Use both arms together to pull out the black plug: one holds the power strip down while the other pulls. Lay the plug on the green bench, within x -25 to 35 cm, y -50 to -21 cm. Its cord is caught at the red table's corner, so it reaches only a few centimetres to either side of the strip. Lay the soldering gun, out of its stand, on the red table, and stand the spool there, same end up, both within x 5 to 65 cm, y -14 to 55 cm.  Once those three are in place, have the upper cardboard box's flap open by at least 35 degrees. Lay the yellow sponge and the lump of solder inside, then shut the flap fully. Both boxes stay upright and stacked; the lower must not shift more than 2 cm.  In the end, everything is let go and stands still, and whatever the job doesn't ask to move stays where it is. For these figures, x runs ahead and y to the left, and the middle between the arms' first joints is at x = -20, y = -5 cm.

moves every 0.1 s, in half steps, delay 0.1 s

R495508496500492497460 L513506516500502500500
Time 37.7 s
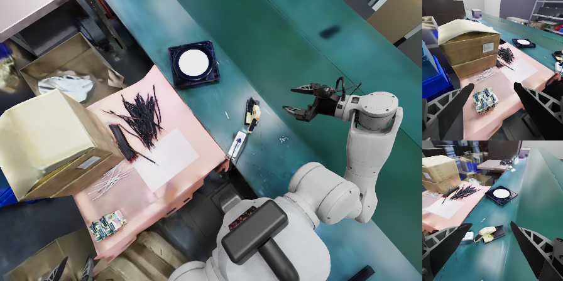C578 R573664329430558542553503585082e623666234 L392665192490557581599496515083e474648123

R488514493502486494460 L527512530499504502500
R479530485503472490471 L555522565497508500500e526494491
R471540478504462485490e543446508 L576530587497512500500e529494490
R468546479504460483500e551432514 L592540595496516499500
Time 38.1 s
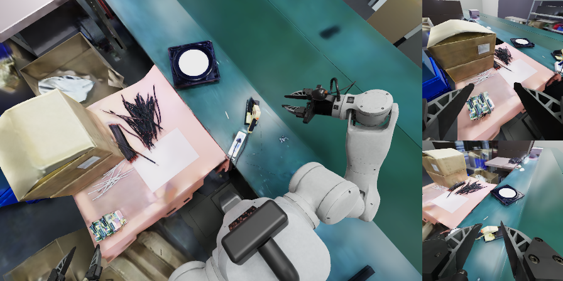C578 R568668327427561531536496593041e627662236 L401669204494558581599497510083e477649123

R471552476503458481500 L591540597496514499500
R469550474503458481500 L591536603497516500500
R471548476503458481500e533444541 L591536603496516502500
R468546476504458483500e534434547 L590536601496514502500
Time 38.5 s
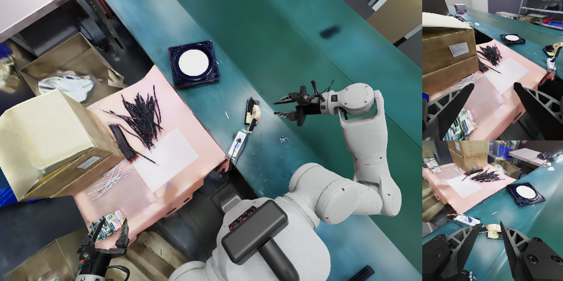C578 R563677323429569514510490599041e633653241 L416676221500560580600498501083e479650123

R469550474504458483500 L591534603499516502500
R469548474504458483500 L594532600499516502500
R471546476504458483500e512448567 L595534595497516500500
R469546474504458483500e509442573 L598534592496518502500
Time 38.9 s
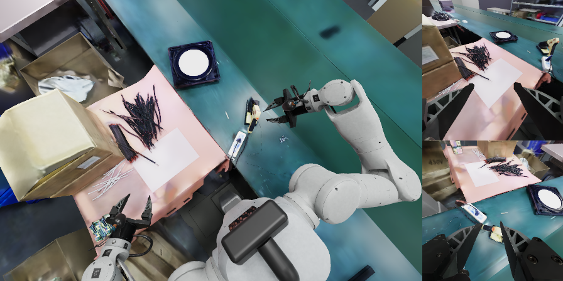C578 R556686318436577497479486597041e637643252 L434683241507562578600499493083e475654126

R471548473503456481500 L599534591496518502500
R471548476503456481500 L603534586499518502500
R471546478504458483500 L605534583499516502500
R472546477506458484500 L609534576499516502500e437526557
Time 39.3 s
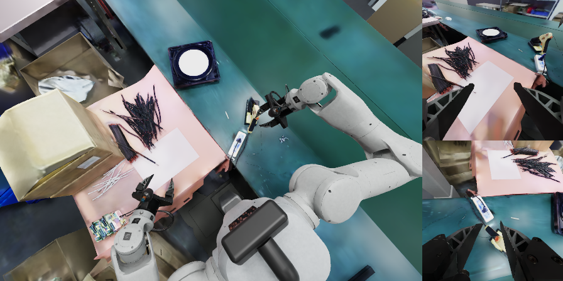C578 R549696313451585480445488583041e636632270 L456693260514565574598499482083e464659135

R471546476504458483500 L610532574499518502500e442532566
R471546476505458481500 L614538564496518502500
R472546477505456481500 L611536564497518503500
R472546477504458483500 L619536558499518502500
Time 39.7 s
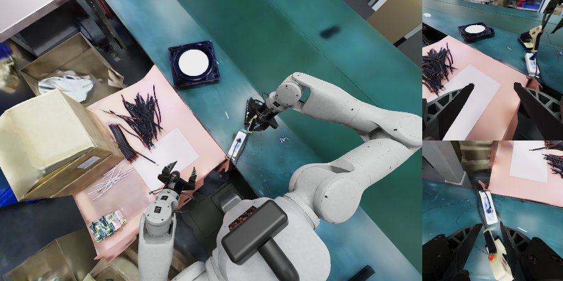C578 R543704308469591472422493562041e628624287 L478702273522568570596500470083e458668148

R474546478504458483500 L620538553500516500500
R481536482504468485500 L626542548500516500500
R489526488503478490500 L626544546497516500500
R497514495501490496500 L626542543497516500500
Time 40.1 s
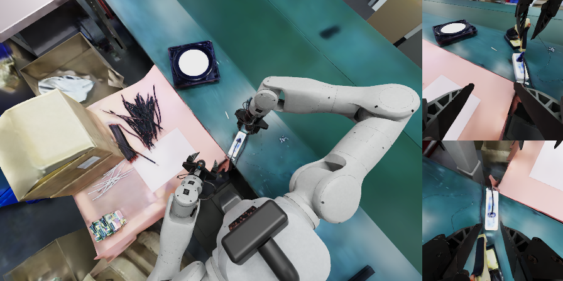C578 R538711305484594469410499544041e618617300 L499710281527569567592501462083e461678161

R500506497 L622540545497516500500
L594530531497512500500
L563520524500508500500
L529510512
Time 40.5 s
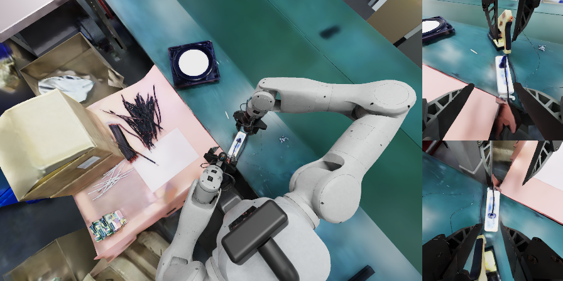C578 R538712304486594469409500541041e615616302 L519717288533571563588500453083e468685174

L512502505
L500500503e492498506
Le492498506
hold
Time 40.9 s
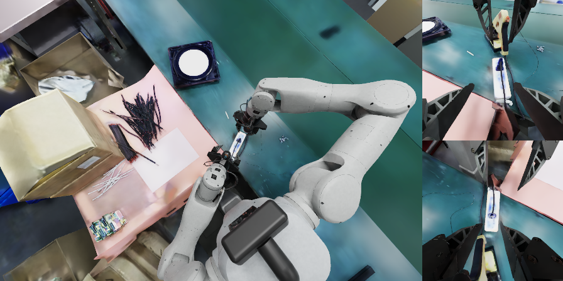C578 R538712304486594469409500541041e615616302 L522718289534570562588500452083e469686176

hold
hold
hold
hold
R498506499 L500506503
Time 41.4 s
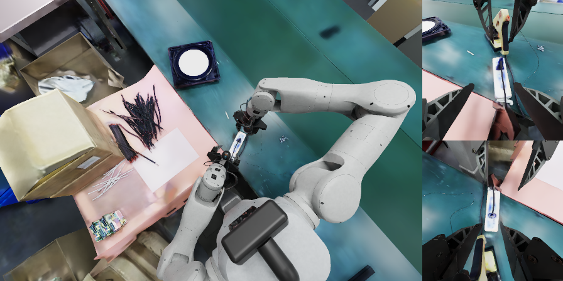C578 R538712304486594469409500541041e615616302 L522718289534571562588500452083e468686176

R498514499 L502514504
R497528495 L502532507
R495538491 L504544511
R496544486 L502548510
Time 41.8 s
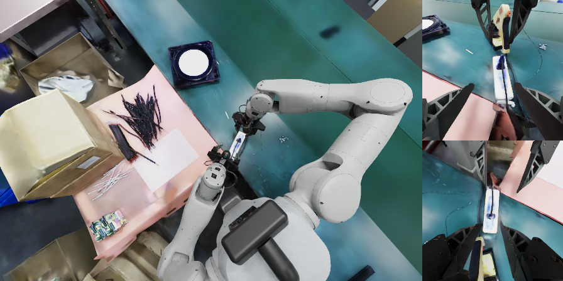C578 R537717304485594469409499541041e613616304 L522724291534570563588500452083e469686177

R497544487e469488521 L502542510
R499542486e465484523 L501530506
R497536487 L499520502
R498526490 L500514500e489498507
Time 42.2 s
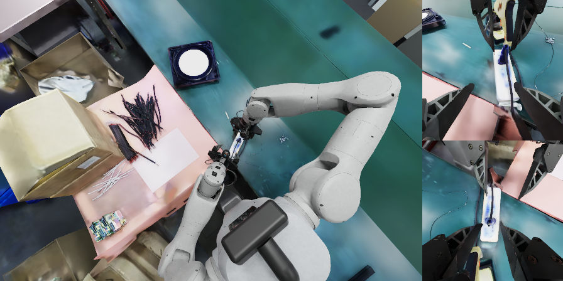C578 R536725301486594469409499541041e608615307 L523729292534570563588500452083e469686177

R501520493 L498516496e489498507
R500510497498502499460e482486509 L497514495
R501504498500502500460e484482507 L495514493
R500498503501500498473 L495514493
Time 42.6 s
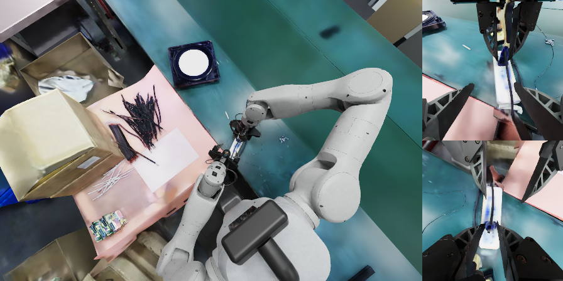C578 R536728300486594469409500541022e604614309 L523729293534569564588500452083e468686178

R500498503501500498479 L495514493
R499498504500500500479 L495514493
R499498504500502500479 L495514493
R499498504 L495514493
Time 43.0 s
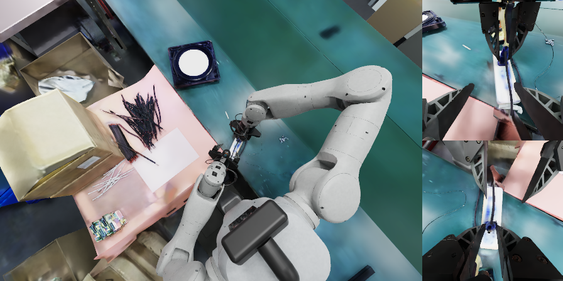C578 R536728300486594468409500541022e603613310 L523729293534569564588500452083e468686178

L495514493
L495514493
L495514493
L495514493
L495514493
L495514493
R500496500 L495518493
R500492500 L495520493
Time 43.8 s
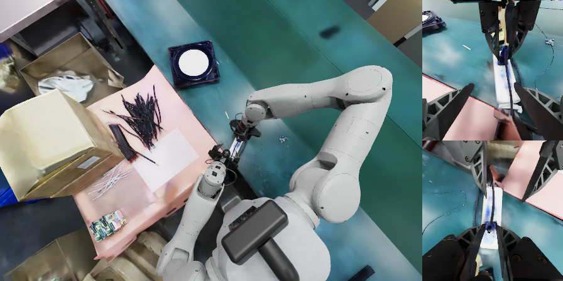C578 R536728300486594469409501542022e603612309 L523729293534569564588501452083e468686178

R495482496 L495520491495502503500
R494474492 L495520491495502503500
R481474489 L495520491495500503500
R471478491 L493520489495500503500
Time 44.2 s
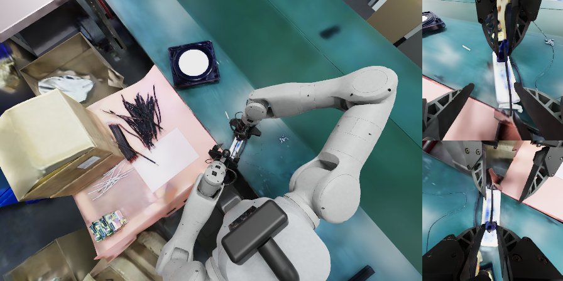C578 R535724300486594469409500542022e603612309 L523729293535569564587501451083e468686179

R457498508 L493520489
R447518523 L493520489
R462538523e424498528 L493520489
R480548517e436502520 L493520489
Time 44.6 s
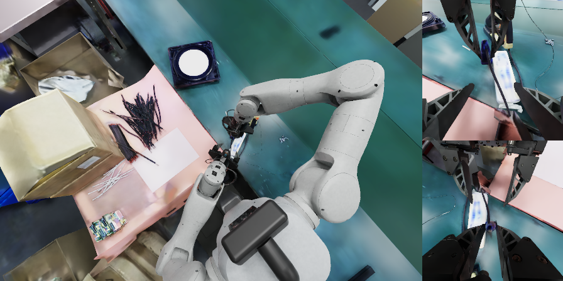C578 R526725303485594469409500542022e595611313 L523729293535569564587501451083e467686179

R498548509 L493520489e487496503
R503544503 L493520489e486496504
R504530495 L493520489
R502516494e472490505 L493520489
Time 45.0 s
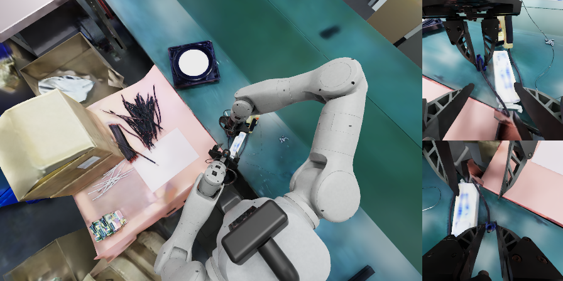C578 R524733306486594470409500542022e586612316 L523729293535569564587501451083e466686179

R501506493500498500514e471482504 L493520489
R505504497500498500510 L493520489
R504504493498498499507 L493520489
R503502490 L493520489
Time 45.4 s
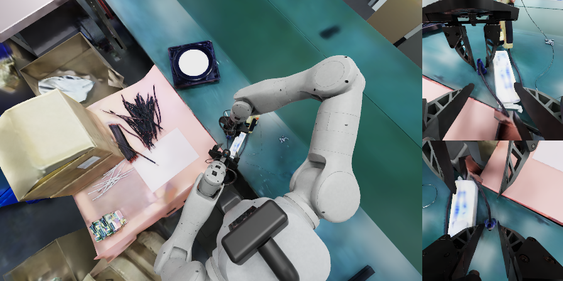C578 R524734306485594470409499542031e583610316 L523729293535569564587501451083e466685179

R505502491 L493520489
R505504491 L493520489
R504502493 L493520489
R504502493 L493520489
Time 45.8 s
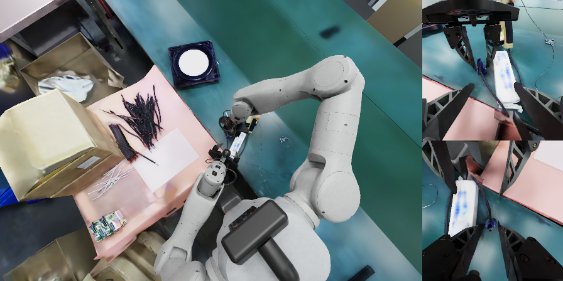C578 R524734306486594470409500542031e583610316 L523729293535569564587501451083e466685179

R501500496 L493520489
L493520489
L493520489
L493520489
L493520489
R502486504 L493502486
R504474508 L492486485
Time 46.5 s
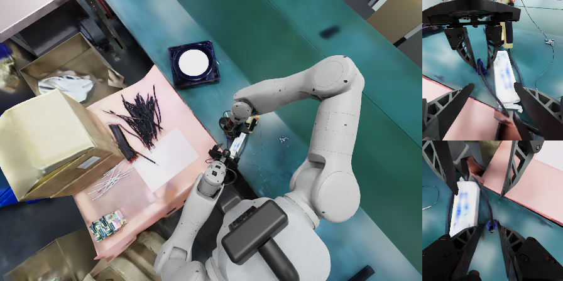C578 R524734305487594469409501541031e583609316 L523729293535569563587501451083e466685179

R508444522 L481448482497502500500
R514422527 L474414481501504498500
R535410527512494502521 L435412475503514500500
R559412520520488504521 L403426466502524501500
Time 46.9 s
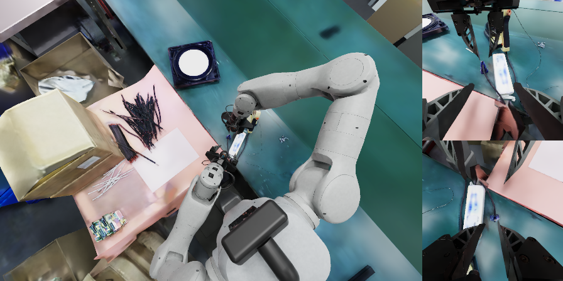C578 R529720309488595471408500539038e595605311 L519717287540570559584498446083e457680176

R578414513526486503513 L368436465502526507500
R586416509529484503500 L363436464503528505500
R574430520527484505500 L360438461502528504500
R558442533526484506500e569474424 L357440462501528506500
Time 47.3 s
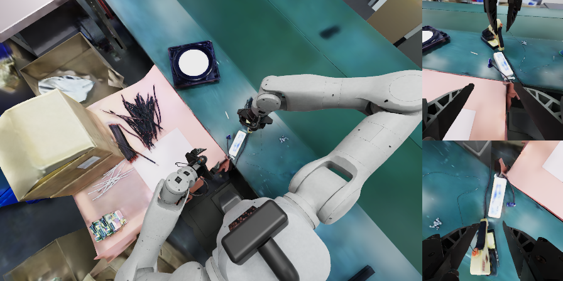C578 R545707312491598485405496530051e615602299 L499705280551569551572498431083e439665171

R548462564526484503500e527450452 L362442463499526507500
R547478587526488501500e510460472 L363442464501526506500
R529496571516494500500 L396454475502520504500
R516500547510496501500 L423468485502510504500
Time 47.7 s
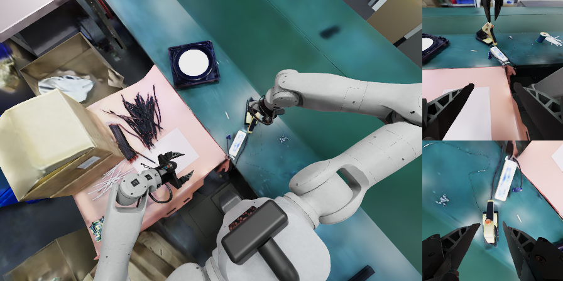C578 R554701323490600499402490519051e623598291 L474694271559570539556499417083e429648166

R505502525 L467482493
R502500510 L484494500
R499498504
hold
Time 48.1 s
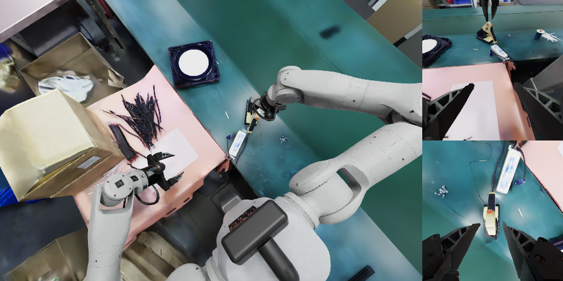C578 R556701327490599502402490517051e623599291 L467691270560571538553500415083e428644166

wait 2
R500508503500500500492
R499516504500500500492
R499534502500500500495
R499548504
R497554500
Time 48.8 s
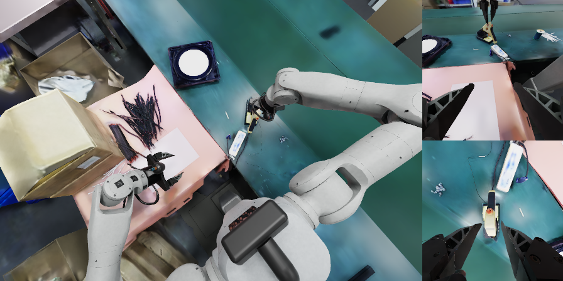C578 R555706328490599503402490516044e623603292 L467691270560571538553500415083e428644166

R496554499
R496540499
R496526499
R497512500499500502460
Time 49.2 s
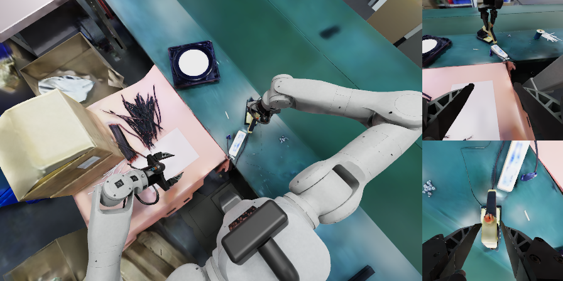C578 R555715329490599503402490517044e624615293 L467691270560571538553500415083e428644166

R498506499499500502460
R500502500500500500469
R503502500500500500479
R503502500500500500479
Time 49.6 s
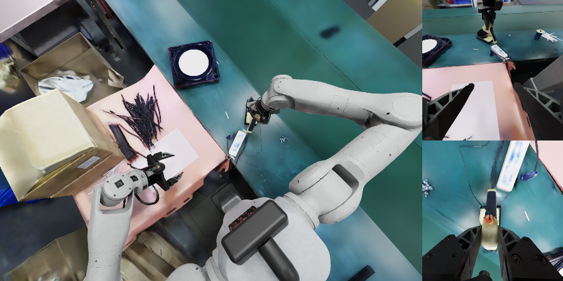C578 R554716329489599502402489516021e625617293 L467691270560571538553500415083e428644166

R504502498500502497479
hold
hold
hold
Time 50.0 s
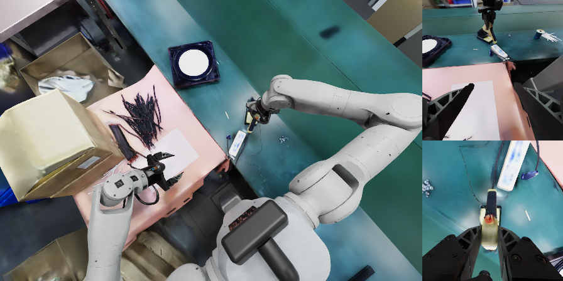C578 R555716329490599502402490517021e625617293 L467691270560571538553500415083e428644166

hold
R498498496
R498494493
R497478479
R494466466
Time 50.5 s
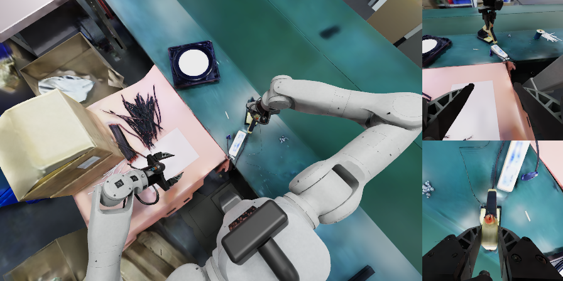C578 R554714327490599502402490518021e624612293 L467691270560571538553500415083e428644166

R492456457
R490452450
R488448449
R488450449
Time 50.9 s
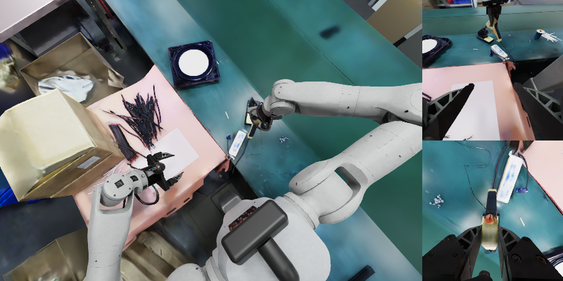C578 R553707318490600502402490518021e622600292 L467691270560571538553500415083e428644166

R469458453502498510490
R449468455502496517490
R410486461501496533490
R376500467502496544490
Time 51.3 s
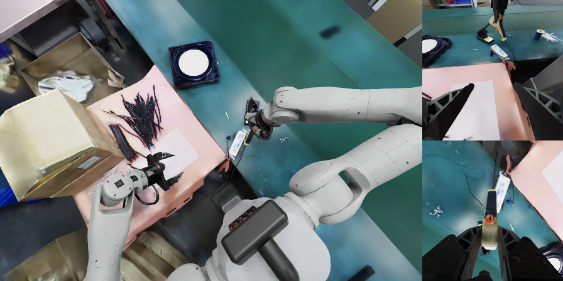C578 R545700309481598502403481516021e623595289 L467691270560571538553500415083e428644166

R366510464501496548490
R367514459500494550490
R372524453499494548490
R376532451499496548490
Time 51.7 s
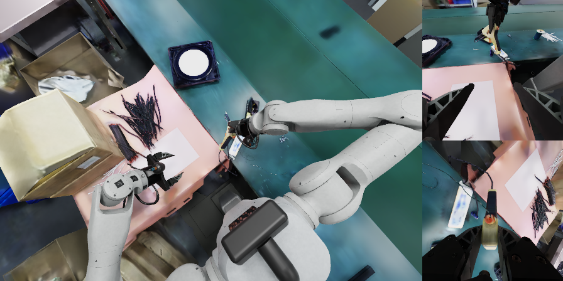C578 R518703302449586503415449511021e625615291 L467691270560571538553500415083e428644166

R383546446497498547490
R390556444498498546490
R392562439497496544490e467662431
R395564438497496544490e453646422
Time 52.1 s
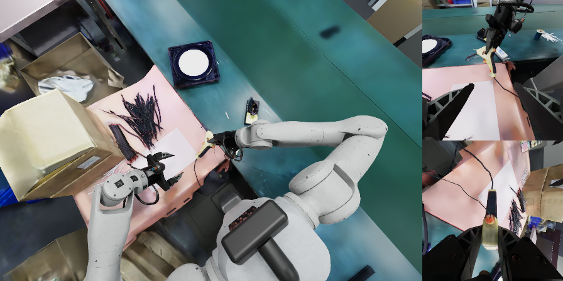C578 R491713291420561501440421507021e621651284 L467691270560571538553500415083e428644166

R422560453497498534490
R449554468498500522490
R473540488499500510490
R487528497
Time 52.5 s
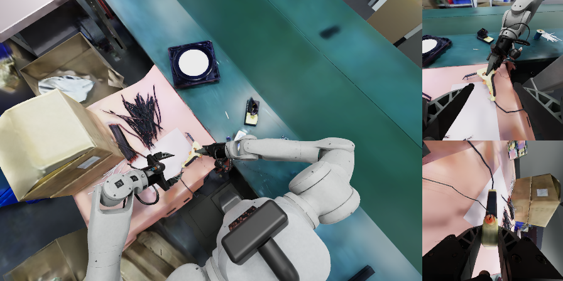C578 R480723283411546500454411508021e615668275 L467691270560571538553500415083e428644166

R495516506
R497512503
R502510501500500500525
R502510501498500499525
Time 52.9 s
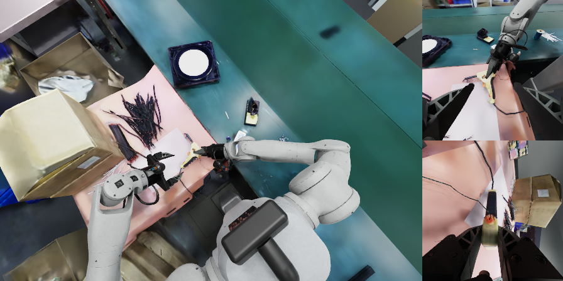C578 R479726283410544500456411507022e613670274 L467691270560571538553500415083e428644166

R502506501498500499520
hold
R499498502
R497498503
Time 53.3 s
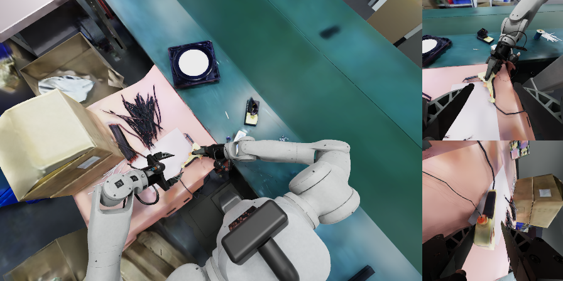C578 R479727283411545499455411508044e613669274 L467691270560571538553500415083e428644166

R499498502
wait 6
R513496500
R528492500
R560488500
R582484498
R607482488488510495537
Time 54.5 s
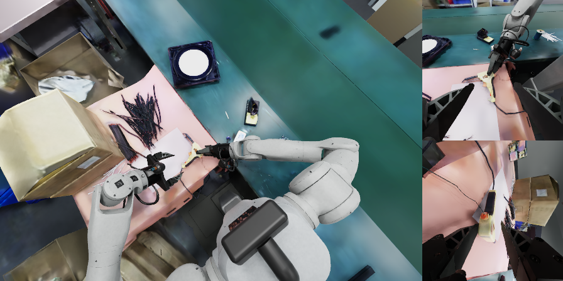C578 R489724284410544500456411508044e620659276 L467691270560571538553500415083e428644166

R617482475475518492537
R627484460466520490524
R632484457462524489506
R636486452461524488500
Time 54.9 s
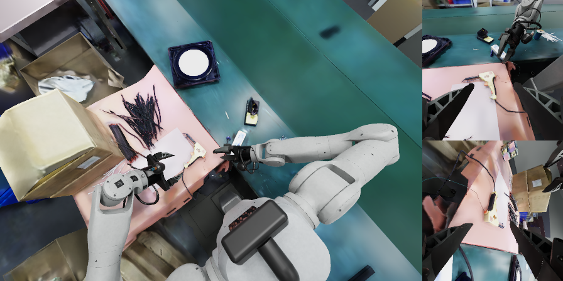C578 R510719281412547504456416531080e628637283 L467691270560571538553500415083e428644166

R637486448460522485500
R640492448459522484500e403394594
R640492451459522487500e420432561
R640498451460522485500
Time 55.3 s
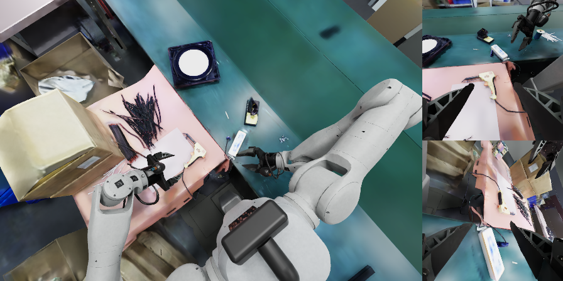C578 R540714271416555505461434564080e615611301 L467691270560571538553500415083e428644166

R641500456462524486500
R643502460463524488500
R643506460465524486500
R643510460465522486500
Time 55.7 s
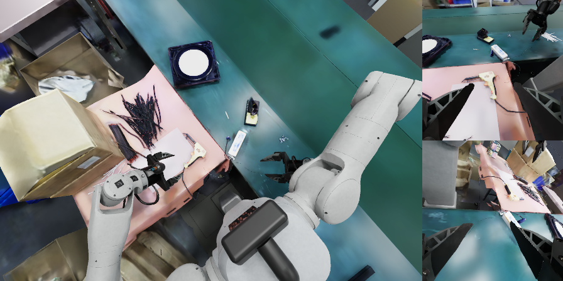C578 R563713265421561505470454583080e610608305 L467691270560571538553500415083e428644166

R641510459465522489500
R642514458466522490500
R642516458468522489500
R641514459468520489500
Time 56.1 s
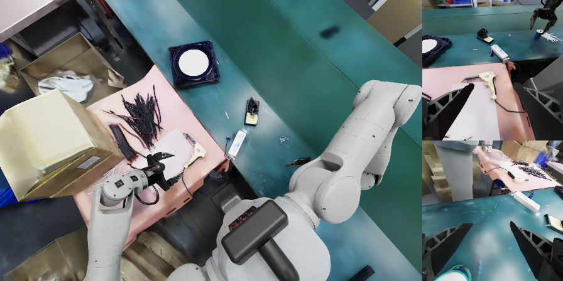C578 R590715257425566502483478596080e615613302 L467691270560571538553500415083e428644166

R637512461468520489500
R604510469476514491500
R573506478484508494500
R536502491493504499500
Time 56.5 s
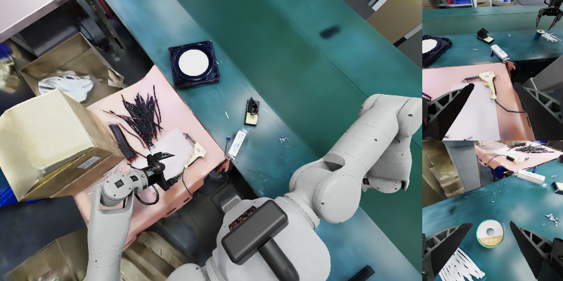C578 R612717251429570498496498600080e622618296 L467691270560571538553500415083e428644166

R515502494
R504500498
hold
hold
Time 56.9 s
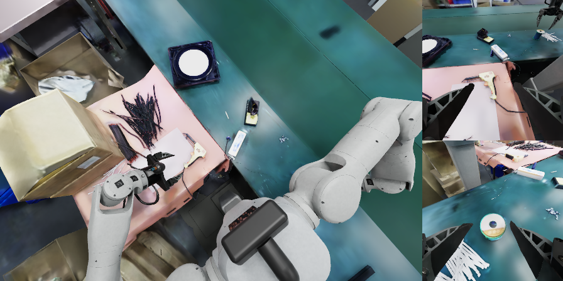C578 R616718250429570498497500600080e623619294 L467691270560571538553500415083e428644166

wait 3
R497506500
R493512502
R485526508
R479540509
R482548509
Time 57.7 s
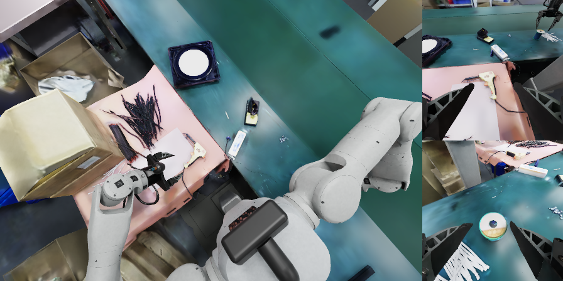C578 R614721250430571497496501600080e624619294 L467691270560571538553500415083e428644166

R486550507
R491538505
R493524505
R497512503501500498460
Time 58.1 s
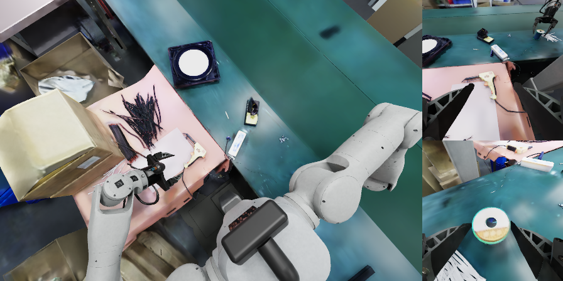C578 R612729250429571497496500600080e627621290 L467691270560571538553500415083e428644166

R497504503501500498460
R496502502500500500460
R496500502500500500460
R496500502502500501460
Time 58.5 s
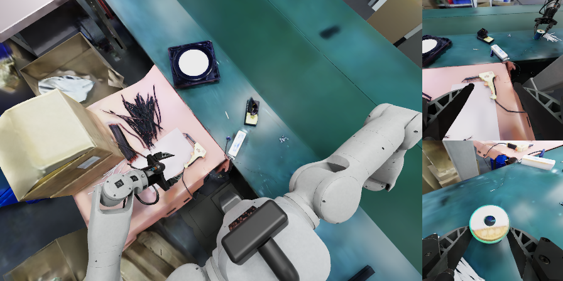C578 R612731251430571497496500600055e627622290 L467691270560571538553500415083e428644166

R496500502502500501460
hold
hold
hold
R497486500 L485496496503492500460
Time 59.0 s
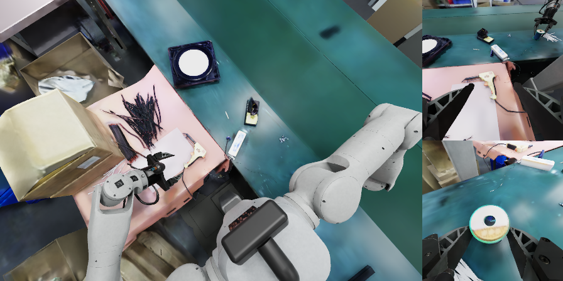C578 R612730251430571497496500600055e626621291 L467691270560571538553500415083e428643164

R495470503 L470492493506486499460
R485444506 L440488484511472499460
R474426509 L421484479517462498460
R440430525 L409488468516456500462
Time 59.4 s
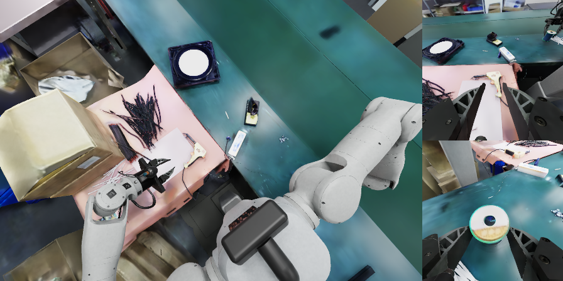C578 R609723253429571498496498600055e622618295 L459687270554566552565506424031e429637157

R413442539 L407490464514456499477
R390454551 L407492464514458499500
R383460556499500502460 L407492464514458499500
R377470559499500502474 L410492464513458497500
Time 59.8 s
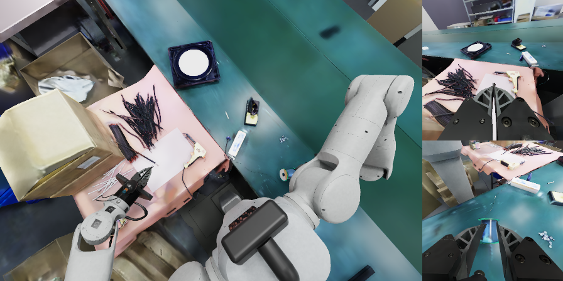C578 R591712262430571497496500600018e606609307 L440682266535555576585515450000e433615145

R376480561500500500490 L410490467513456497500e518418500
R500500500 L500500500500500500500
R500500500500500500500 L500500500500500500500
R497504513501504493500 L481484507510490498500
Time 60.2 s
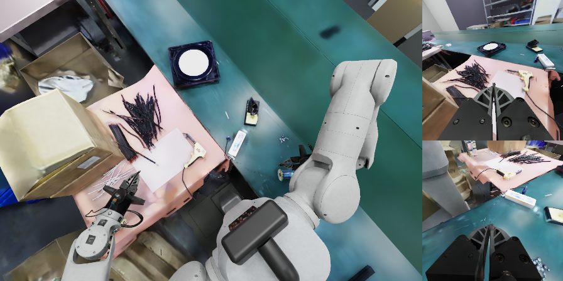C578 R578709268430571497496500600000e593603312 L430680263522550584592516466000e435603144

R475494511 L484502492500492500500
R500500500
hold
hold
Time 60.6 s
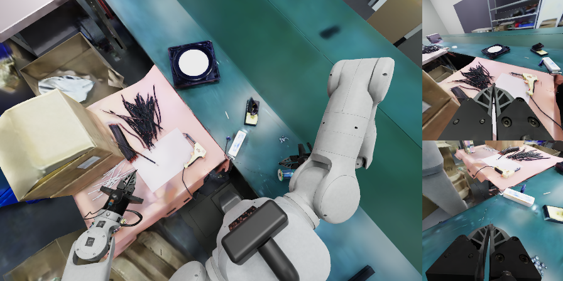C578 R576709270431572498496500600000e589603313 L427680263519548586594517470000e436602144

hold
R503502497490496497540
R504504495481492492540
R509508492465482486540
R514510486450474479540e480432483
R512506495449472473535
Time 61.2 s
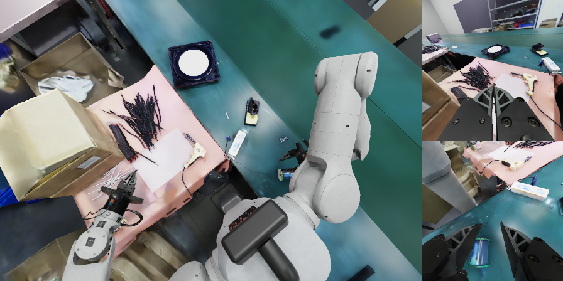C578 R578711267437575479490519598049e581601315 L428680263519548586594517470000e436602144

R511504493443472465520e422466497
R511502491440468453506e364490501
R510502488442466441500e342500496
R510502482450466432500e341496481
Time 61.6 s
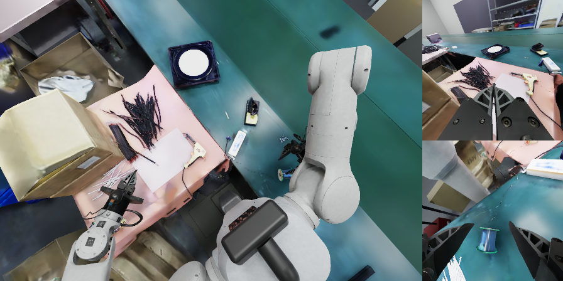C578 R583713266459577452483545588076e570596313 L428680263519548586594517470000e436602144

R507502480461466428500e350498471
R504502483483468433500e366496458
R510506485499472439500
R514506483511474444500
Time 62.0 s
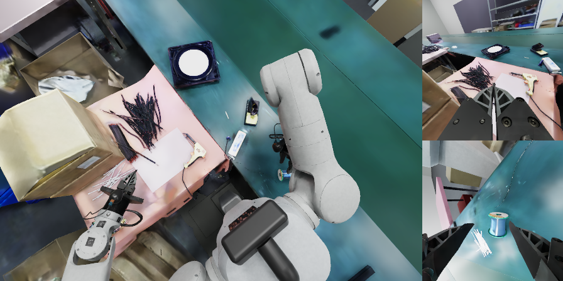C578 R586714264509575434496566575076e543595307 L428680263519548586594517470000e436602144

R514508483519472446500
R516506484528472451500e420496436
R516506484534470456500e441496443
R510506485542472462500
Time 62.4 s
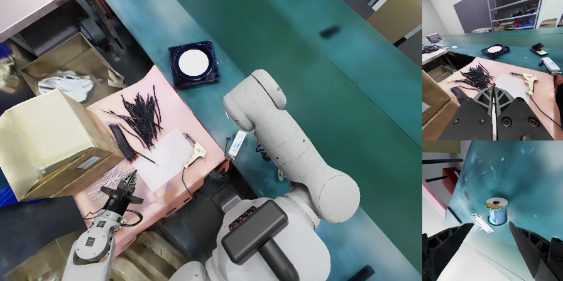C578 R590716262549574453505551586076e523596295 L428680263519548586594517470000e436602144

R510506485545472468500
R511502483531476476500e476524482
R510500485518482484500e503522515
R500502487508496494500
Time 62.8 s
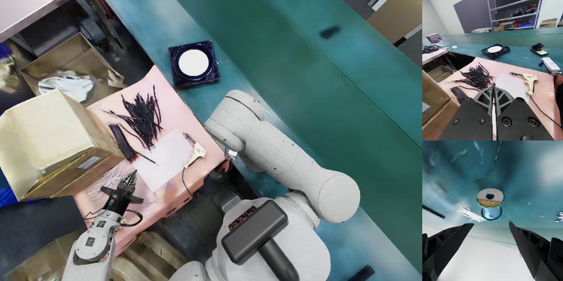C578 R592717262570570485497524597076e514599286 L428680263519548586594517470000e436602144

R499500492
hold
hold
hold
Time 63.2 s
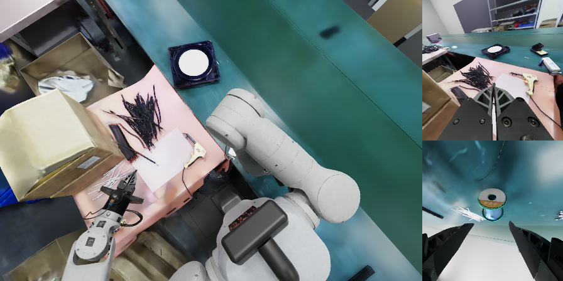C578 R592717260572569487496522597076e515601288 L428680263519548586594517470000e436602144

hold
R501508498500498500500
R501514498
R500530497500496500500e519536537
R499544494e524552546
R498552483
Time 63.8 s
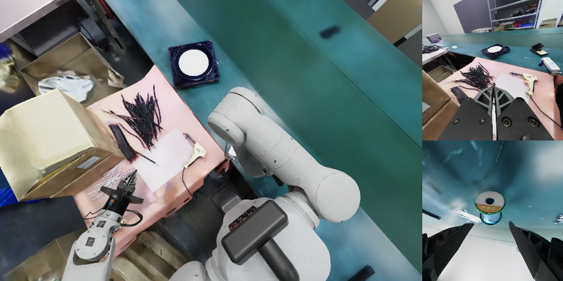C578 R592722260572569489494522598076e516605290 L428680263519548586594517470000e436602144

R502552486
R501540490
R501528496e514534517
R500514500502498501460e516516518
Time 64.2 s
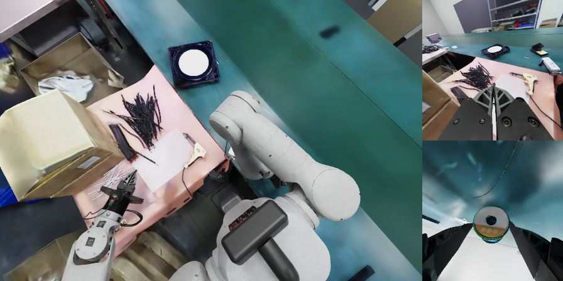C578 R592731258572568489494522597076e517615294 L428680263519548586594517470000e436602144

R500504497499500502460
R501500498500498500460
R500500500500500500460
R500500500500500500460
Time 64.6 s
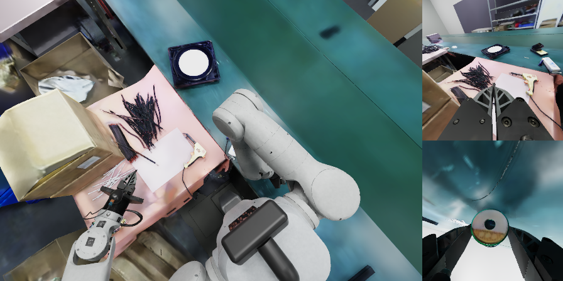C578 R592732258572569489494522597059e518617296 L428680263519548586594517470000e436602144

R500500500500500500460
hold
R500484503 L490498497503496500500
R499470507 L478494495506490499500
R498440514 L455490488508480499500
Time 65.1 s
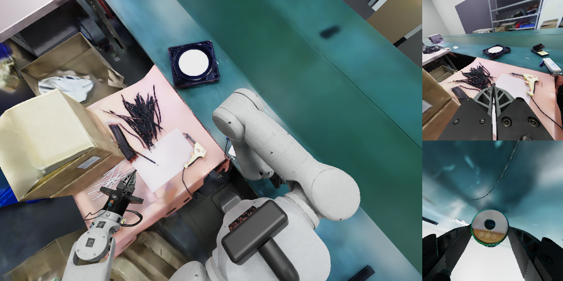C578 R592730258571569489494522597059e519614296 L426679262517546587595517472000e436602144

R498416522497500500490 L439488483511472499500
R474418531489506504490e558376515 L430488478513468497500
R451428540482510509490 L430488478513468497500
R413452555473518517490 L429488479514468499500
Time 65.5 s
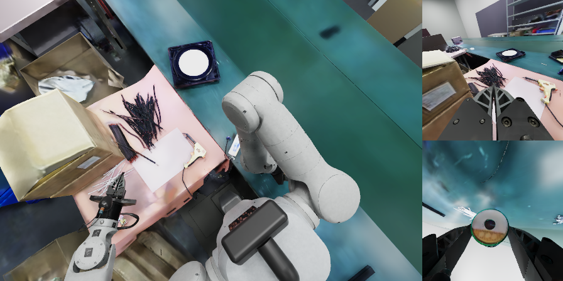C578 R588715262570569482496529596059e526597298 L414676259500538592598517493000e437599144

R386466564462524520490 L429486479514468499500
R372484575463526529490 L430488478514468499500
R371488577467526533490 L430486478514468499500
R369496576472526539490e573520538 L431488479514466499500
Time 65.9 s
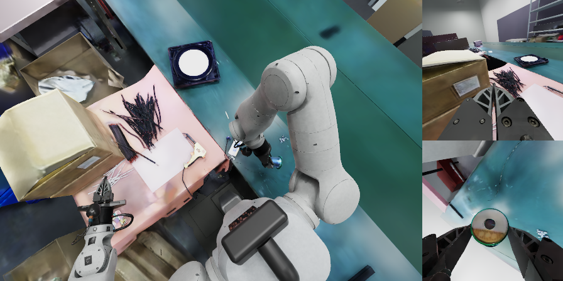C578 R563708274550570449503558582059e547585305 L398673255476527593597515521000e438599143

R372502572475526542490e569538542 L432486482514468499500
R371504567479526547490 L434486482515470497500
R371504570485526550490 L430484481515468497500
R371500570492526550490 L430486481515468497500
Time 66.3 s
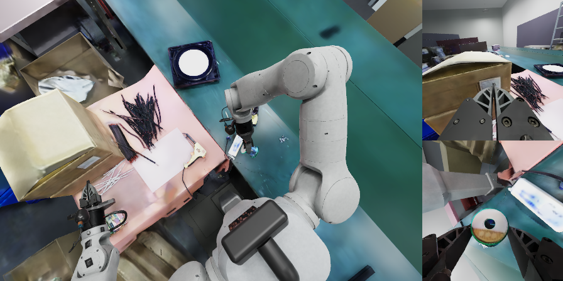C578 R540708286520571433497569572058e558591311 L385670251457519588590511542000e437601143

R371500567499526551490 L432484482514468499500
R370500566506524552490e551544520 L433486480514468499500e489520507
R370500566512524551490e548546517 L435484484515470497500
R370496566519524549490 L453494487510478498500
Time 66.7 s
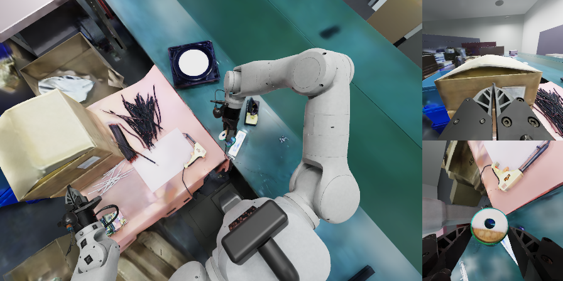C578 R514709299482572433485565575058e566599315 L371667247437512577578504563000e436605143

R368494564524524546490 L468494491508484499500
R370496566531524541490 L484494497504492501500
R371498564534524537490 L494496501
R373504561538522532490
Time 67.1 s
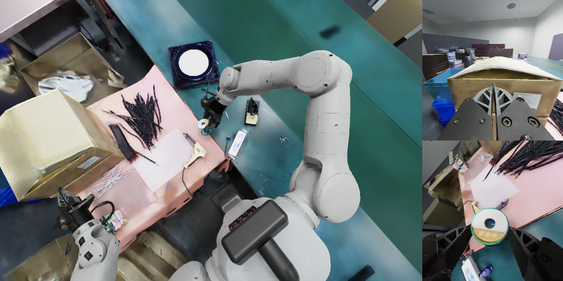C578 R488709314449573455482542589058e569604316 L366666245430509571571501570000e435608144

R373512555541520526490
R382522550540518518490
R389530548540518515490
R421544535528514510490
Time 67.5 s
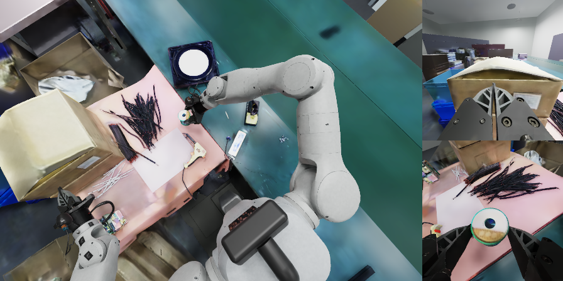C578 R464714327433573486492511599058e561609316 L366666245430509571572501570000e435608144

R449554517515508507490
R478556510507504504490
R489548504e461528491
R493528502e464508490
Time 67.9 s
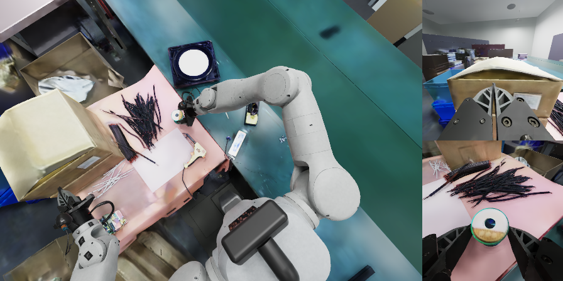C578 R456725330430571497497501600058e552617315 L366666245430509571572501570000e435608144

R496512502
R502506504
R502504504
R502504504
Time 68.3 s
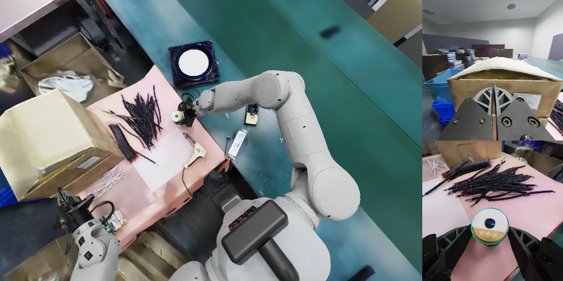C578 R455727330429570497496501600058e548618314 L366666245430509571572501570000e435608144

R503504503
R503504503
R503504503
R502504501
R502504501
R502502501501500498524
R503502503501500498524
R502500501500500500520
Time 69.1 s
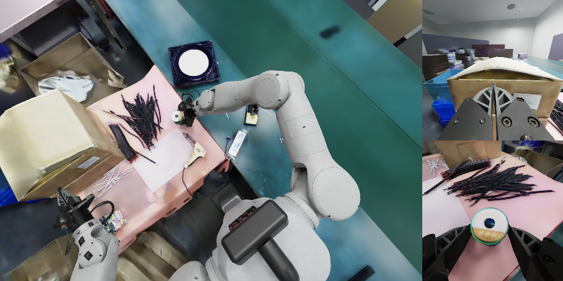C578 R455727331429571497497500600069e547618314 L366666245430509571572501570000e435608144

R498496499e480486493
R506482499e485470493 L491500511
R513466500 L483500520
R534444500501496498500 L470500542
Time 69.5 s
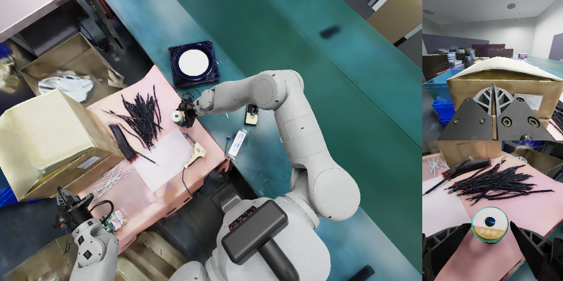C578 R456726330430571497496500600080e547614313 L364666246430509571571501570000e434610144

R552430500504492495500 L458500559
R589448491512476489500 L456494565
R615474478518460481500 L459490562
R636492475522454477500 L480458543
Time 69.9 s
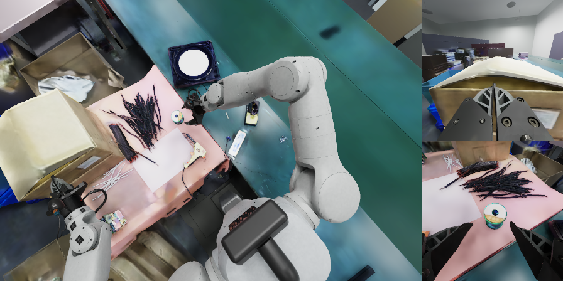C578 R469716328435576493482494598080e553601313 L356666257430509571571502570000e432621146

R636492475522452477500 L501430524
R638496472522452477500 L520402522
R638496472523452475500e534444479 L532394527
R638496472523452475500e535446477 L544394537
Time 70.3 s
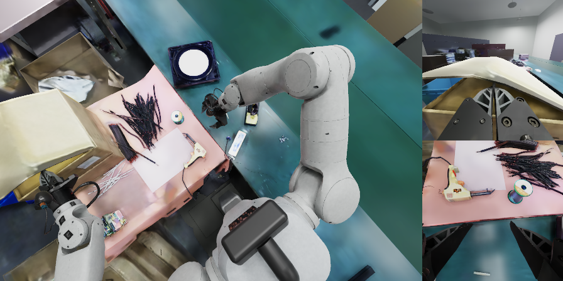C578 R497716322454587486446484582080e558588309 L357654262430510571571501570000e432622147

R634494474522454477500 L552400544
R637494471521454475500 L563412553
R638494469521452475500 L571418559
R633498475521456475500e521464475 L578434565
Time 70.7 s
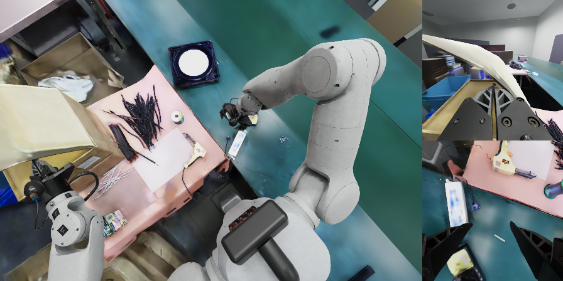C578 R528716317477597490414484549080e562578304 L368635272429510570570502571000e431623149

R628502482519460477500e523474482 L581444568504504501500
R601512501514468483500 L575460560504504498500e487592559
R587520521512476486500 L564472551e493584562
R562534547509484489500 L546490523
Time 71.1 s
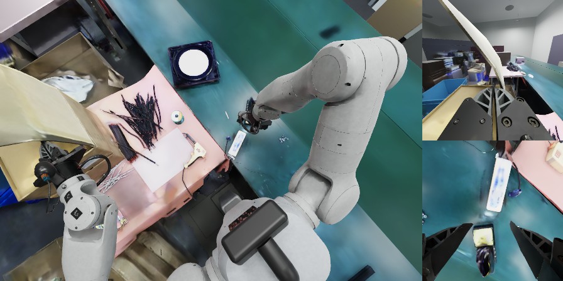C578 R547717316490599498403490524080e564575302 L380627282429509570571502571000e428634156

R546544567505492491500 L536496501
R529546558502498494500e513550534 L535500459
R522544542e518548531 L543504429
R512532523 L535510436
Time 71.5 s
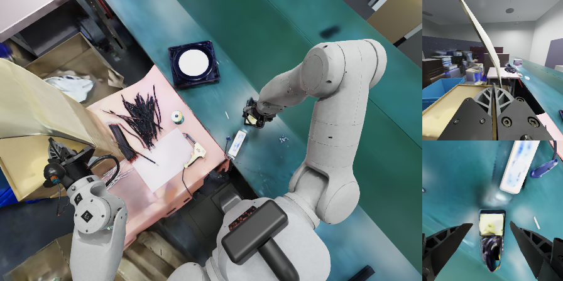C578 R554726328494600502402494517080e564582307 L388625278430508571571498570000e429633155

R508522512 L524514455492502504500
R504510501 L512512479495502503500
R504504498 L505508491495500503500
R504500498 L503506500
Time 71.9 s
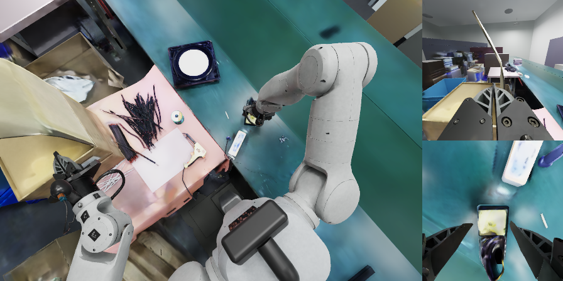C578 R555730330494600502402494517080e565587310 L392625271430508571572500570000e433613145

R504498498 L504504501
R505498497 L503504500
R505498497 L503504500
R506498499
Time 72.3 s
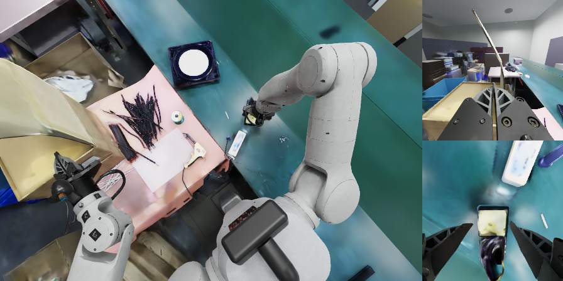C578 R555730330494600501402494517080e565587310 L392626271430508571572501570000e433613145

hold
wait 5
R501502498500498500500
R503504500
R503506500
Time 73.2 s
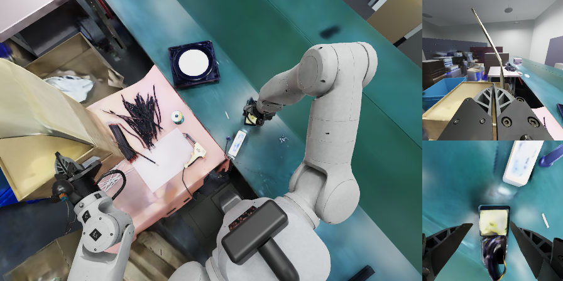C578 R556730330495600501402494518080e565587310 L392626271431508571572501570000e433612145

R503508500500498500500
R502508501
R502506501
R500506503
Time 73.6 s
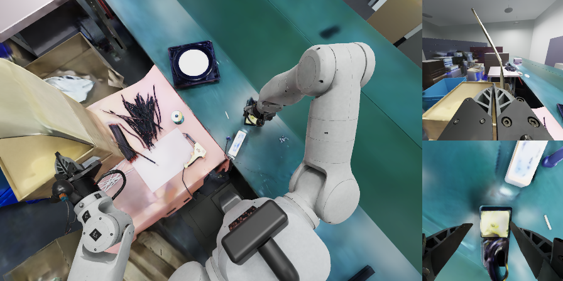C578 R556731330495600501402495517080e565587310 L392626271431508571572501570000e433612145

R499506502
R499506502
R499506502
R499508502
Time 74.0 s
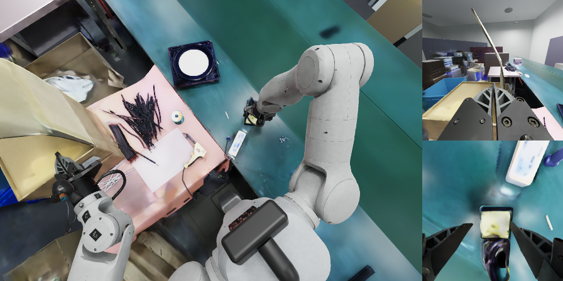C578 R557732330495600501402495517080e565588311 L392626271431508571572501570000e433612145

R499508502
R499506502
R500500500
hold
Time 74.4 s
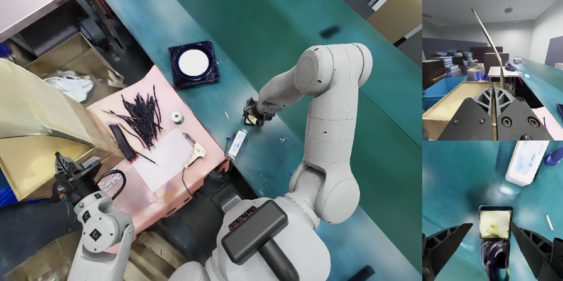C578 R556732330495600501402495517080e565589311 L392626271431508571572501570000e433612145

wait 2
R500502500500500500470
R499502502500500500470
R502502501500500500481
R504502498500500500495
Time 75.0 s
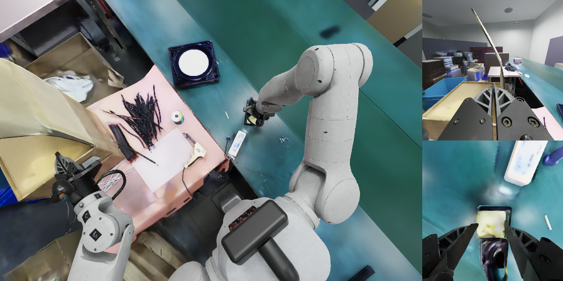C578 R556732330494600501402494517056e565589311 L392626271431508571572501570000e433612145

R504502498500500500495
R504502498498500499495
R504502498500500497505
R503502500
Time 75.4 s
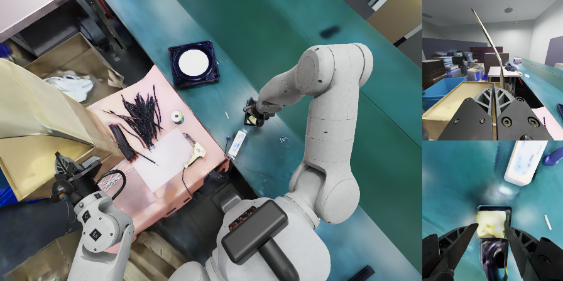C578 R556732330494600501402494516056e565589311 L392626271431508571572501570000e433612145

hold
hold
hold
R503498497 L512508505497510510530
R502494494 L525518508493520520530
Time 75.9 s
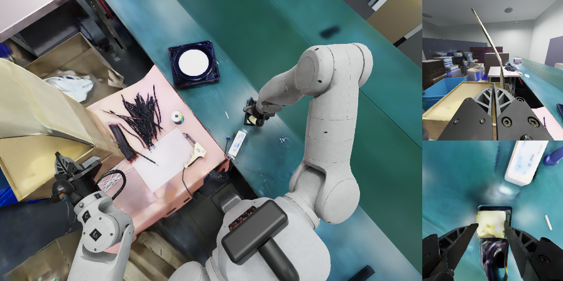C578 R556732330495600501402494516056e565588310 L393626271432507573573502568004e434611145

R497476472 L542544509485538540522
R489460454 L558558512481552554505
R469450443496504505500 L557576506477554559500
R454446443493508505500 L559576508478554560500
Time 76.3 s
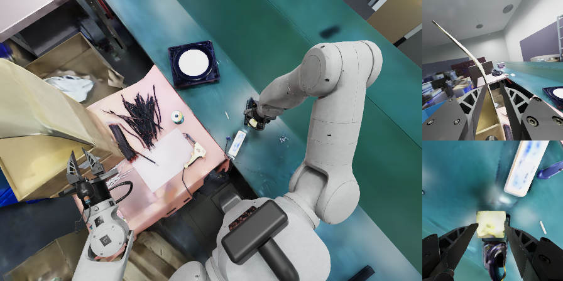C578 R554726322495600500402495518056e565582307 L406634275463495593585537537030e436601145

R419442456485514508500 L561574512478554560500
R392440467480518512500e524472481 L565570516480556559500
R377440478481520513500e527484489 L573564519482556558500
R373438477480522515500 L576562522484556560500
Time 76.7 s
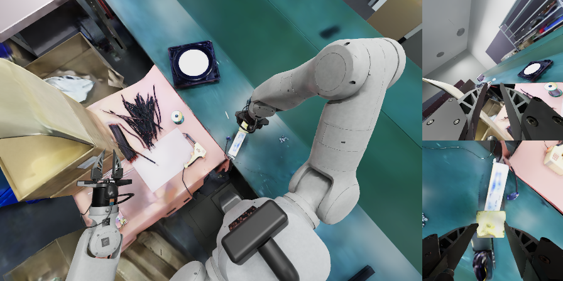C578 R540716314490599490405494530056e567576303 L420647278501501600570571499030e434606146

R376438477480520515500 L586558525484558560500
R377438478480520515500 L589552528487556559500
R379440477478520513500e505508507 L598546535490556559500
R380440475478520513500e507514511 L606540542491558558500e499664572
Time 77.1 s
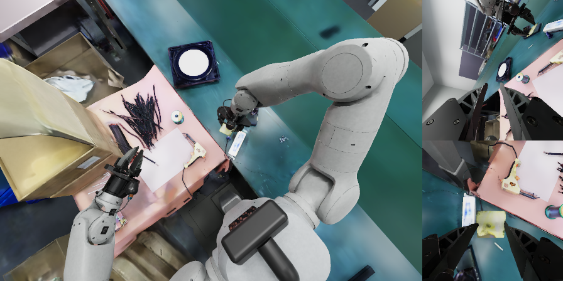C578 R516704308479595477412492547056e567574302 L440662281538525589524590464030e432627149

R378440474478522513500 L613532545492558556500e495636605
R381440474478522513500 L616532548492558556500
R383442475480520512500 L600528549495542540500
R384444473480520512500e486522514 L577522551499528526500
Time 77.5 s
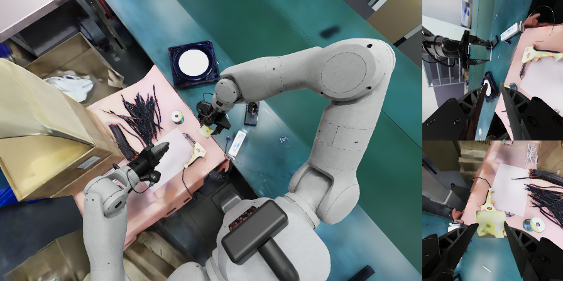C578 R492692303466588466422494562056e566577304 L462674288554553565471585456030e431651166

R410456480487514510500e491522514 L555528546498512512500
R436468486488510508500 L544530544
R467484493493506505500 L530524533
R488496498 L520518522e516526524
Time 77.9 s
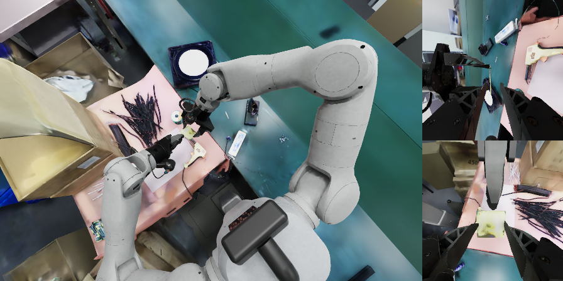C578 R476684299457582461429496570056e564580306 L474681297555558560460581457030e433659180

L507508514e513518513
L502502507
L497498503
hold
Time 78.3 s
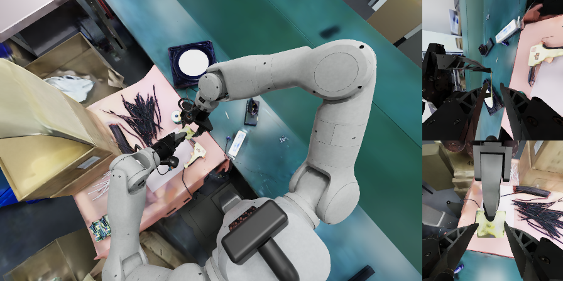C578 R476684299457582461429496570056e563580306 L475682298556558560461582458030e434661182

hold
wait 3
L500498503500500500470
L503494505500500500470
L503494505502500501483
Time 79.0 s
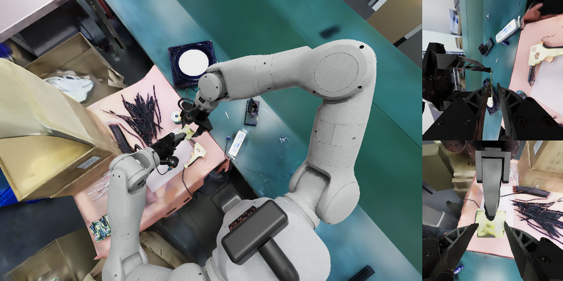C578 R476684299457582462429496570056e563580306 L475681299555558560461582458004e434661182

L502496501
L503496500
L503496500
L503496500
L503496500
L503498500
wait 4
R500500500500500500516
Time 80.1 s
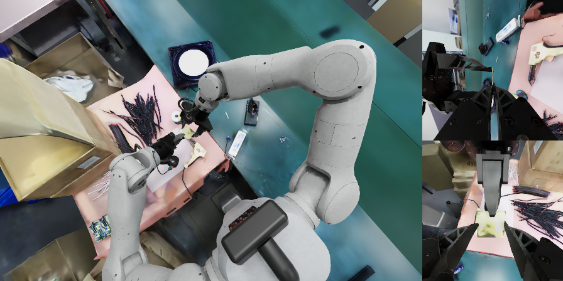C578 R476684299457582462429496570056e564580306 L475681299555558560460581458004e434661182

R500500500500500500516
R509504511500500500511 L486488486
R519510521 L471478473
R555524531501502498475 L432464454499486502498
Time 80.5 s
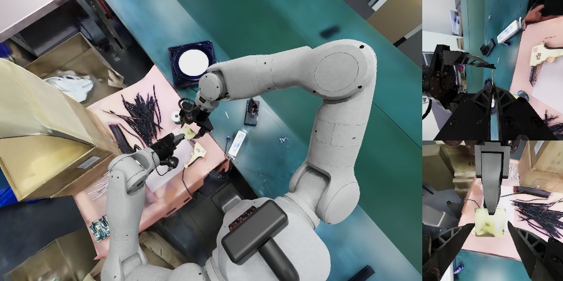C578 R477684299457581461429496570070e565580306 L474679297556557560461582459004e433660180

R585534529501504498475 L405456439499474502498
R613540514501506496485 L378462437497456503498
R625540500499508494500 L368476439496442505498e507428383
R631540493498508496500e613520493 L367482438496440505498e515410385
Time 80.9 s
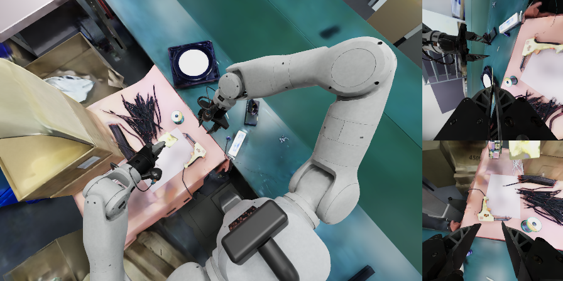C578 R495691303458583462430497572047e576582307 L455668288540556573472583452004e431648163

R630540494498508496500e621528486 L374486436496440502498
R626540493500510497500 L369490435493440502498
R627540494501508496500 L372498432489440504498
R629540496500508497500 L362490431494434498498e549572466
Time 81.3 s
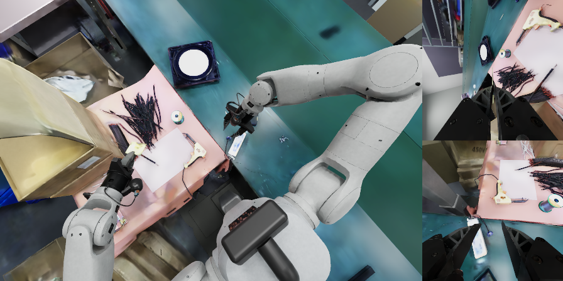C578 R525701301459584464434500575047e599586302 L425662275500558582495582442004e435634145

R628542500500510497500e577514460 L370482438500436497498
R628546503501510496500e562508463 L374480452500442500498
R628546503501510498500 L374480457500446500498
R630546507503512497500 L369488469499450502498
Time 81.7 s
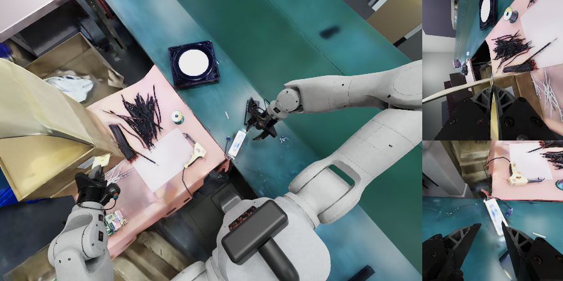C578 R551710301458585467437500578047e610587296 L398658265467558575521582446003e439638142

R634550508502512494500 L368490481499454502498
R633550510502510494500 L368504505499464502498
R633550510503510497500 L382514519496476502498
R581530506501506498500 L410508508493484505498e471312554
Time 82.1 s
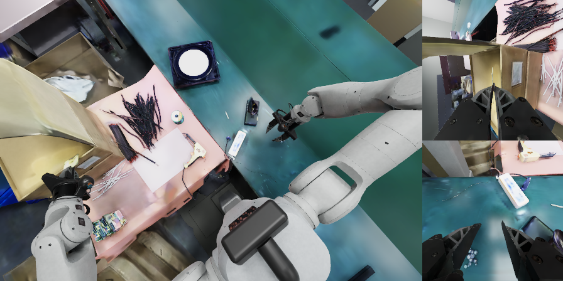C578 R573718302458586470442500581047e613588295 L377657265451556567534583455003e433625146

R567534504501506496500 L424524512489488507498e478380573
R570544507 L427542522493490502498
R572556501 L441550524493494499498
R551556504 L459552521493498499498
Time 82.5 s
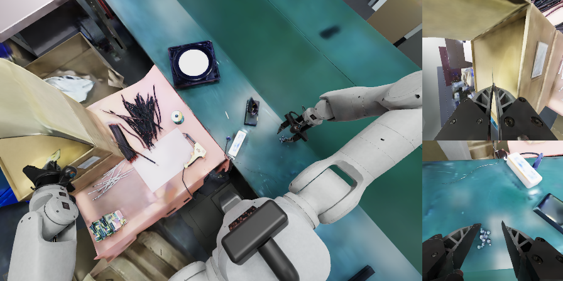C578 R590728303458586472444500583047e617595295 L360661271444556561536583457003e428600160

R531544503 L473540514
R520530504 L481528507
R509514505 L490516502497500500514
R503504503 L494506501499500502512
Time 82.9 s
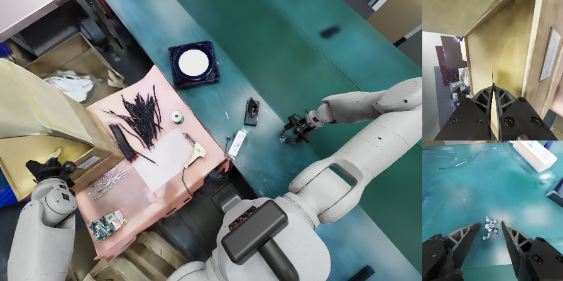C578 R594734303458586472445501583047e620602295 L357666273444557560536582455004e426598167

L496502499500498500509
L497500497
L497500497
L497500497
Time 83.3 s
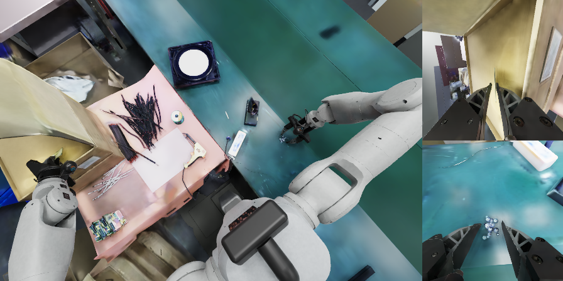C578 R594734303458587472445501583047e620602295 L357667273444557560536582456014e426598167

hold
hold
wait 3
R502506501
R504510501
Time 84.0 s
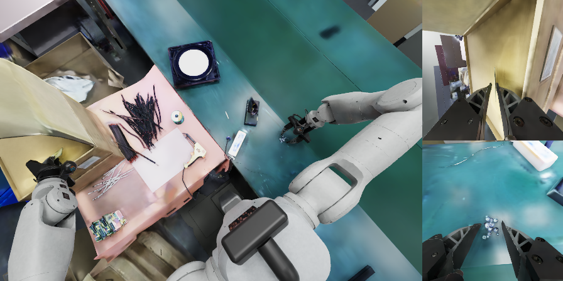C578 R594734303459587472445500583047e620602295 L356667273444557560536582456014e426598167

R504514498
R504514498
R501510498
R501506498
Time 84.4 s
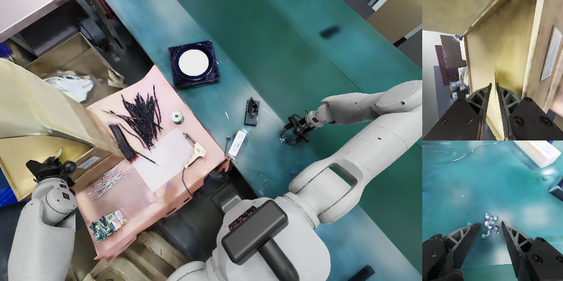C578 R595736303458586472445500583047e621604295 L356667273444557560536582456014e426598167

R501504498
R501504498
R501504498
R501504498
R501506498
R501506498
R501504498500502500479
R501504498500502500479
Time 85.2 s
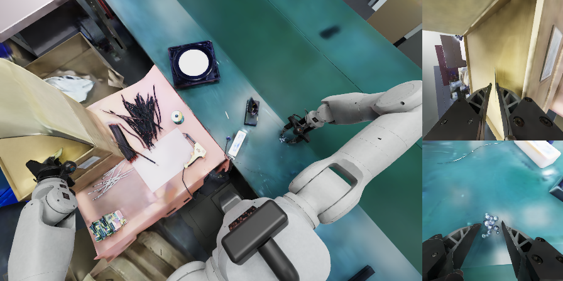C578 R595736303458586472444500583043e621605295 L356667273444557560536582456014e426598167

R501504498501502498487
R501502498501502498495
R501502498500502497495
R501502498498502499495
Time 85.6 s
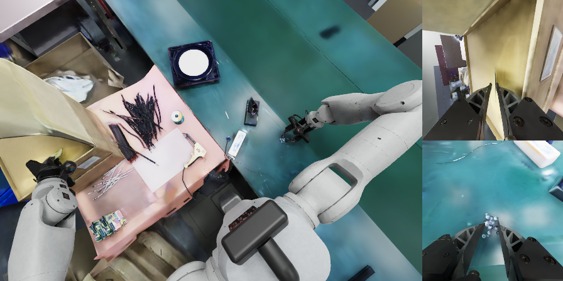C578 R595736303458587473445500583031e621604295 L356667273444557560536582456014e426598167

R501502498500500500505
hold
hold
hold
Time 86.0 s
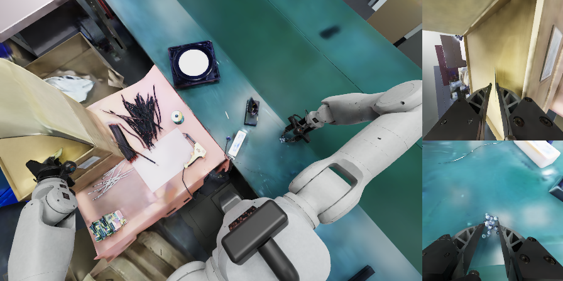C578 R595736303458587473445500583031e621604295 L356667273444557560536582456014e426598167

R501492498 L506492492
R498482499 L516484484
R481462497497500500500 L538466470500504500516
R461450496496500505500 L557454459501506498516
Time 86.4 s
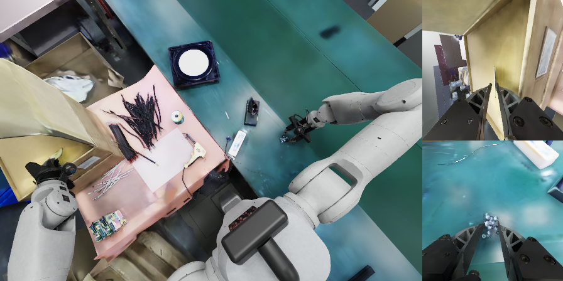C578 R595734303458587472445500584031e620602295 L359665270444558559536581454017e427600163

R423446495492496509500 L586458463506520499510
R439468496494496508500 L564472486507518501500
R422468500495494509500 L581474506511524496500e530684452
R450480497496496505500 L561478496506520499500
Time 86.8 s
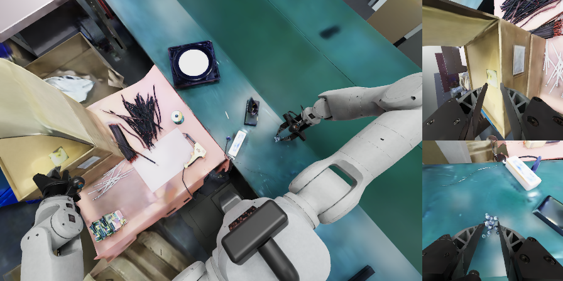C578 R583725302455584468444501583031e617597295 L372661263451559564530580449030e432616147

R419468500494496510500 L577492492509522495500
R400460495488496511500 L611506499504538495500
R372450494489492517500 L629514514503546497500
R374450491490492515500 L624518523501546498500
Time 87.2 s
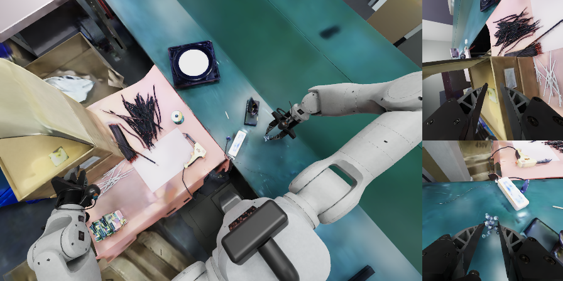C578 R566719302451578462441502581031e617597296 L391659263467558575519581445030e439639142

R373450493490492515500 L625520534500550497500
R373450493489492517500 L624522541500552497500
R373448493489494517500 L625524547500552497500
R385450497490494515500 L626524548500552497500
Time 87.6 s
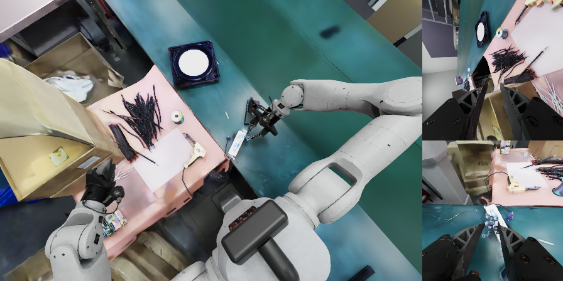C578 R538708301446569452436503577031e618605298 L419664272501558582497582442030e438636142

R423466498493496512500e466504531 L575514529499530502500
R417468493489496509500e428466555 L569516527497530503500e459312546
R398462491489492509500 L605518543500544500500e452262595
R381456489490490512500 L628544540490556502500e457294639
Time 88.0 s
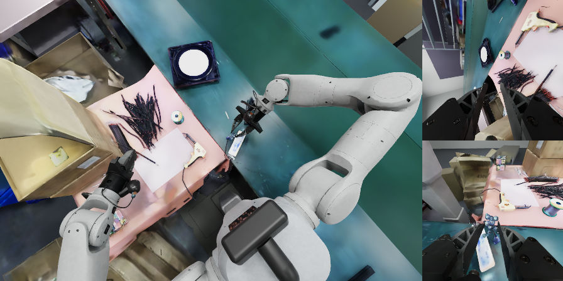C578 R522701300442562448434502575031e611608303 L434664279518554582486584447030e432619149

R383456491488492511500 L643556544490560499500e464382658
R381456492488492514500 L636552543491556498500
R381456492488492514500 L624546541494552498500
R381456492490492512500 L596542541497534500500
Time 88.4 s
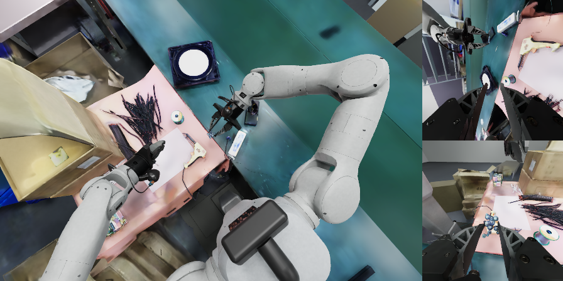C578 R495690299439551439430501572031e590605313 L462671290550557565464582456030e426593178

R384454492490490512500 L570544538497518500500
R413466495492492509500 L553540534498510499500
R440478497495496506500 L543538533e497524557
R473490498 L532530524e496522539
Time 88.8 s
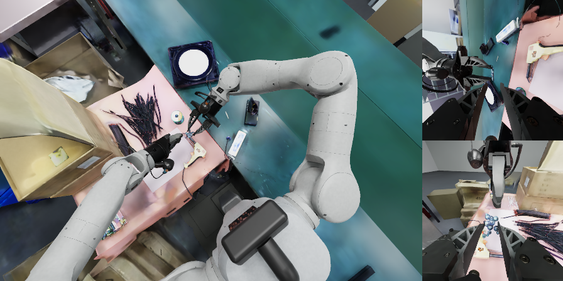C578 R478683298439544434427500568031e576606316 L472678297555558561460582459030e425593193

R491496498 L523520516
L512510507
L506502502
hold
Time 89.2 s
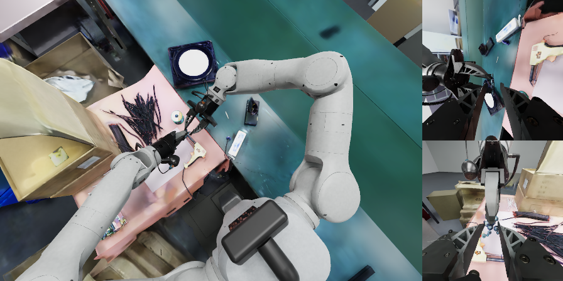C578 R475683298439543434427500568031e574607317 L476682300555558560460582458030e425596199

hold
L502498501498500499470
L502500501498500499470
L502500501500500500483
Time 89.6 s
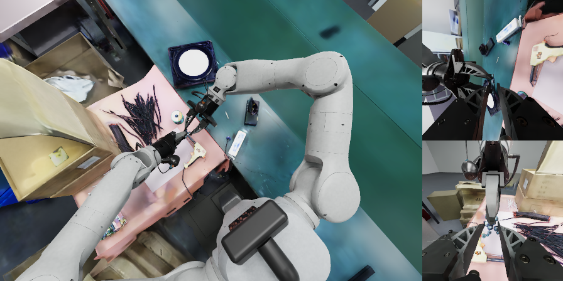C578 R475682298439543434427501568031e574607317 L476682300556558560460582458012e425596199

L503498500501500498495
L503498500500500500495
L503498500500500500495
hold
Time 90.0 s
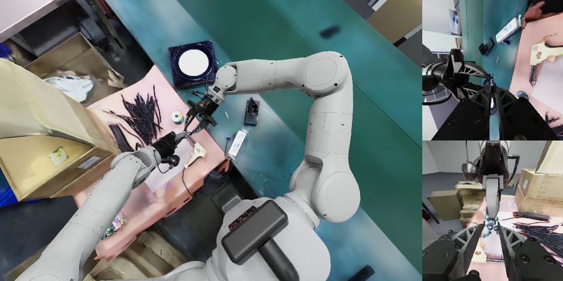C578 R475682298439543434427500568031e574607317 L476682300555558560460582458006e425596199

hold
hold
R498500499500500500519
R498500499500500500519
R509494511500500500540 L486488486
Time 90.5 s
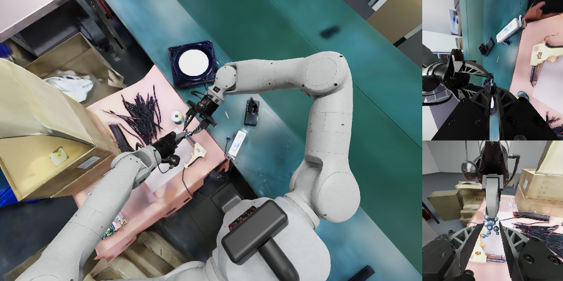C578 R475682298439543433427500568042e574606317 L476682300556558560460582458006e425595198

R520486522500500500534 L472474471
R538472548502502501522e525482495 L430462452500484500496
R551464564502502501506e532482493 L398454441502470501496
R543470557 L375454437502454501496
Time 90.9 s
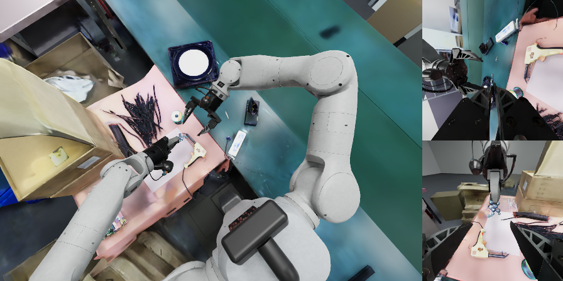C578 R482678304440542432426501567081e577605316 L464676291550558564464581454006e425597182

R529478543 L367456444502446501496e518564329
R516488521 L367460444503442500496e531604335
R505496512 L367458446507442498496
R502500504 L372456447506444499496
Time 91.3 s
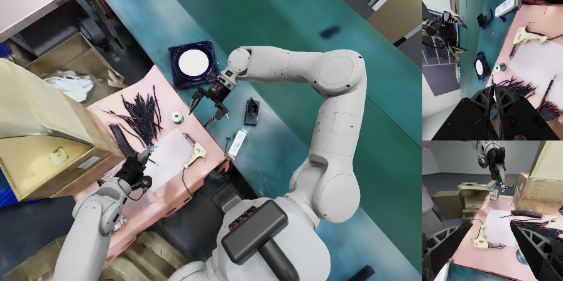C578 R486675309439542433426500568081e580604315 L437670278520561577483579442006e430613153

R502500504 L371452449508442499496
R502500504 L372452450510442501496
R502500504 L370462446506444499496e542568475
L373474446503448500496
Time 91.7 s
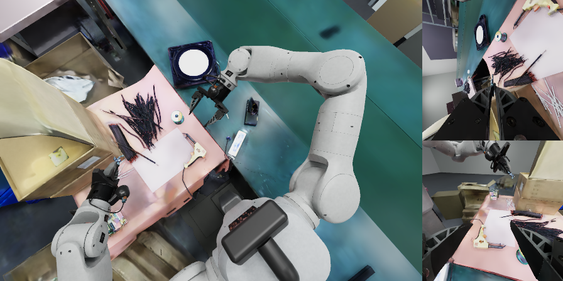C578 R486675309439542433426500568081e580604315 L414663269490558581503581442006e440637140

L367480446500448500496
Re491490498 L367486454500452500496
Re490490499 L366486461499454502496
L364494475499460502496
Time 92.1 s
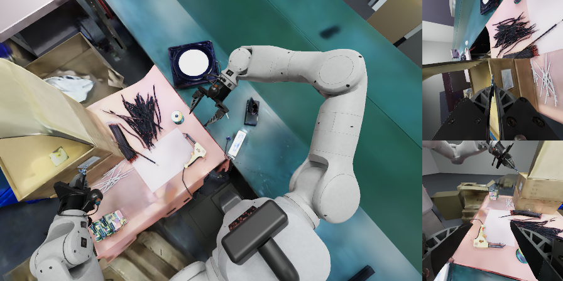C578 R486675310438542434427500568081e580603315 L387658259462558572524582447006e440637140

L364500488499468502496
L358514501497476500496
L355520511496480502496
L379528511493486505496
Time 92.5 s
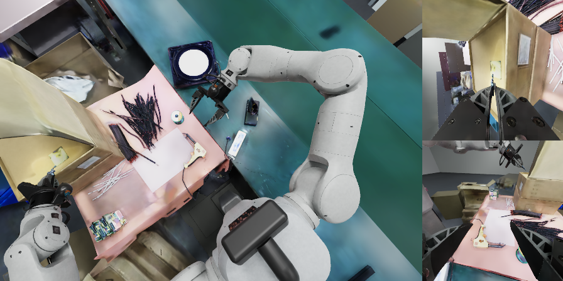C578 R486675310439543433426500568081e580603315 L359658259449556565535583456005e432620147

L410540514489492504496e468420591
L443558515493496499496
L462556518
L477548509
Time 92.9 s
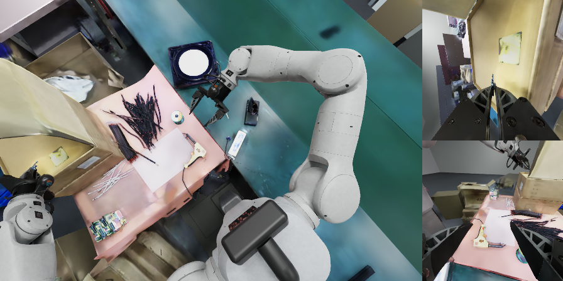C578 R486675310439543433426500568081e580603315 L343664263444556561536583457005e426602162

L484532507
L490518502497498500514
L496508499497500500512
L498502499498500499508
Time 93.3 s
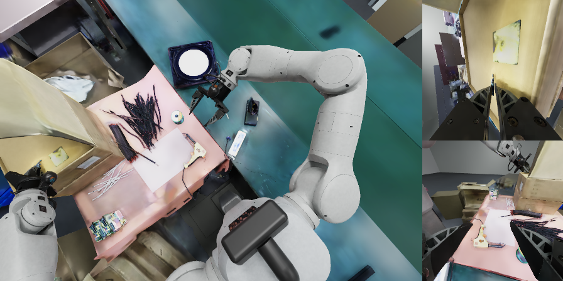C578 R486675310439543433426500568081e579602315 L340669265444557560536582455012e424602168

L498502496
L497502497
L497502497
hold
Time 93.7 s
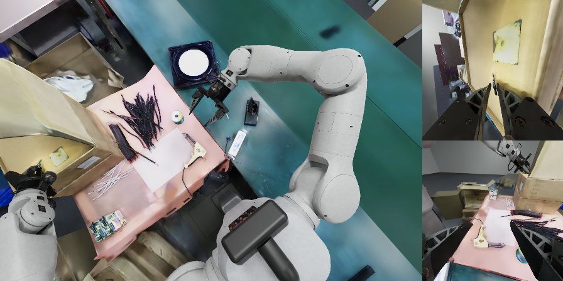C578 R486675310439543433427500568081e579602315 L340669265444558560536582455016e424601168

hold
hold
L508492491
L514484483
L532464472501500506529
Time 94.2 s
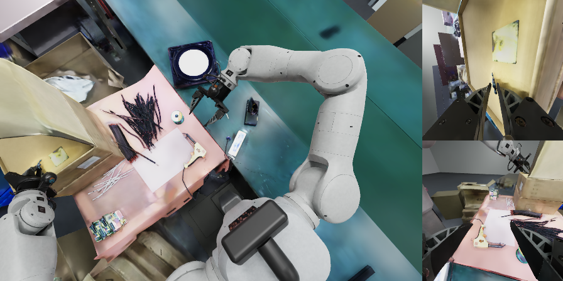C578 R486675310439542433427500568081e579602315 L341668263444558559536581454016e425602166

L546448463501500508529
L572434474500506528518
L576434488497510541500
L563448509503510531500
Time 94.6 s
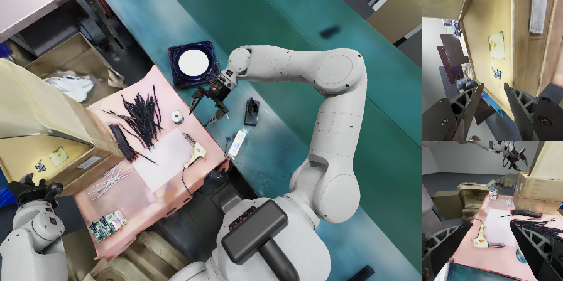C578 R486675310439542433427500568081e579602315 L350660255437553557523583448044e430611151

L564438517503508537500
L582432514496510551500
L601436529495512553500
L600444539490510549500
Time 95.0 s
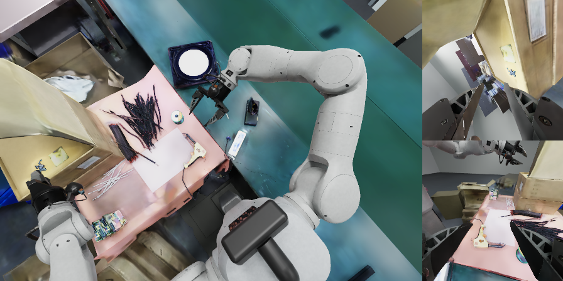C578 R486675310439542433427500568081e579602315 L365647258427531560491584446044e435630143

L599440557487512549500
L598436569489512548500
L597438571487512547500
L599438572485514550500e468366591
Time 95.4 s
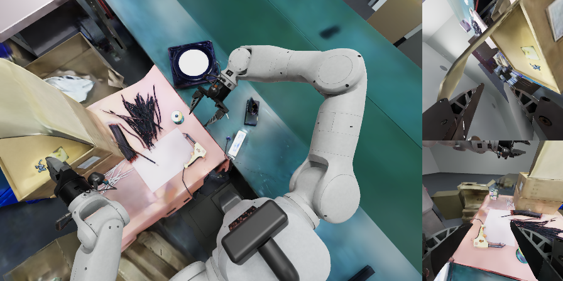C578 R486675310439542433427500568081e579602315 L385631270423506563458570442044e431614150

L576458556488512537500e479424571
L553478539492508522500
L524492518497504510500
L512498510e498500506
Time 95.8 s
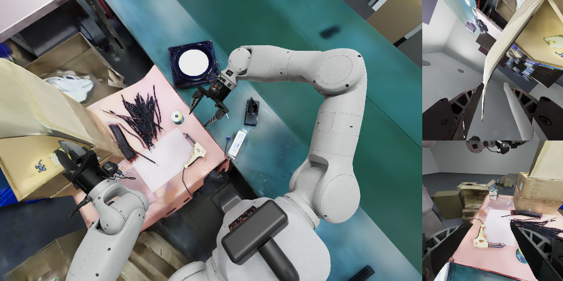C578 R486675310439542433427500568081e579602315 L396624278426495567443557441044e427599161

hold
hold
hold
hold
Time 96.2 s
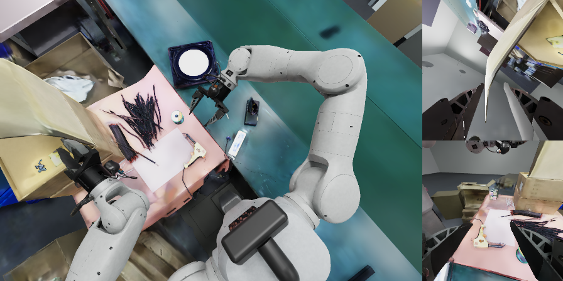C578 R486675310439542433427500568081e579602315 L396624278426495568442557441044e427599162

hold
L492500509
L485500518
L468500538
L457500555e484506547
L441506521509500489478e488544498
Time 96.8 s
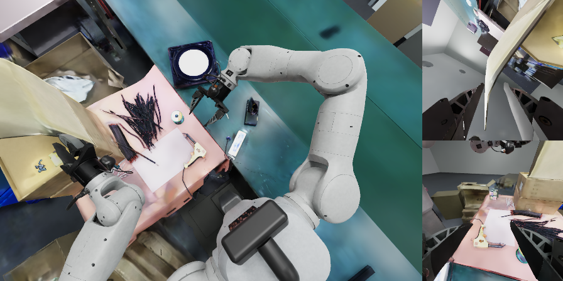C578 R486675310439542433427500568081e579602315 L391624284427495568442557442044e426599164

L428518477519500474478
L414530441524496465487
L412534431528496463500
L416548429531496463500
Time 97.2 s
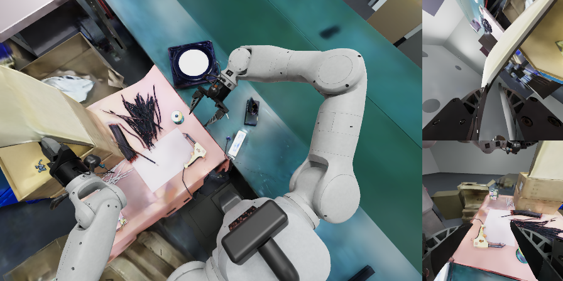C578 R486675310439542433427500568081e579602315 L376628279427499568455576453023e427610157

L420558430531496463500
L429572438529496462500
L435580443528496463500
L445592454527498465500
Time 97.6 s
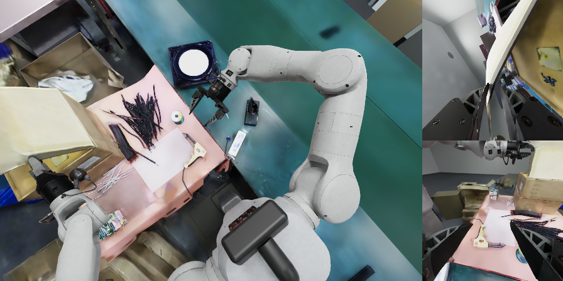C578 R486675310439542433427500568081e579602315 L362640267427503568479594473023e431618149

L452600457526498462500
L466588469520498470500
L475572479516498477500
L490554487511500483500
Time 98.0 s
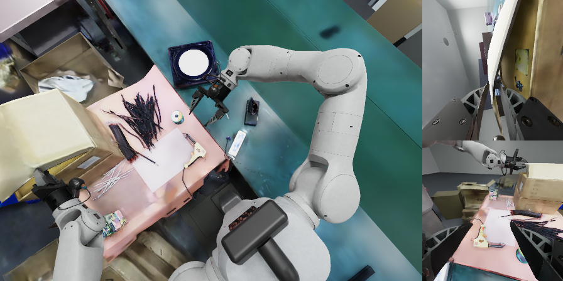C578 R486675310439542433427500568081e579602315 L356655261428507569499599488023e431619148

L497542487506500490500
L520522467504500495500
L542510447
L556502427501498498532
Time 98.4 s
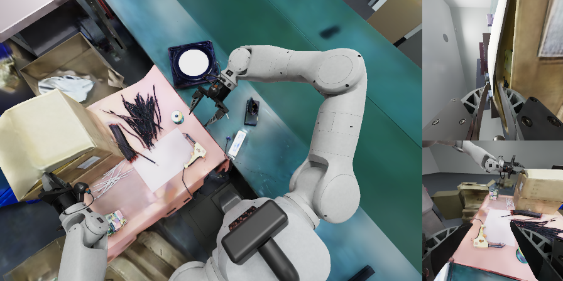C578 R486675310439542433427500568081e579602315 L358662257429509570504600492023e433621146

L558496421501496498532
L544498435501496498520
L529500453
L514500477
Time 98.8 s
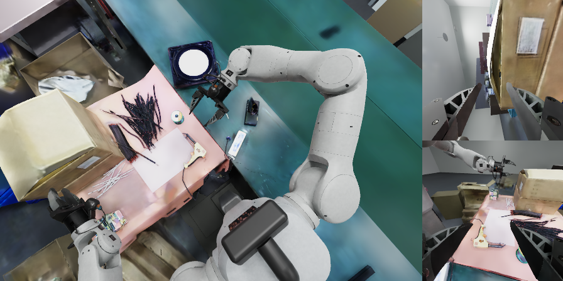C578 R486675310439542433427500568081e579602315 L368662244428509569505600492054e446628131

L505500491e515512492
Le505510497
hold
hold
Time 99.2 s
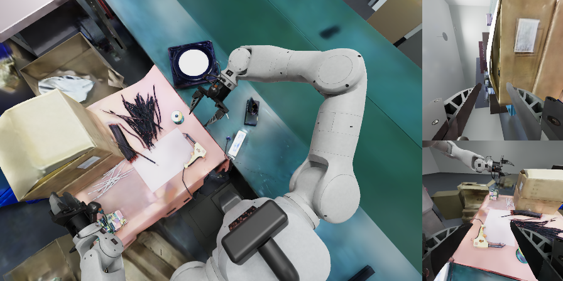C578 R486675310439542433427500568081e579602315 L369662242428509568505600492054e450630129

hold
hold
hold
hold
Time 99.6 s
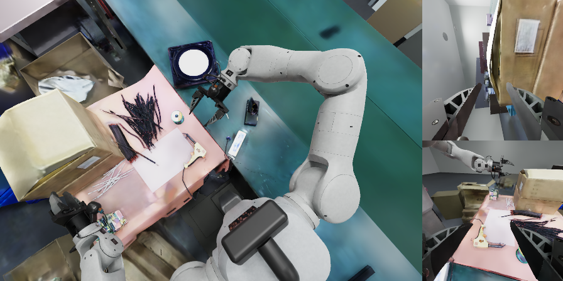C578 R486675310439542433427500568081e579602315 L369662242428509568505600492054e450630129

hold
hold
hold
hold
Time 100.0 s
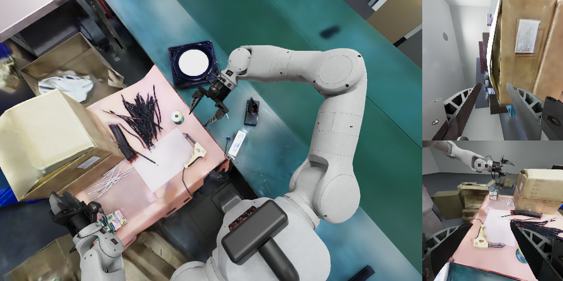C578 R486675310439542433427500568081e579602315 L369662242428509569505600492054e450630129

hold
hold
hold
hold
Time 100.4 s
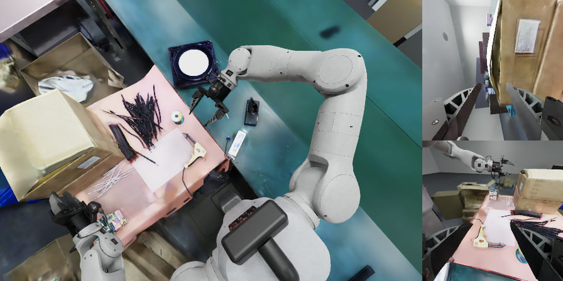C578 R486675310439542433427500568081e579602315 L369662242428509569505600492054e450630129

done
